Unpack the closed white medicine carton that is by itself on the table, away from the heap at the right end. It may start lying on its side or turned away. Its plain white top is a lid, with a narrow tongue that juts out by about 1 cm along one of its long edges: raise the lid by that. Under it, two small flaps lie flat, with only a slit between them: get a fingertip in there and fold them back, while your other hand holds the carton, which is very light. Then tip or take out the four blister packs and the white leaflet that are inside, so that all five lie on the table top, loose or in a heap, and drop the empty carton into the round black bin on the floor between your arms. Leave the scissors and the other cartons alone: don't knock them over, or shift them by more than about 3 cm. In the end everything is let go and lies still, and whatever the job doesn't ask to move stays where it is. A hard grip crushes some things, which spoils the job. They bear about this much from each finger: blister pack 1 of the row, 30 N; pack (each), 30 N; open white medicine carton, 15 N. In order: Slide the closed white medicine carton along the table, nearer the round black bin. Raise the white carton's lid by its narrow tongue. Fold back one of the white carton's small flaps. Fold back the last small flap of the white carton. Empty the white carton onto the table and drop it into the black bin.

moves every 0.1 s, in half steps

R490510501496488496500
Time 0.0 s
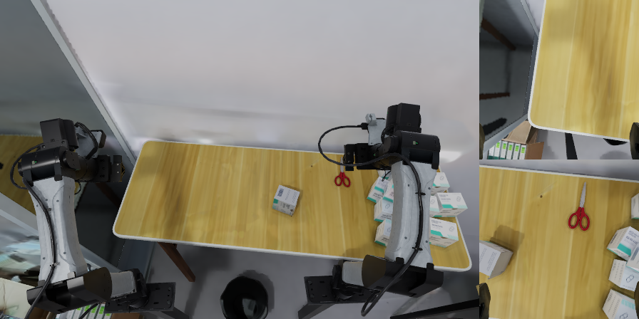C557 R579670359497587549600502503098 L402670352497587549600501504098

R482520502493476489500
R449554505486452483495
R423582509478434476495
R398606512474426473493
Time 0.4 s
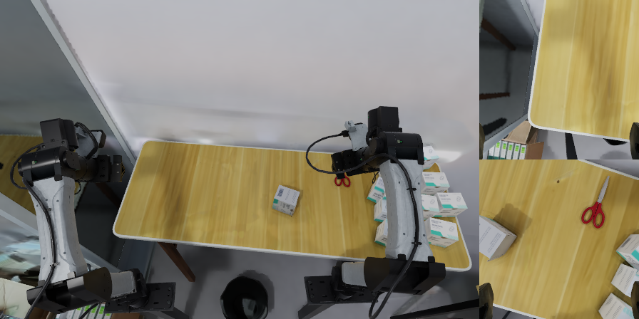C557 R570679359493592540596496527093 L402670352497587549600501504098

R392610516476426474500
R390612516478426476500
R390612516478426478500
R392614512476422478500
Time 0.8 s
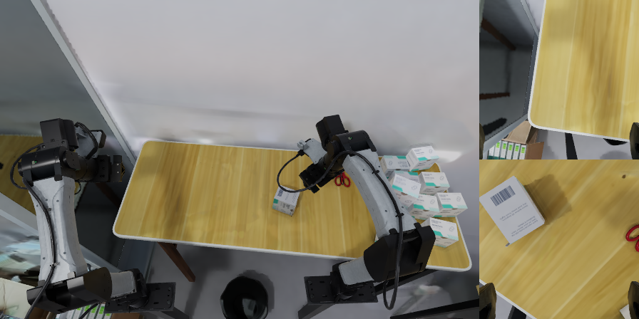C557 R551697359491597521576493564090 L402670352497587549600501504098

R395616506472416475500
R420602500474422477500
R440588496474430479500
R468560495483456486500
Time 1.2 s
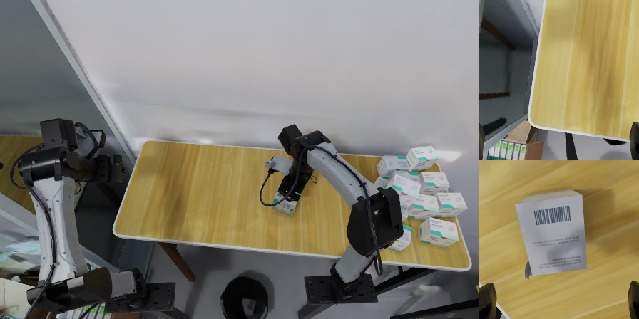C557 R537714359497600503547499588090 L402670352497587549600501504098

R480542496489478491500
R490518497496490496500
R496510496496496498500
R501508492494496497500
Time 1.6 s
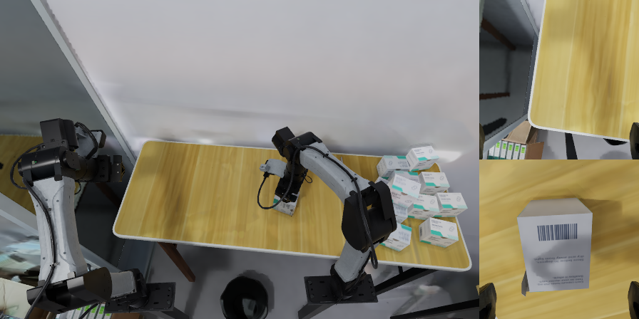C557 R535717360498600502542498591090 L402670352497587549600501504098

R501508490494496497500
R501508490494496497500
R501508490494496497500
R501508490494498497500
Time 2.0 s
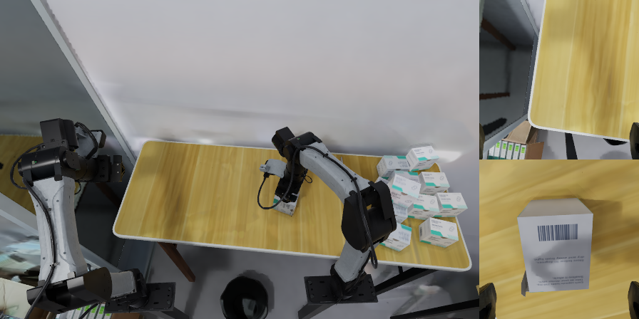C557 R535717360499600502541499591090 L402670352497587549600501504098

R501506492494498497500
R503504492
R503502492
R503498494
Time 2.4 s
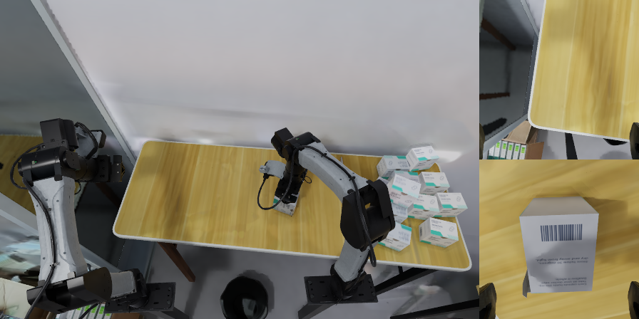C557 R535718360500600500540500592090 L402670352497587549600501504098

R502498496
hold
hold
hold
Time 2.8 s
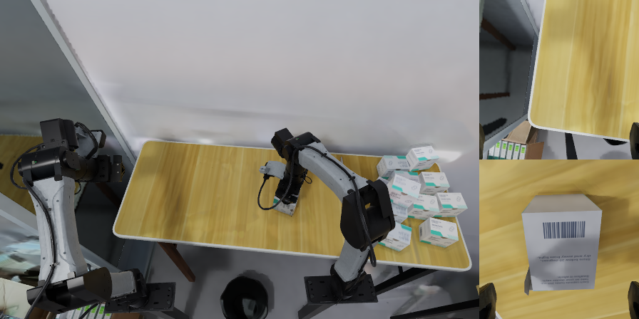C557 R536718359500600499540501592090 L402670352497587549600501504098

hold
R493510507504500502500
R489520513506500503500
R486536517508498503500
R484544521508498505500
R484552521508498503500
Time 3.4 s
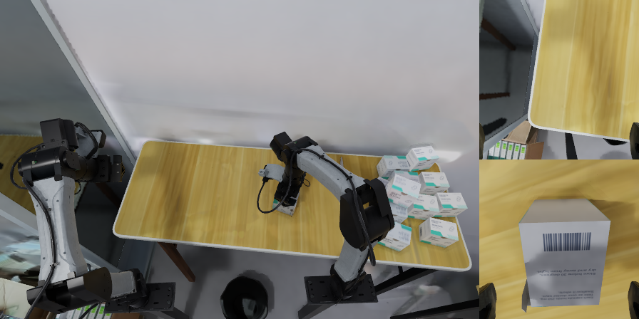C557 R535723359500600500539500592090 L402670352497587549600501504098

R486556521508500503500
R488554517506500503500
R491552515506500503500
R495540512504500502495
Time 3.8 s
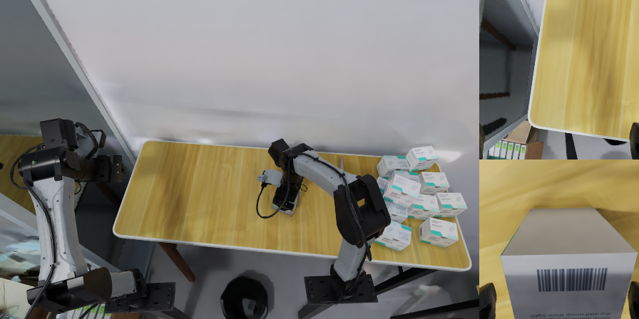C557 R534731359500600499539501592089 L402670352497587549600501504098

R498530504502500500495
R497516506502500500495
R497508508502500502495
R495506508504500502495
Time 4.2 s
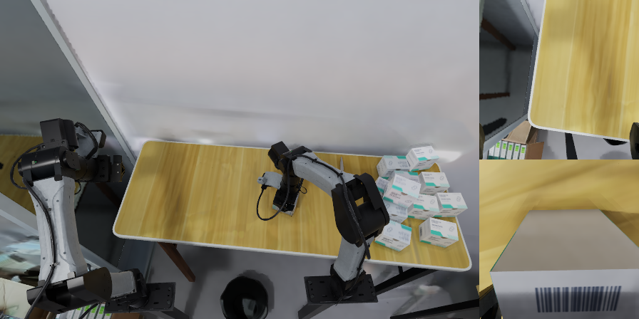C557 R535734359500600499539501592081 L402670352497587549600501504098

R495504508504500502495
R495504508502500502495
R497504508502500500495
R497502506502500500495
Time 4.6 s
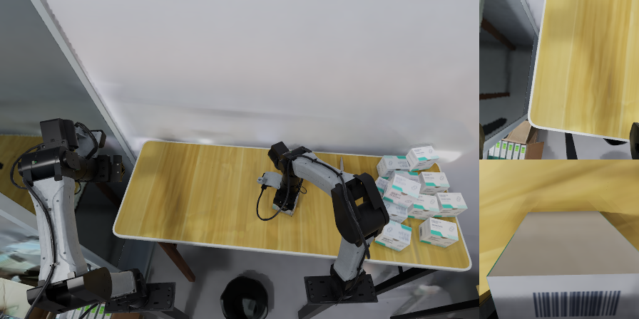C557 R534734359500600499539501592074 L402670352497587549600501504098

R497502506502502500495
R498500504502502500495
R498500502502500500495
R500500502500500500495
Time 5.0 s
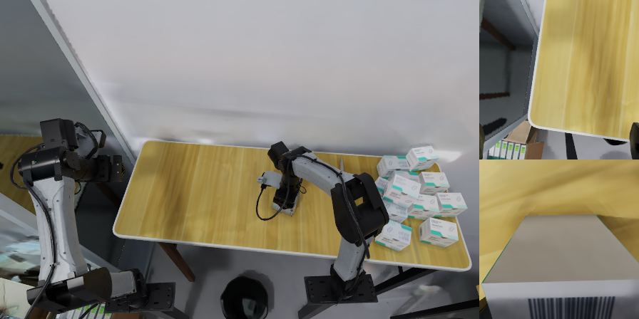C557 R534734360500600500539500592067 L402670352497587549600501504098

R500500500500500500495
R500500500500502500495
R500500500500502500495
R500500500500500500495
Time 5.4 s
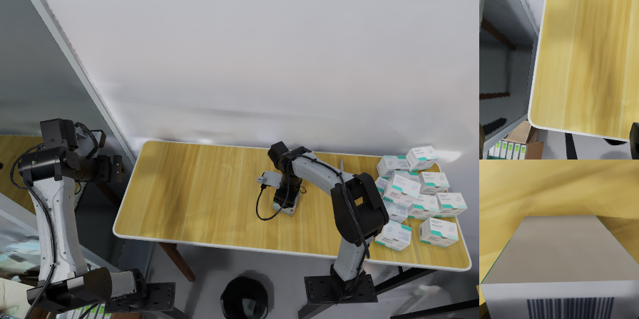C557 R534734360500600500539500592060 L402670352497587549600501504098

R500500500500500500495
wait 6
R502492496498500498500
R505484492
R495478491
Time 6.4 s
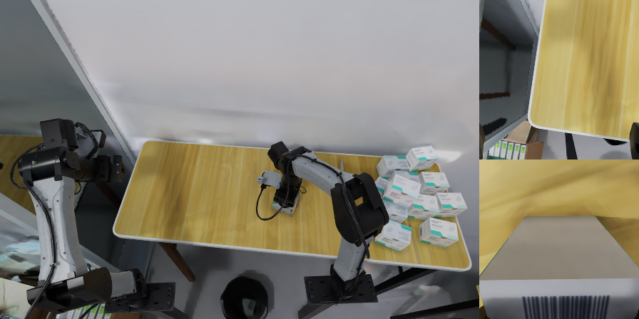C557 R534734360500600500539500592058 L402670352497587549600501504098

R487472493
R458470496498498500500
R438474500500496500500
R412484496500494500500
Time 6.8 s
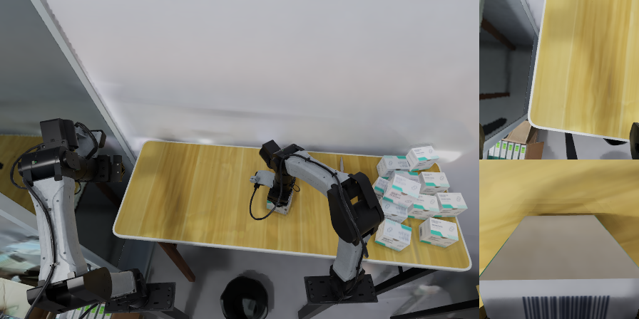C557 R527731359500600500535500593058 L402670352497587549600501504098

R398490490498492498500
R392490490498492498500
R390490494498492498500
R402490495498492498500
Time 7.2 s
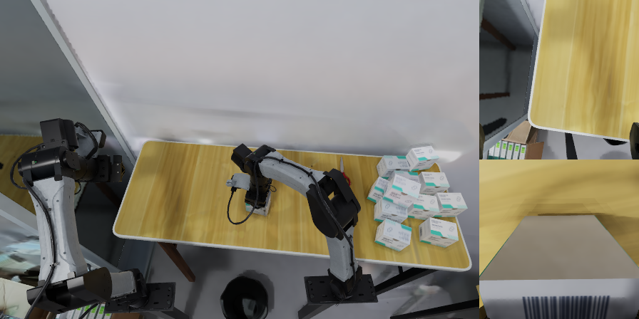C557 R507731358500600499527500596058 L402670352497587549600501504098

R410490493498492498500
R428496495500494500500
R440500498500496500500
R460506502500498500500
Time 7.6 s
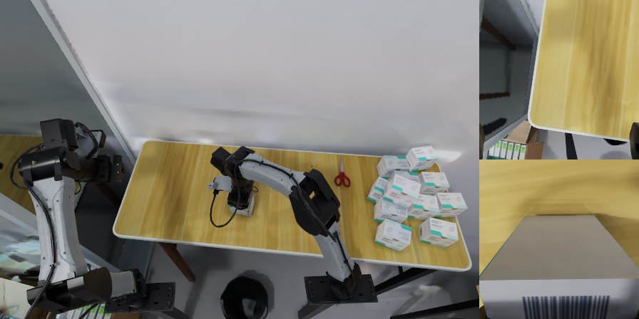C557 R494732357500600500522500598058 L402670352497587549600501504098

R469510505502500502500
R486508503
R494506503500500500500
R496502504
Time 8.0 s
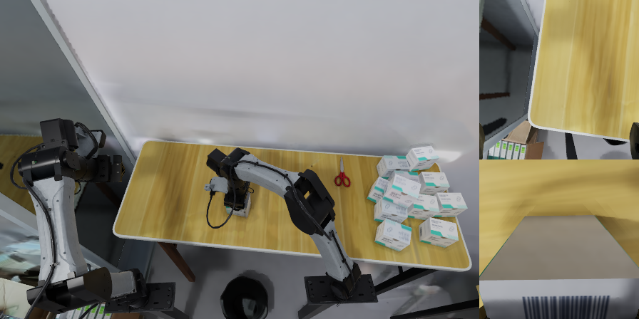C557 R492734357500600499522500598058 L402670352497587549600501504098

R498502504
R498498504
R498498504
R496498504
R498498504
R498498504
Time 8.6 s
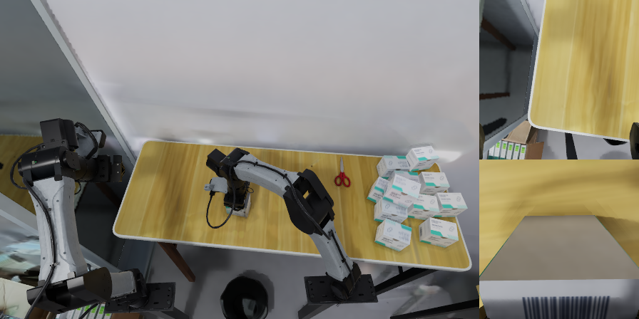C557 R492734357501600499522501598058 L402670352497587549600501504098

hold
hold
hold
hold
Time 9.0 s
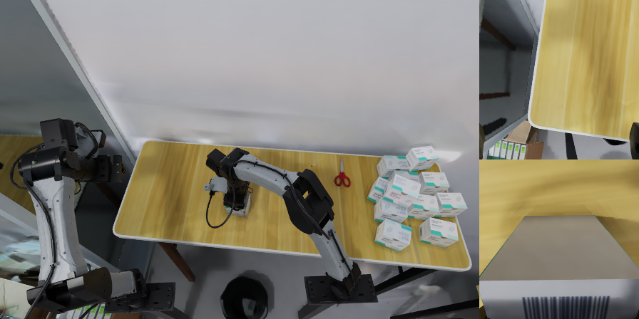C557 R492734358501600499522500598058 L402670352497587549600501504098

R500498500502500502517
R500498502502500502517
R500498500502500502510
hold
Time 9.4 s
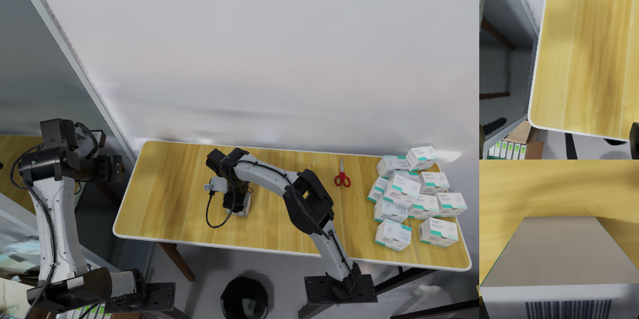C557 R492734358500600500522500598074 L402670352497587549600501504098

hold
hold
R502498498500500500520 L514506501498512504500
R500494500500500500520 L526512502495524510500
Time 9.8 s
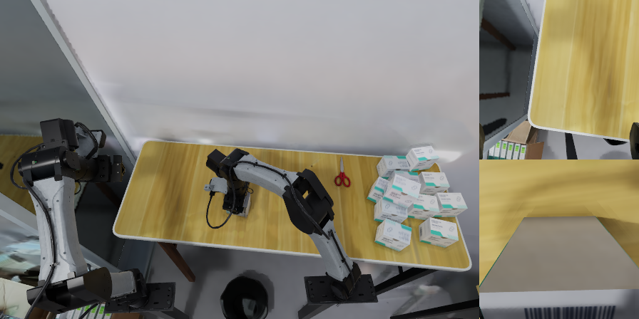C557 R492735358500600500522500598088 L402670352497587549600502503098

R507474495498500498515 L566530506491548515500
R515454487495500493505 L596546509488568523500
R511430489494502495500 L623558512488576525495
R503410494498502500500 L633558515490576523494
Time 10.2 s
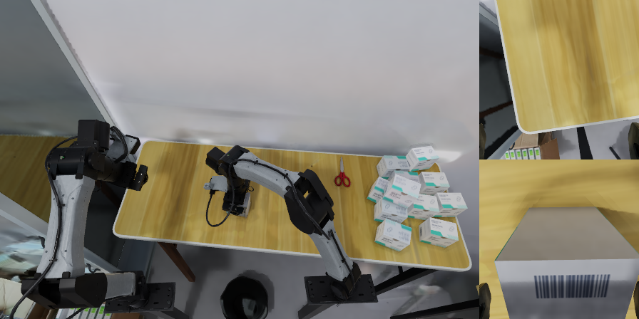C557 R492730357502600498522501598097 L420678353507591542594508468095

R488422503500508518500 L637558517490572521494
R477440506501516536500 L639562519490570521500
R504436504502526558500 L639566517488570521500
R529428507505536579500 L639566513488572521500
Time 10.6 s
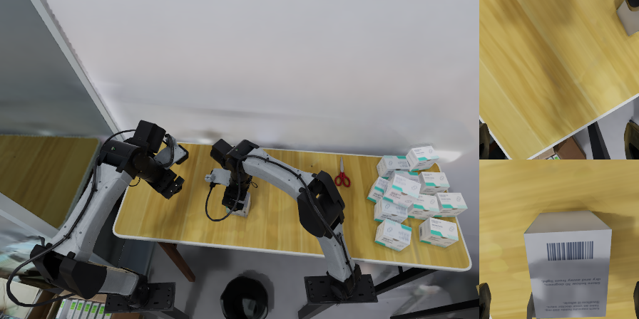C557 R494722356486599498529505596097 L444688354513595529573511432091

R582422500513536580500 L638566511488574521500
R605414496523532579500 L640562511490578519500
R618426485532524569500 L640554511490582517500
R623438478534516562500 L638554507488588519500
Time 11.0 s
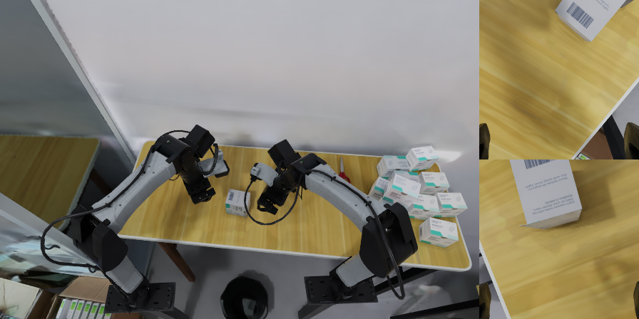C557 R518712351456589513547510588097 L468700355512598515539509408091

R623448474539510554500 L628556502482596520500
R623450472544506548500 L617562493478602524500
R607456472545504538500 L589556490478590522500
R591462475541502530500 L566546486478578520500
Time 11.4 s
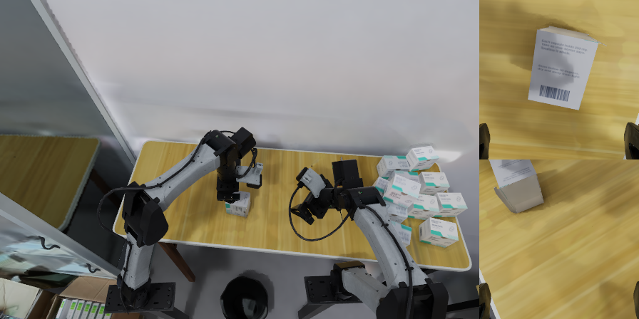C557 R543706347443573539559503581097 L489711359506600504493504400091

R562474484525502516500 L539532488485548513500
R543486494509502507500 L525522492491524505500
R516494498 L507514487492510503500
R502494498 L503506488494506501500
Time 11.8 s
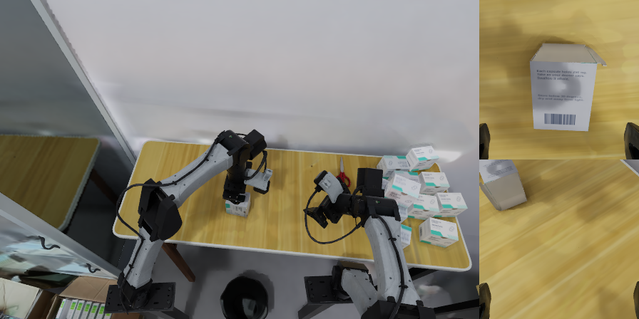C557 R551705346443568546563500578097 L493714359503600501481502402091

R496492500502494504500 L503506488494504501500
R494488501502496504500 L503506488494504501500
R494488503 L503506488494504501500
R494488503 L503506488494504501500
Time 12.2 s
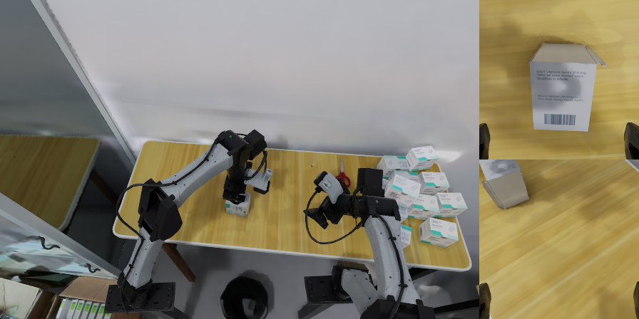C557 R551705345443568545562500579097 L493714359503600501480501402091

R495488506 L501506488494504501500
R498490504 L501504490494502501500
R498492504 L499500494
hold
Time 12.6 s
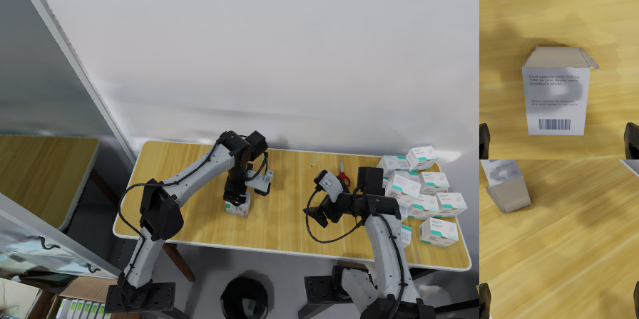C557 R550704346441567545561501579097 L494715358503600498479499402091

hold
hold
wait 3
L498506504503500506500
L493512505505500515500
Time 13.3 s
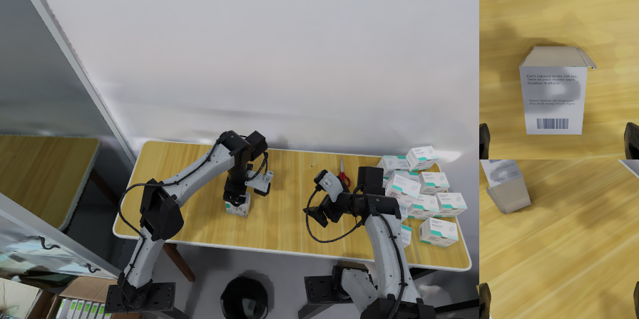C557 R550704346441567545561501579097 L494715358502600498479498402091

L493522505506500521500
L491530505508498525500
L491534505509498527500
L491534507511496527500
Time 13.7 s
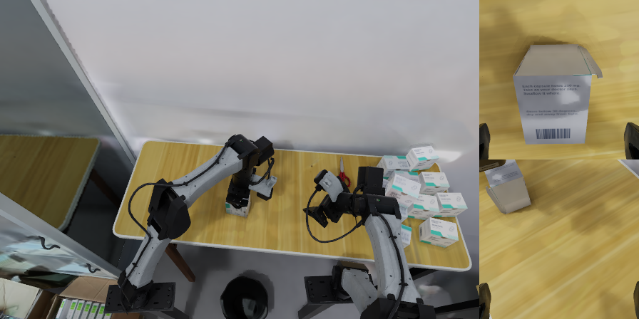C557 R550704346441567545561501579097 L494720358493600499477498403091

L493538511512496525500
L491544513512496523500
L489548513512496521500
L487552513512496521500
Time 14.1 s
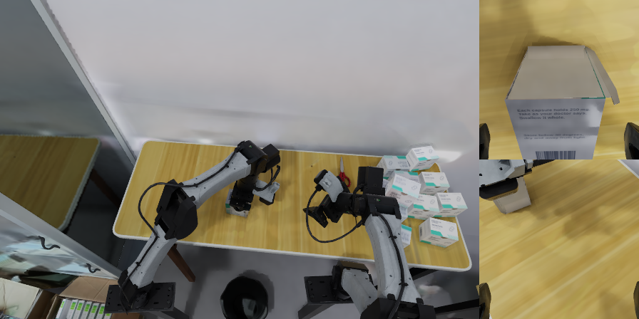C557 R550704346441567545561501579097 L495726358484599502477498403091

L485546507508496519495
L486542501504498516495
L488528501503498512495
L488518503503498508495
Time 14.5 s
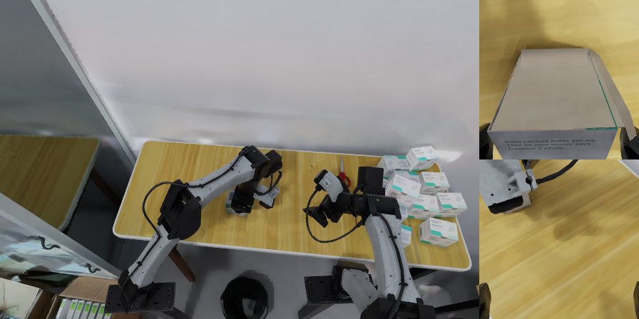C557 R550704346441567545561501579097 L494730358479598503477497403084

L490512503503498506495
L490510503503496506495
L490510503503498506495
L490510503503498506495
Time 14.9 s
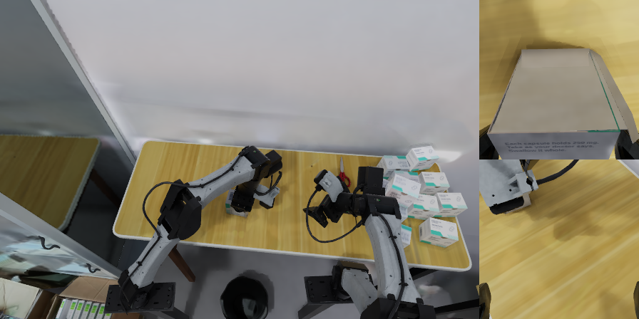C557 R550704346441567545561501579097 L494731358478598503477498403077

L490510501503498506495
L494506501504498504495
L498502502502498502495
L500498502502500500495
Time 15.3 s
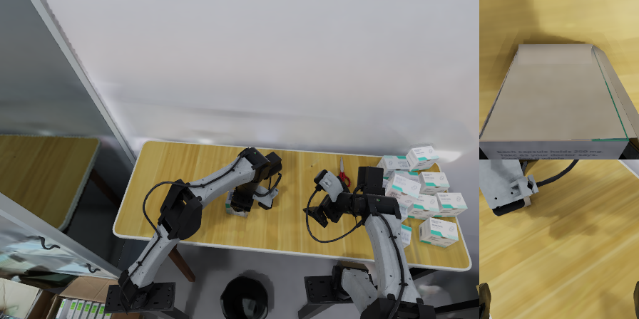C557 R550704346441567545561501579097 L493732358476597504478498402070

L502498500500500500495
L502498500500500500495
L502498500500500500495
L502498500500500500495
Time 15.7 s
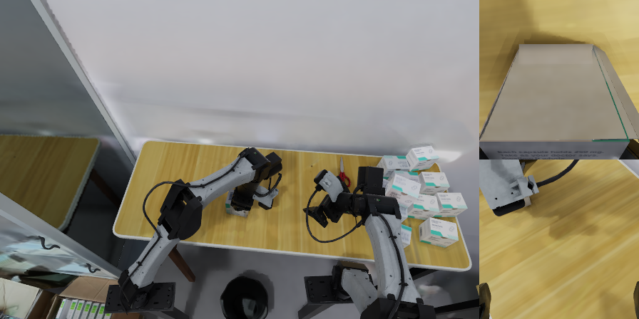C557 R550704346441567545561501579097 L493732358476597504478499402063

L500498500500500500495
L500498500500500500495
hold
hold
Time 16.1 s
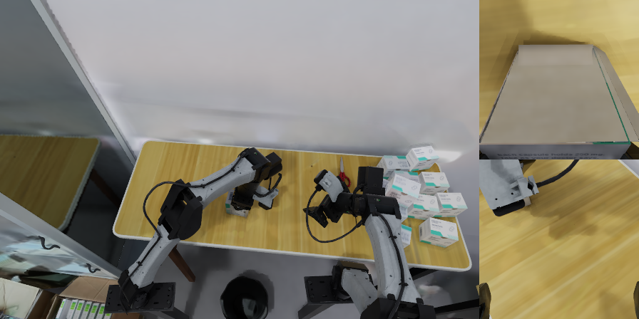C557 R550704346441567545561501579097 L493732358475597504478499402058

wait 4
L496486496
L495474493498500502500
L506464503503494492500
L517458510510488481500
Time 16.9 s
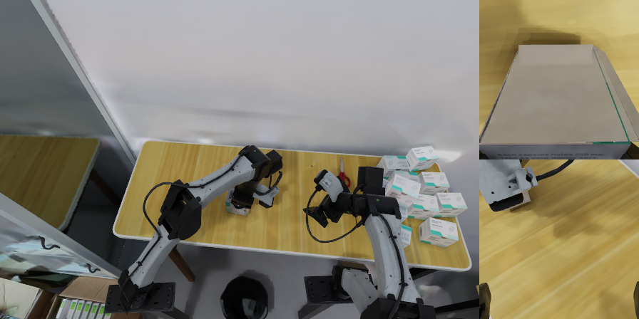C557 R550704346441567545561501579097 L493729359476597505479500402058

L530462519522474460500
L542456528534464441500
L543440530544450420500
L553424539553442405500
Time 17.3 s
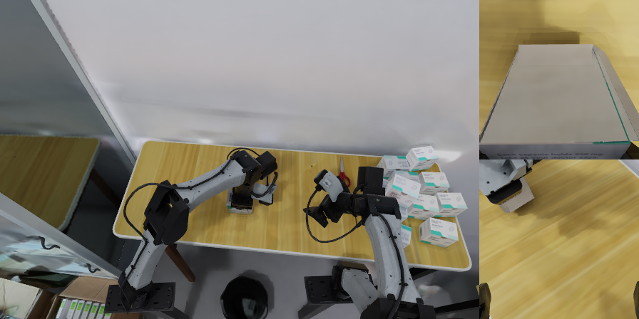C557 R550704346441567545561501579097 L494727357492599514496513401058

L545426538554438401500
L538430542554438401500
L534436541554438401500
L530436543554436399500
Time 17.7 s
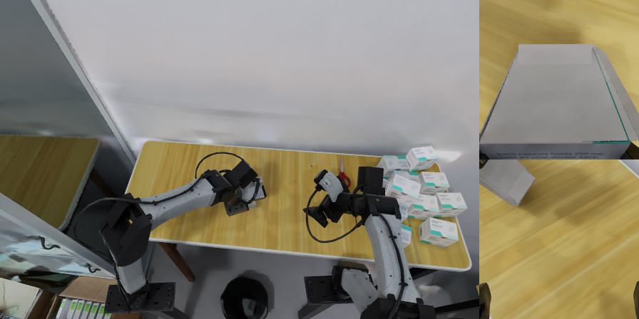C557 R550704346441567545561501579097 L492725356520591535532528409058

L526430543556436397500
L524422542560434397500
R488502519508496503500 L520416538562434395500
R474504540516494504500 L517410534565434392500
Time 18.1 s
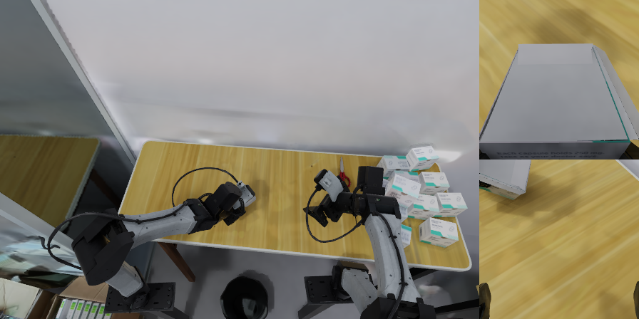C557 R550703347441566546561499580097 L490726355534571561566528430058

R433520568521484508500 L507414531565434392500
R397540587525478512500 L499412528563432389500
R371564588521472514500 L496422522558440399500
R365572588521470516500 L491442515551446410500
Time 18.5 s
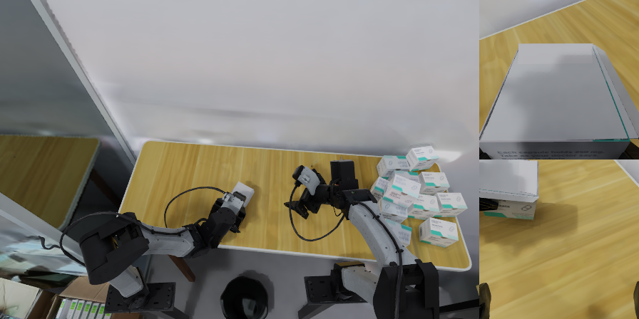C557 R533713356431562538546498589097 L490727355535543583589514456058

R368574576517468516500 L489466509541458428500
R371570564517466516500 L489478505534468441500
R406552541507478509500 L494494503524480458500
R433528524501492506500 L494508501515492473500
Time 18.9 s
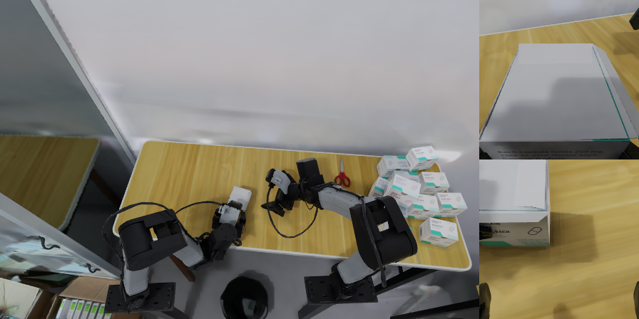C557 R516729363425561524532501595097 L490734354530529591594504467058

R456496518505500507500 L492508501510496483500
R464496515504502504500 L490508499505498490500
R475506508500500502500 L488504497504498496500
R482508504 L488502497
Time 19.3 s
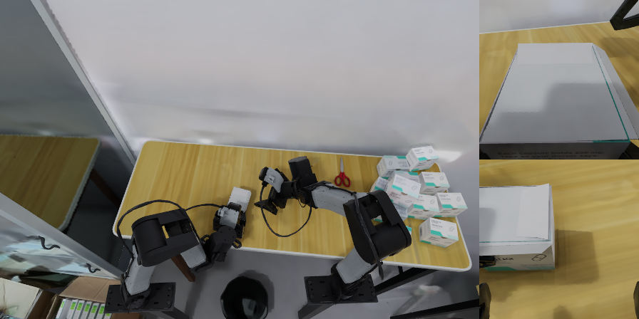C557 R511729364423559524531501595097 L491736355530526592595500469058

R490506501 L488502497
R492502501 L486502497
R494502501 L488502495
R494504501 L488502495
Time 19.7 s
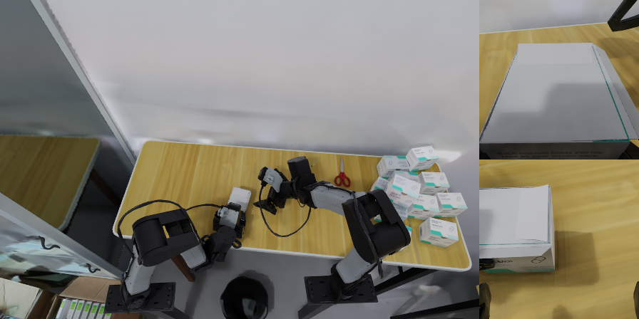C557 R510729365423559525531501595097 L490736355530525592595500469058

R494504499 L488502497
R496504500 L490502497
R496502500 L494502499
L496502500
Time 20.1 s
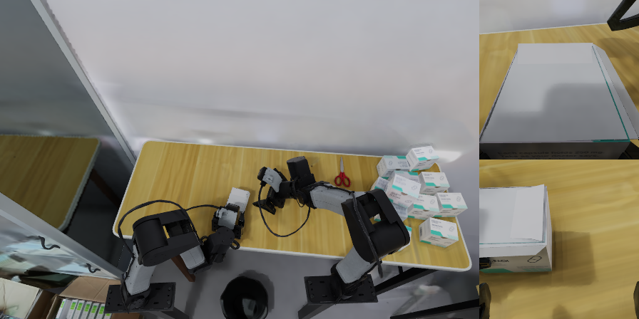C557 R509729365423559525531500595097 L490736354530525592595500469058

L496502500
L496502500
hold
R502504498
R502504498
R502502498
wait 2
R489504505502498502500
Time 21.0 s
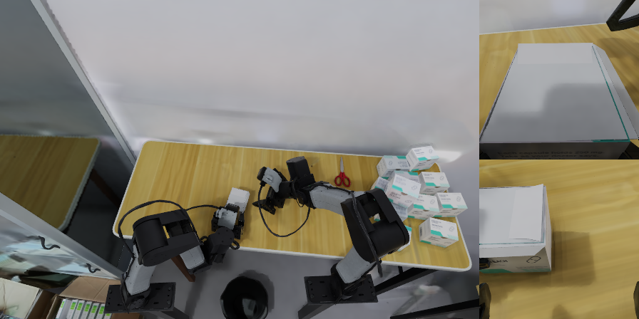C557 R509729365423559525531501595097 L489736354530525592595500469058

R477506512506498505500
R469510513
R465508511504498502500
R471500509502500502500
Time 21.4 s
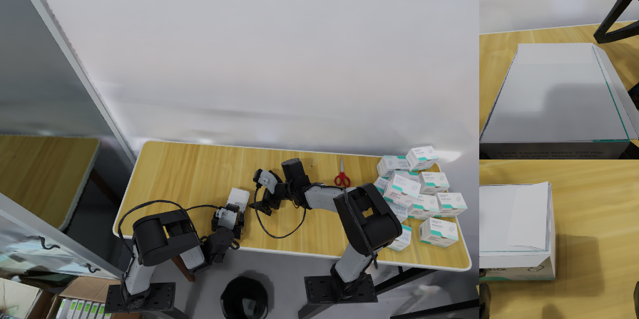C557 R505733365422559523529501596097 L489736354530525592595500469058

R477494510500502500500
R487482509500502500500
R493474505498500500500
R500468500492500495500
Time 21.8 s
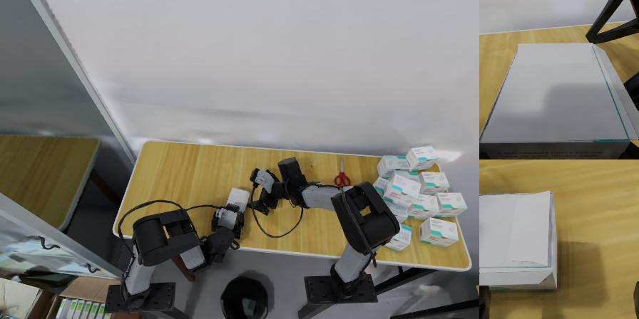C557 R503732365423559522529502596097 L489736354530525592595500469058

R501458494489502493500
R497452492483502488500
R493452491477502484500
R478456494468500479500
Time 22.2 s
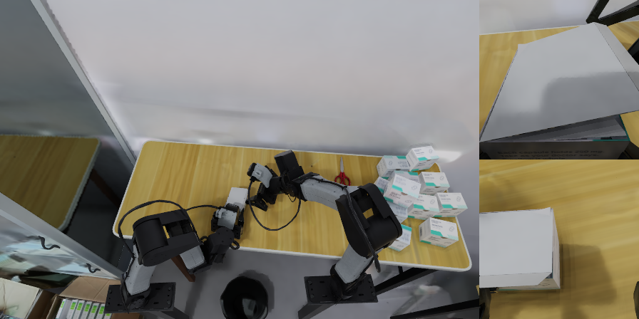C557 R502726366426564519530507595097 L489736354529525592595501470058

R472462497462500474500
R458478502456498472500
R453498504453498469500
R451520503453496469500
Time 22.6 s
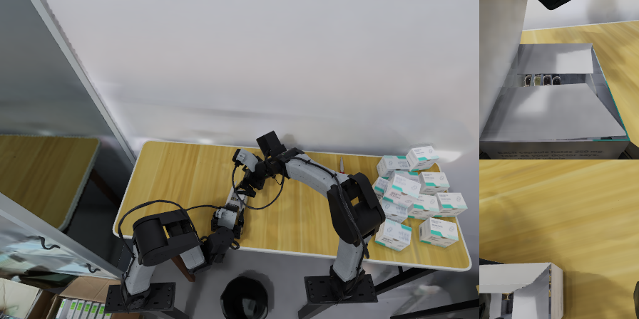C557 R491719371432573507528517594097 L489736354529525592595501470058

R451528505454494472500
R461524506472484477500
R473516507491476485500
R515508489495486489500
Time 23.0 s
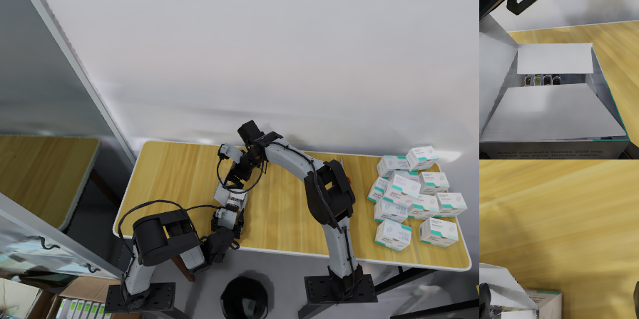C557 R483722376438578495524525594097 L489736354529525592595501470058

R548502478493498491500
R563514468487506491500
R570516462485508491500
R551504471491504493500
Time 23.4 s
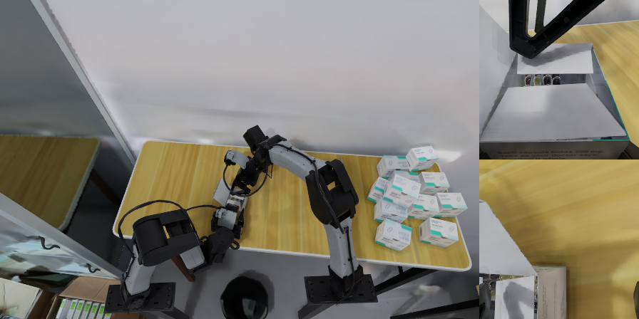C557 R491728372442581490527530591097 L489736354529525592595501470058

R529496475494500495500
R516488483
R511484485
R511482487
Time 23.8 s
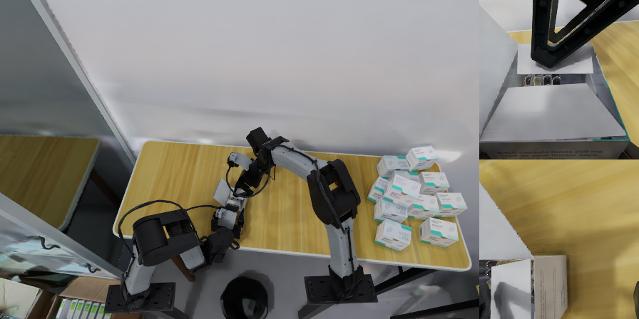C557 R493729371443582490528531591097 L489736354529525592595501470058

R511482489
R511482489
R509480489
R509482489
R507488493
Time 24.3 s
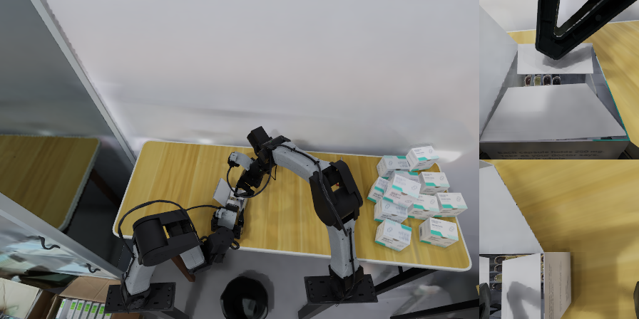C557 R493727370443582490527531591097 L489736354529525592595501470058

R504498496
R502504498
R500504498
R500504500
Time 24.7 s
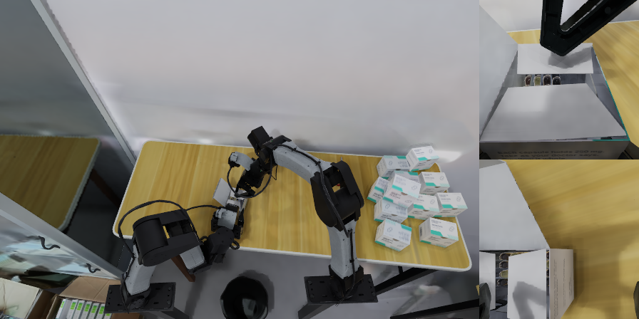C557 R494726369444582489527531591097 L489736354529525592595501470058

R500504500
R500504502
R500504500
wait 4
R500512502498502500500
R500520500494502497500
R498534500492502497500
R498544502490500495500
R498552500488500495500
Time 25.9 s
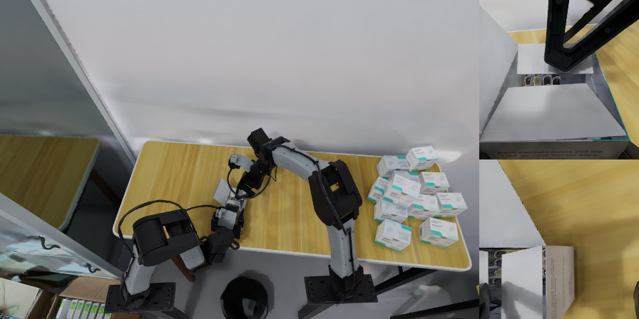C557 R494730369445583487528533590097 L489736354529525592595501470058

R496548500488500495500
R491530493492498497500
R487518485496496498500
R486506483
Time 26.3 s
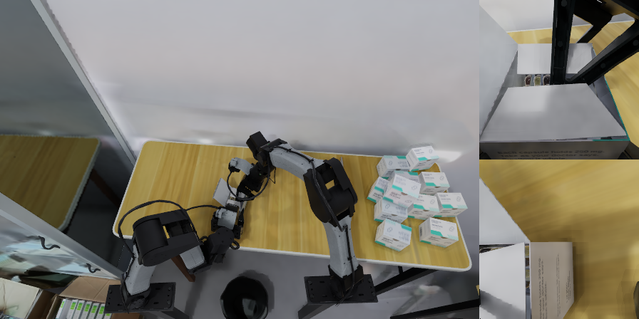C557 R494734368447583484528535589097 L489736354529525592595501470058

R484502478498494500500
R488488483502496502500
R488476481502496504500
R490462479503496506500
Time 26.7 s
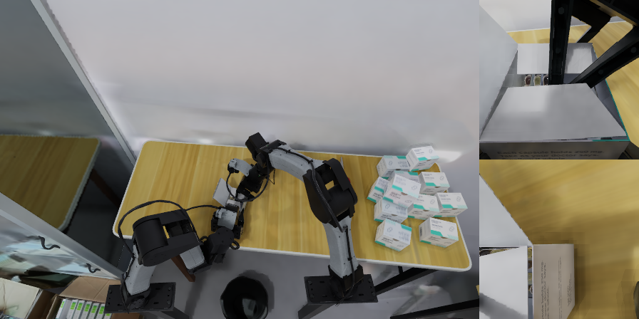C557 R494734368447583485528534590097 L489736354529525592595501470058

R490448477505496507500
R487444473507494509500
R483448468505494509500
R487462463501494506500
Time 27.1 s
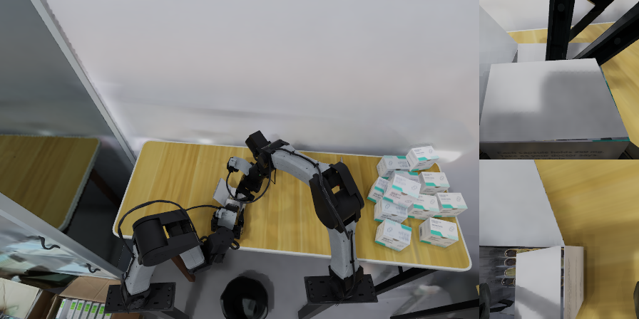C557 R493728365445583488525530592097 L489736354529525592595501469058

R494474459498494504500
R498482454496494502500
R499484450494494501500
R498486456496494502500
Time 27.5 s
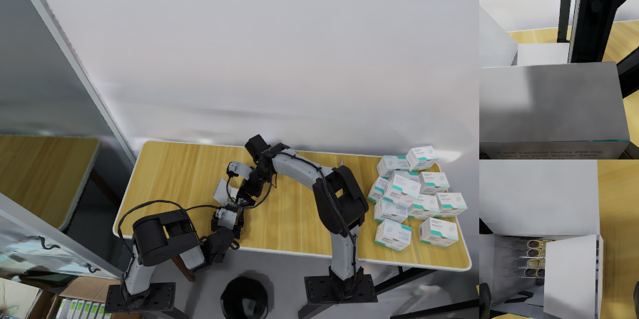C557 R494727360446583486523531592097 L489736354529525592595501469058

R496488461496494502500
R495488473
R494488479
R496480516516510504500
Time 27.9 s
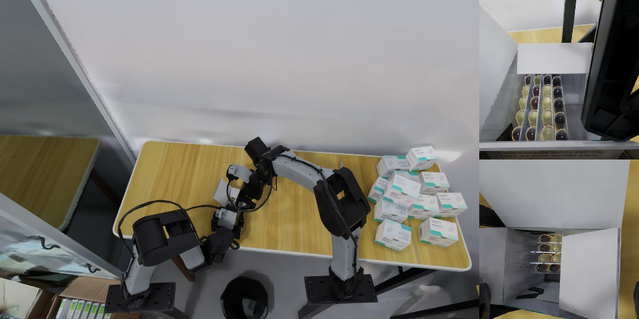C557 R494728358446583485522531592097 L489736354529525592595501469058

R497474550534522503500
R500470562551518493500
R497464572562510484500
R486466559560504484500
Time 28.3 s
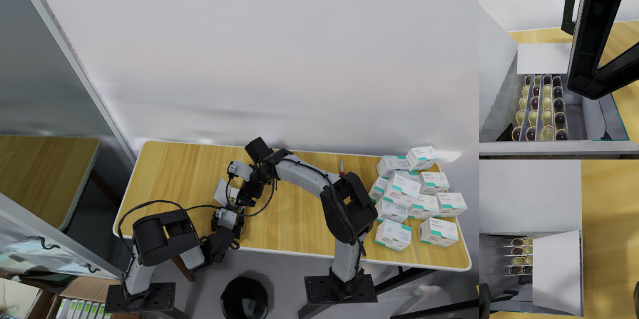C557 R495726363450587504529512595097 L489736354529525592595501469058

R481468548555504487500
R485476529541502494500
R491484513528500499500
R493484509518500502500
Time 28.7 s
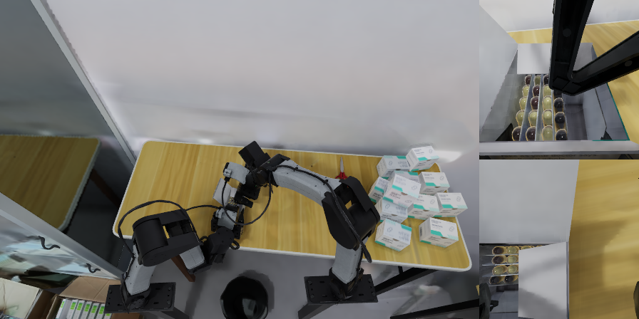C557 R494725365456588518529495596097 L489736354529525592595501469058

R491482511514500503500
R489478513512498505500
R489478511512498505500
R489478509510498505500
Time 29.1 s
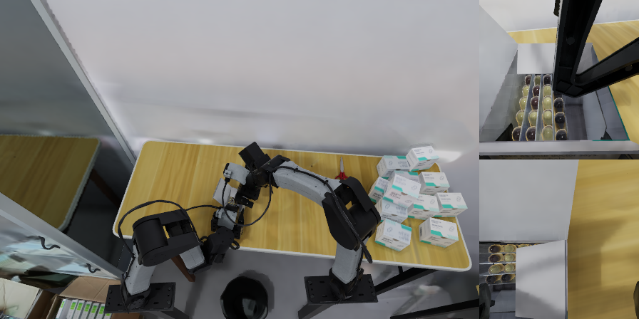C557 R494726366456588519528494596097 L489736354529525592595501469058

R489478509510500505500
R489480507508500505500
R491486505506500505500
R495492506
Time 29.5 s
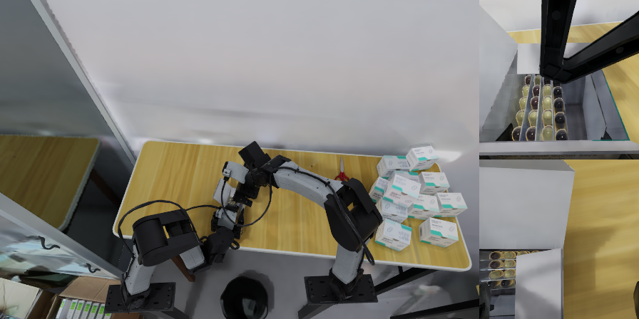C557 R493723366454586522528491596097 L489736354529525592595501469058

R498498504
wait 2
R502514502498500498500
R502526504494502495500
R507540515493504493500
R510552523491506491500
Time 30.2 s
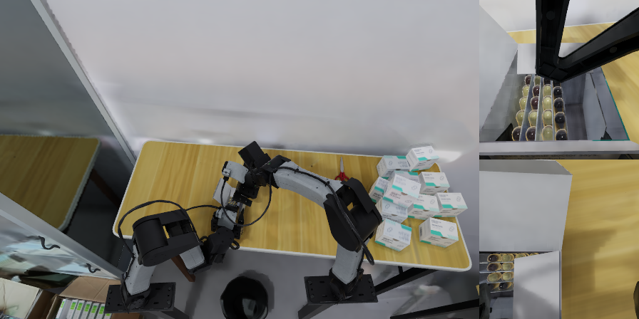C557 R493724367454586522528491596097 L489736354529525592595501469058

R515550536491508491500
R518536546494510495500
R516518548498510498500
R512512541498510500500
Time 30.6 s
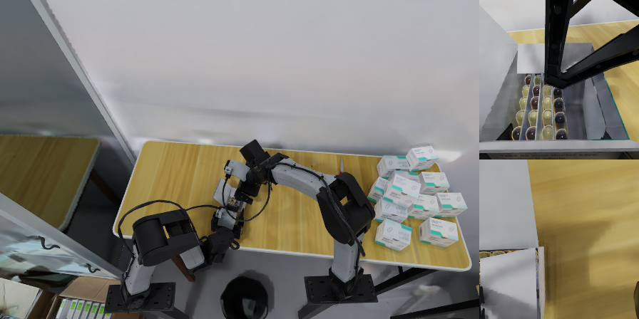C557 R494729370457588520531494595097 L489736354529525592595501469058

R509506535500508498500
R509498535504508500500
R511486537508508501500
R510474539510508503500
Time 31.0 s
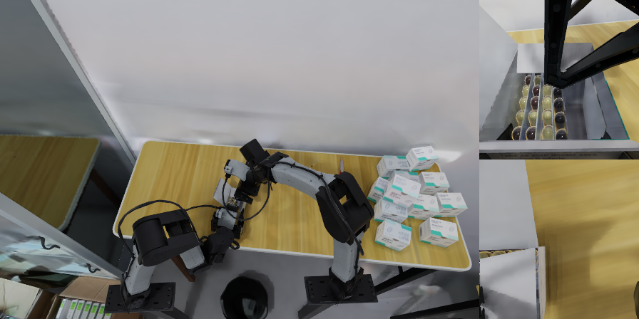C557 R494729370456588519531495595098 L489736354529525592595501469058

R512464541514508505500
R514452544515510507500
R517446552517512508500
R521444558519514508500
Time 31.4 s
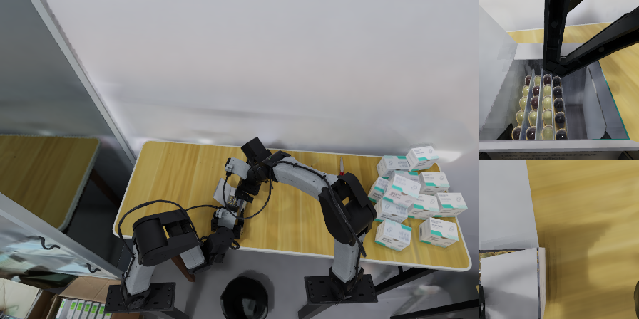C557 R494725371454587519531495595098 L489736354529525592595501469058

R527454571518516506500
R532464581518520502500
R533478577514518499500
R525494559508514499500
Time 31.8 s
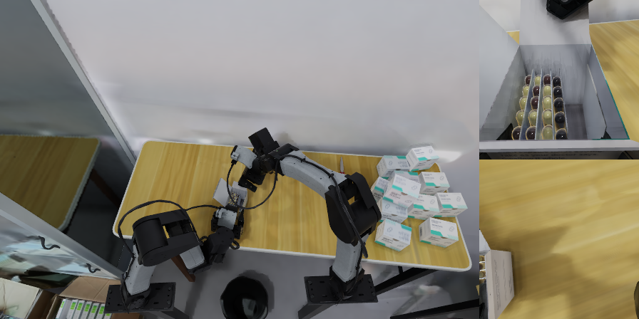C557 R499720380454584529539489591098 L489736354529525592595501469058

R515506532502506498500
R511516515496500498500
R507508495484476502500
R504496476473450507500
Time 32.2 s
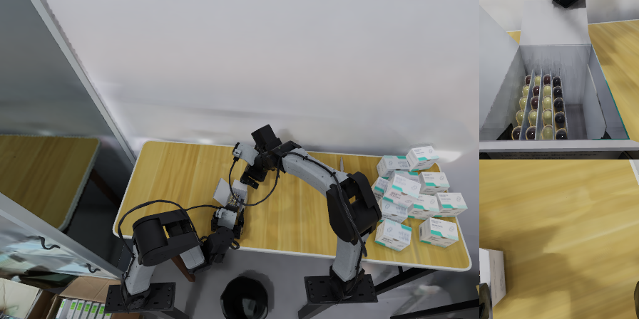C557 R500718382452583528536490593098 L489736354529525592595501469058

R517480469465460525500
R528474456462478541500
R539494453463494535500
R540500460471502525500
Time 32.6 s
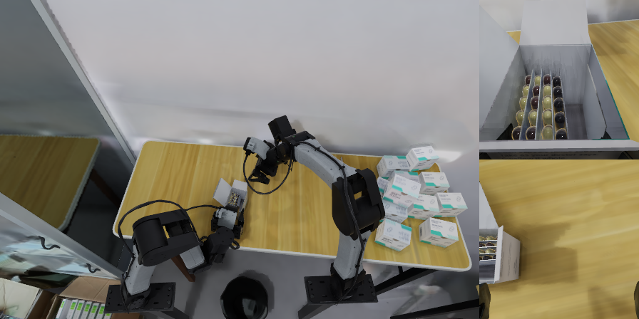C557 R506715381440579514530506595098 L489736354529525592595501469058

R521496470482500516500
R506496474487496511500
R498496482489496509500
R500500484491496507500
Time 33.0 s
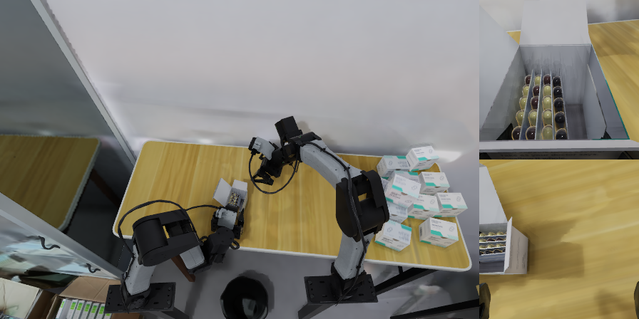C557 R508714379436576512530510595098 L489736354529525592595501469058

R500502484491496505500
R500502484492498503500
R501504486492498501500
R503504488494498501500
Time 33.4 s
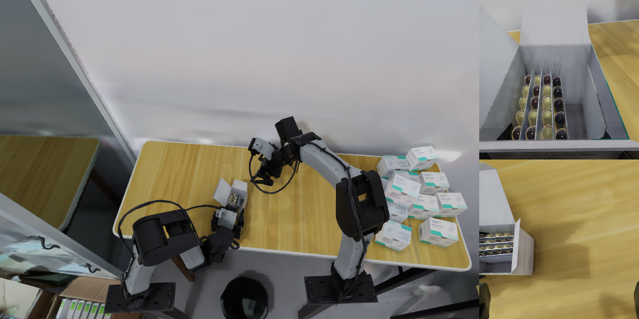C557 R507714378435575509528513595098 L489736354529525592595501469058

R503504492
R502504496
hold
hold
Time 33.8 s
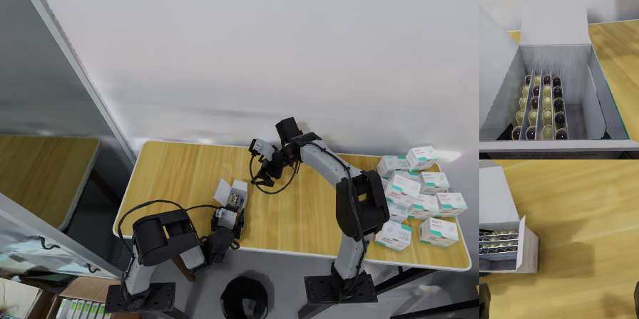C557 R508714377435575507528514595098 L489736354529525592595501469058

hold
R514490501506510501500 L496500500497502510500
R526480502510520503500 L490500497494504522500
R563466476516528504500 L464488499492512560500
R588452460522534504500 L438478500493520596500
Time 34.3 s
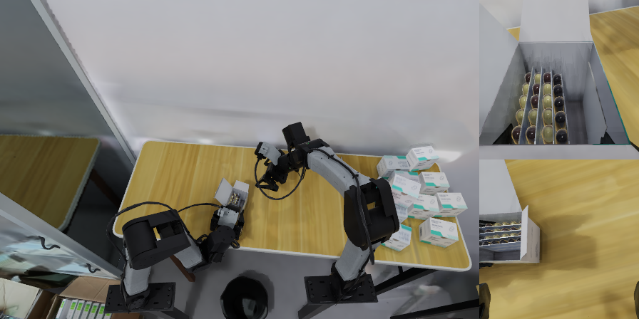C557 R514713372434574513534514593098 L487735353530532590593513465058

R611456432522534504500 L414468512498524622500
R618462419520532502500 L403462527505526635500
R617476409516528502500 L416460534511526636500
R614486402510524501500 L432454540514524632500
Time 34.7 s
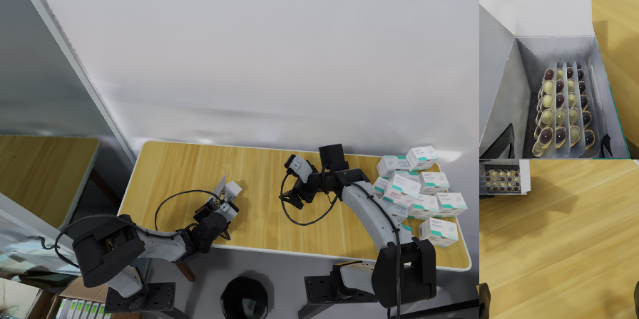C557 R534706357437570533551505586098 L473731356515548586562563454058

R597490411508520503500 L456452542518522626500
R580492419506514503500 L464450545520518622500
R555494451504510502500 L478456544523514613500
R540496476502506500500 L490462543524510605500
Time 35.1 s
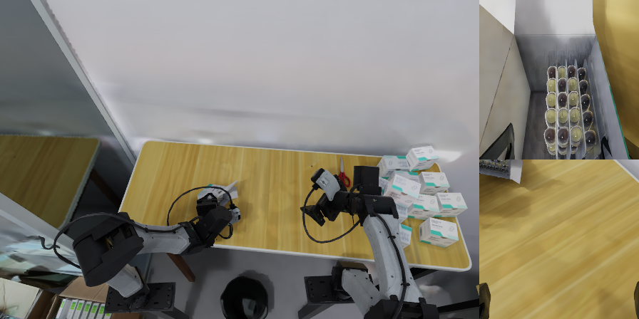C557 R549703347441567546562500579098 L468731359498550587505586450058

R517502490 L504454539523508593500
R505504494 L511444531520506584500
L522432526521506570500
L526434521520506564500
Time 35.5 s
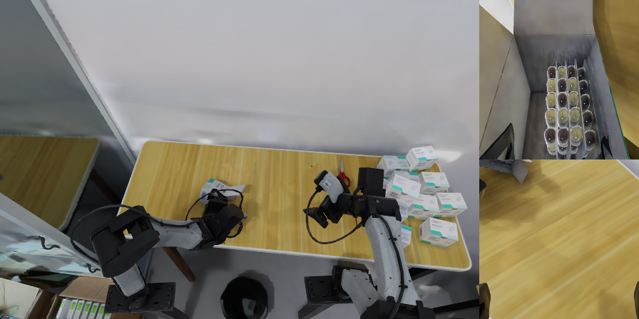C557 R550704345441567546561500579098 L470728362485543589464581455058

L525442516519504556500
L525448516517502550500
L523452514516502546500
L521456512516502542500
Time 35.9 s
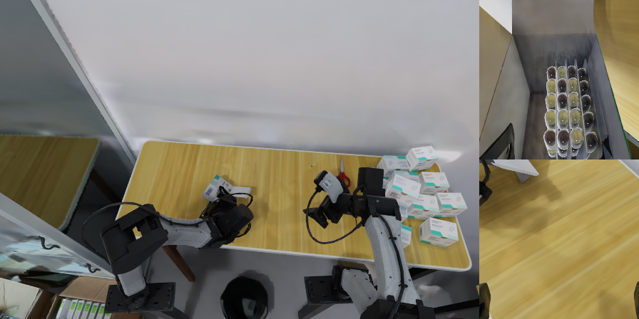C557 R550704345441567545561500579098 L474725363480536591441570460058

L521460510514502540500
L521460510514502540500
R500496502 L525458510515500538500
R500496502 L525454510517500536500
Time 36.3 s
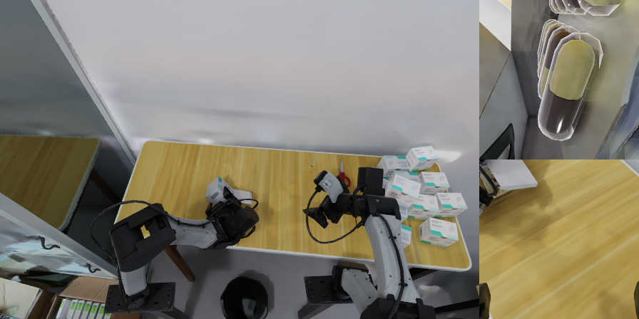C557 R550704345441567545561501579098 L477725363477531592424554463058

R500496502 L529452511517500532500
R500496502 L527454511517500532500
R500496502 L525458510518498522500
R500496502 L521462510517498514500
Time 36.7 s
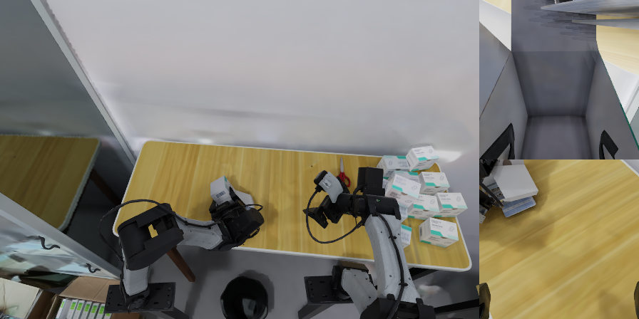C557 R550704345441567545561501579098 L480724364475525594413538467058

R500496502 L515460509516496502500
R500496502 L511460509515496493500
L505448509515494489500
L503436510515494489500
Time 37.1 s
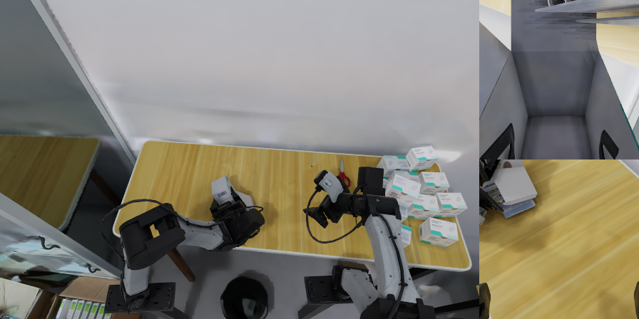C557 R550704346441567545561500579098 L480724364475524594411532468058

L499422512515494487500
L497408514515494485500
L499400514516494481500
L499402514516492481500
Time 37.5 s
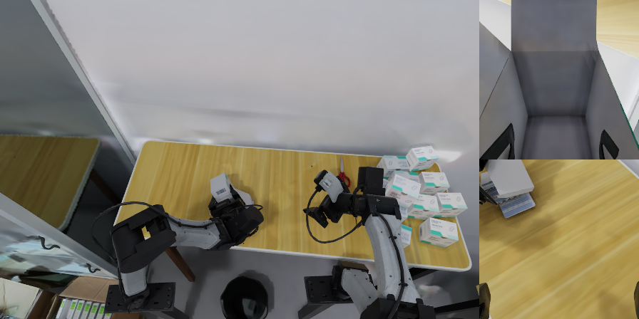C557 R550704346441567545561500579098 L480718363476524594410531469058

L498414516516492481500
L500424516516492479500
L500434516516492479500
L503440514516492479500
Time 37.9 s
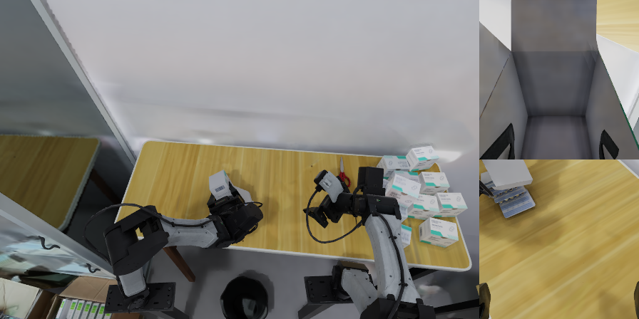C557 R550704346441567545561500579098 L479715364475523594410531469058

L505442515516492479500
L505442515516494477500
L505442515516494477500
L505442515516494477500
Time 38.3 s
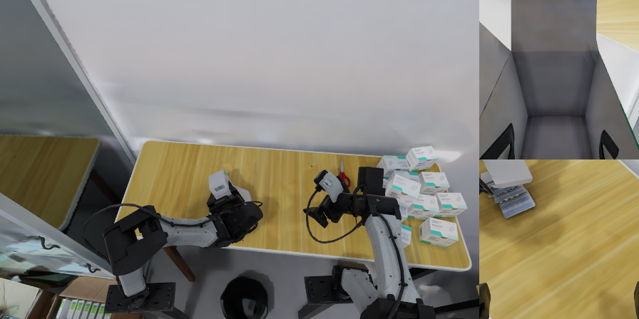C557 R550704346441567545561500579098 L479713364475523594411533469058

L505448513516494479500
L505462509513494485500
L502480504509496491500
L498494502504496496500
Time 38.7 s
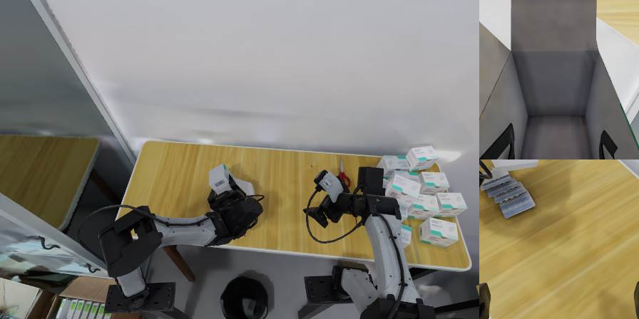C557 R550704346441567545561500579098 L480707366475520595414542469058

hold
hold
hold
hold
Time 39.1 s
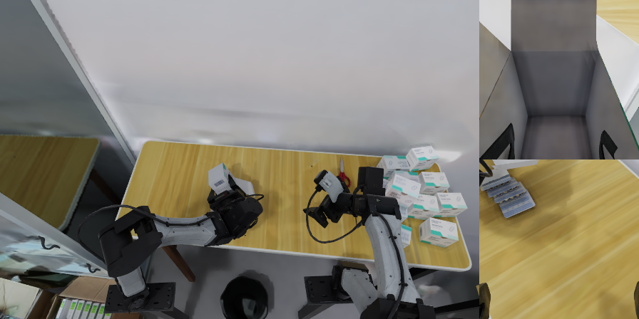C557 R550704346441567545561500579098 L480707366474519595415542469058

hold
hold
hold
hold
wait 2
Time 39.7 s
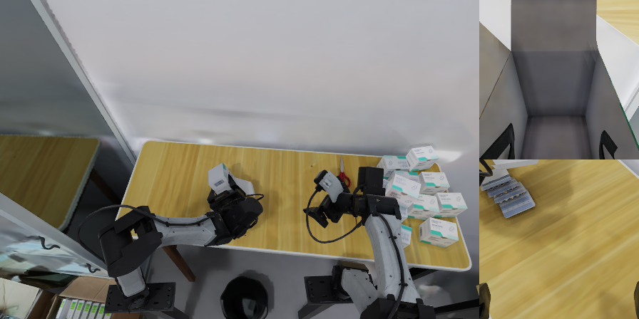C557 R550704346441567545561500579098 L480707366474519595415543469058

L503506494483512506500
L503508486469524511500
L500500460445538513500
L496486433427546511500
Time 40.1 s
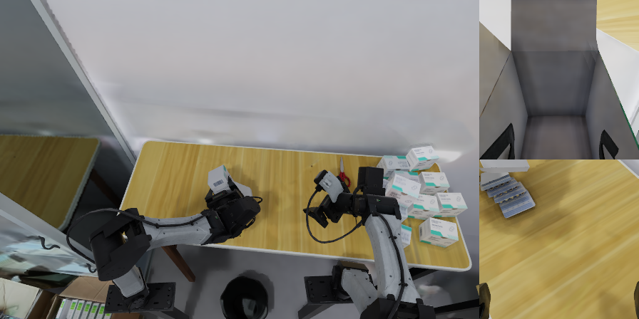C557 R550704346441567545561500579098 L479706363482531593411534471058

L498480397415544506500
L496490369407540503500
L502520335399534504500
L506542310395530506500
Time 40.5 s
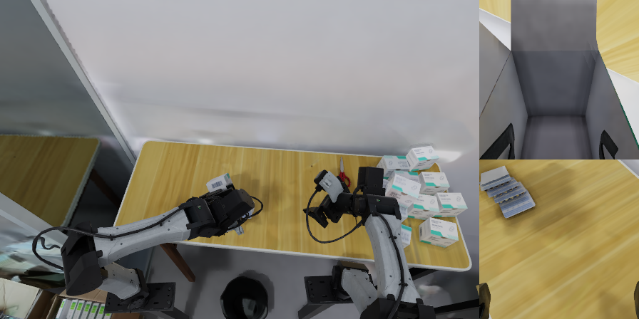C557 R550704346441567545561500579098 L482697349501563578408530477058

L517564303395524506500
L522572307399518504500
L529594322403512507500
L536610333405508507500
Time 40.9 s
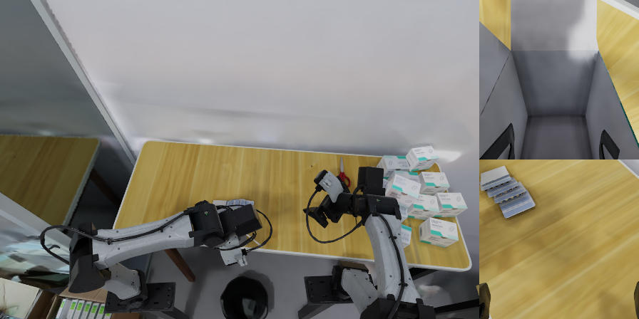C557 R550704346441567545561500579098 L488704325508589544406521475058

L534628353409504509500
L537634369413504510500
L528638398429502509500
L520642421441502510500
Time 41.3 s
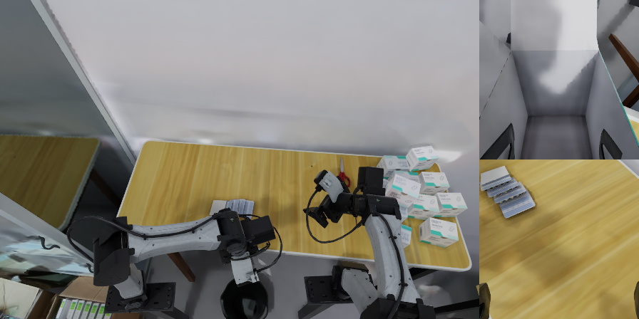C557 R550704346441567545561500579098 L494723311504599511405507470058

L507626448463500509500
L505606466480502504500
L491576473487502505500
L481556472487502509500
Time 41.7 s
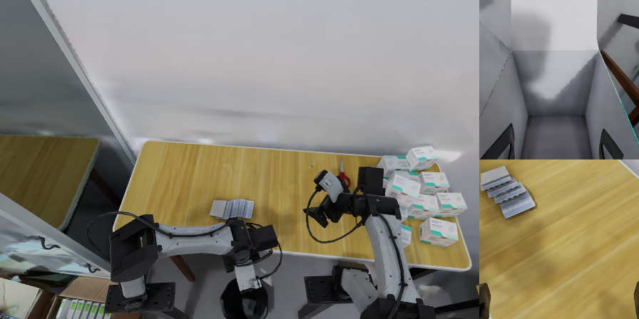C557 R550704346441567545561500579098 L495738308501600504405502469058

L479538472487504509500
L479528472487504509500
L481524472487504509513
L481522472487504509513
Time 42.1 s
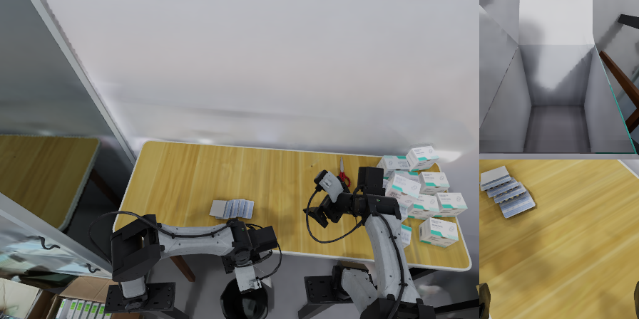C557 R550704346441567545561500579098 L495739308501600504405502469067

L481520472487504509508
L481520472487504509500
L480518474489504507500
L484514480491502505500
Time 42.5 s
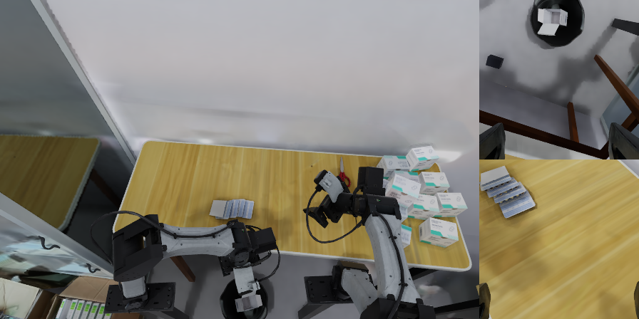C557 R550704346441567545561500579098 L493741306498600501405498469070

L491506487494502503518
L499500494498502502518
L500498496500502502509
hold
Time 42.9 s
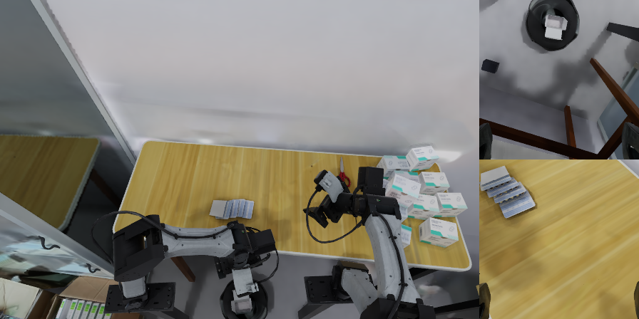C557 R550704346441567545561500579098 L492742305497600499405496469088

hold
L502496504
L492470501500500504505
L480442498497500508505
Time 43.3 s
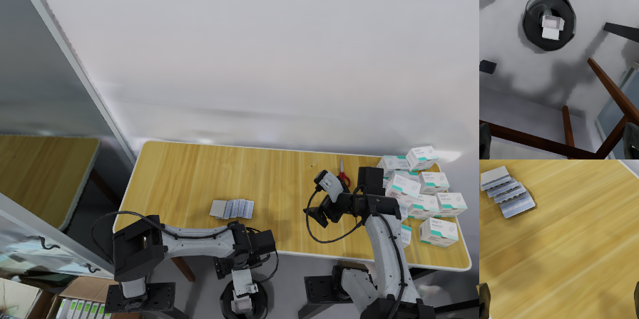C557 R550704346441567545561500579098 L491741304495600498405494469091

L484422498499500506507
L488412499500500502505
L502422502503500494500
L511438507503500490500
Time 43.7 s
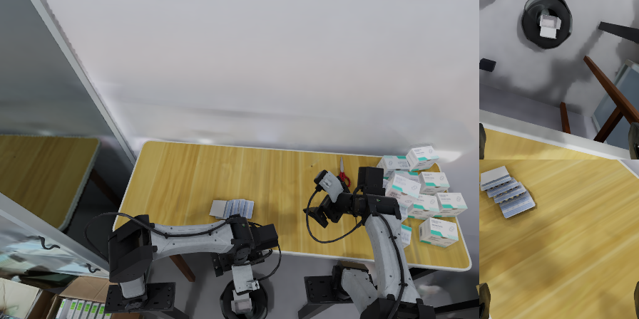C557 R550704346441567545561500579098 L492731305494600498405494469097

L508462505503500492500
L504474504
L500480502
L502482504
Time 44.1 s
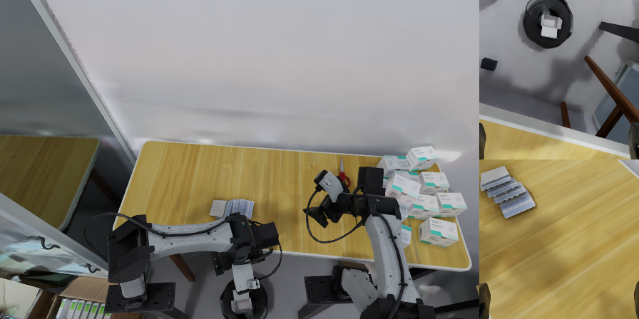C557 R550704346441567545561500579098 L492729305494600498405494469097

L504482504503500494500
L504482504503500494500
L504482504503500494500
L504486504
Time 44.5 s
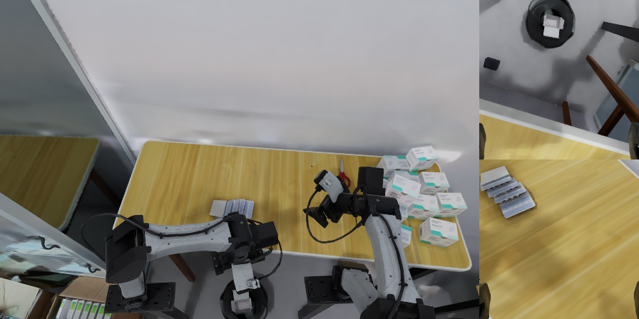C557 R550704346441567545561500579098 L492727305496600498405496469097

L502492502
hold
hold
hold
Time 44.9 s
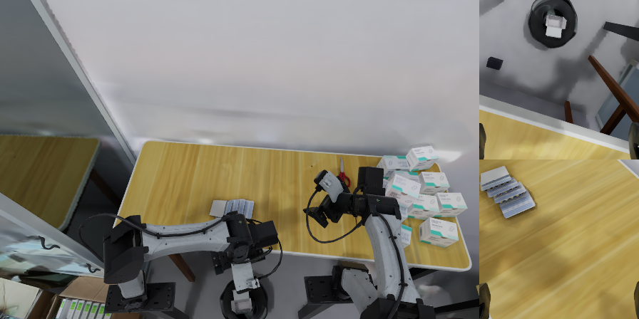C557 R550704346441567545561500579098 L492726305497600499405497470097

hold
hold
hold
hold
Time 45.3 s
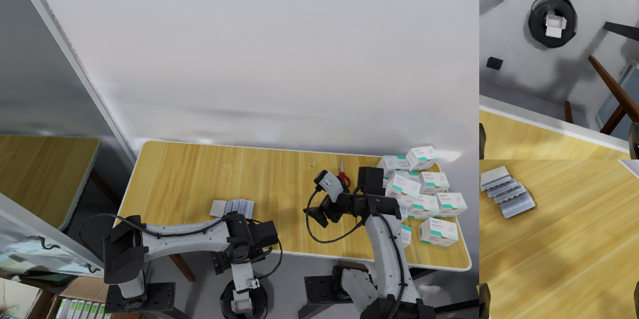C557 R550704346441567545561500579098 L492726305497600499405497470097

hold
hold
hold
hold
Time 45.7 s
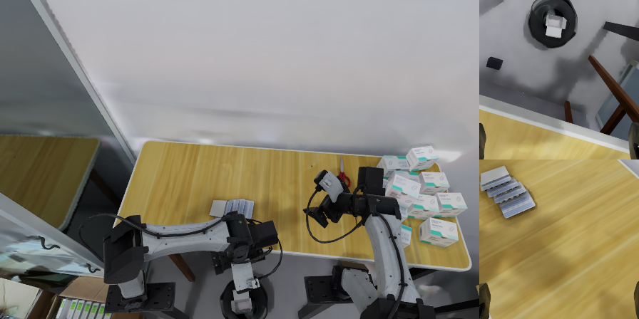C557 R550704346441567545561500579098 L492726305497600499405497470097

hold
hold
hold
hold
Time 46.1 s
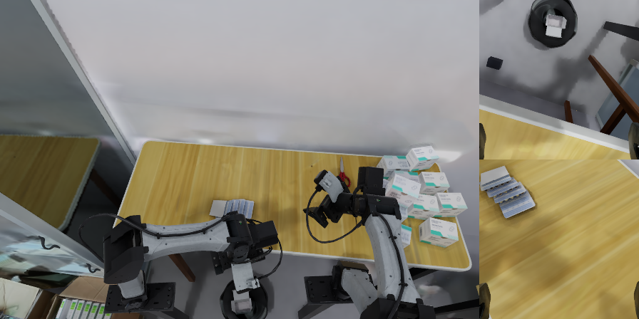C557 R550704346441567545561500579098 L492726305497600499405497470097

done
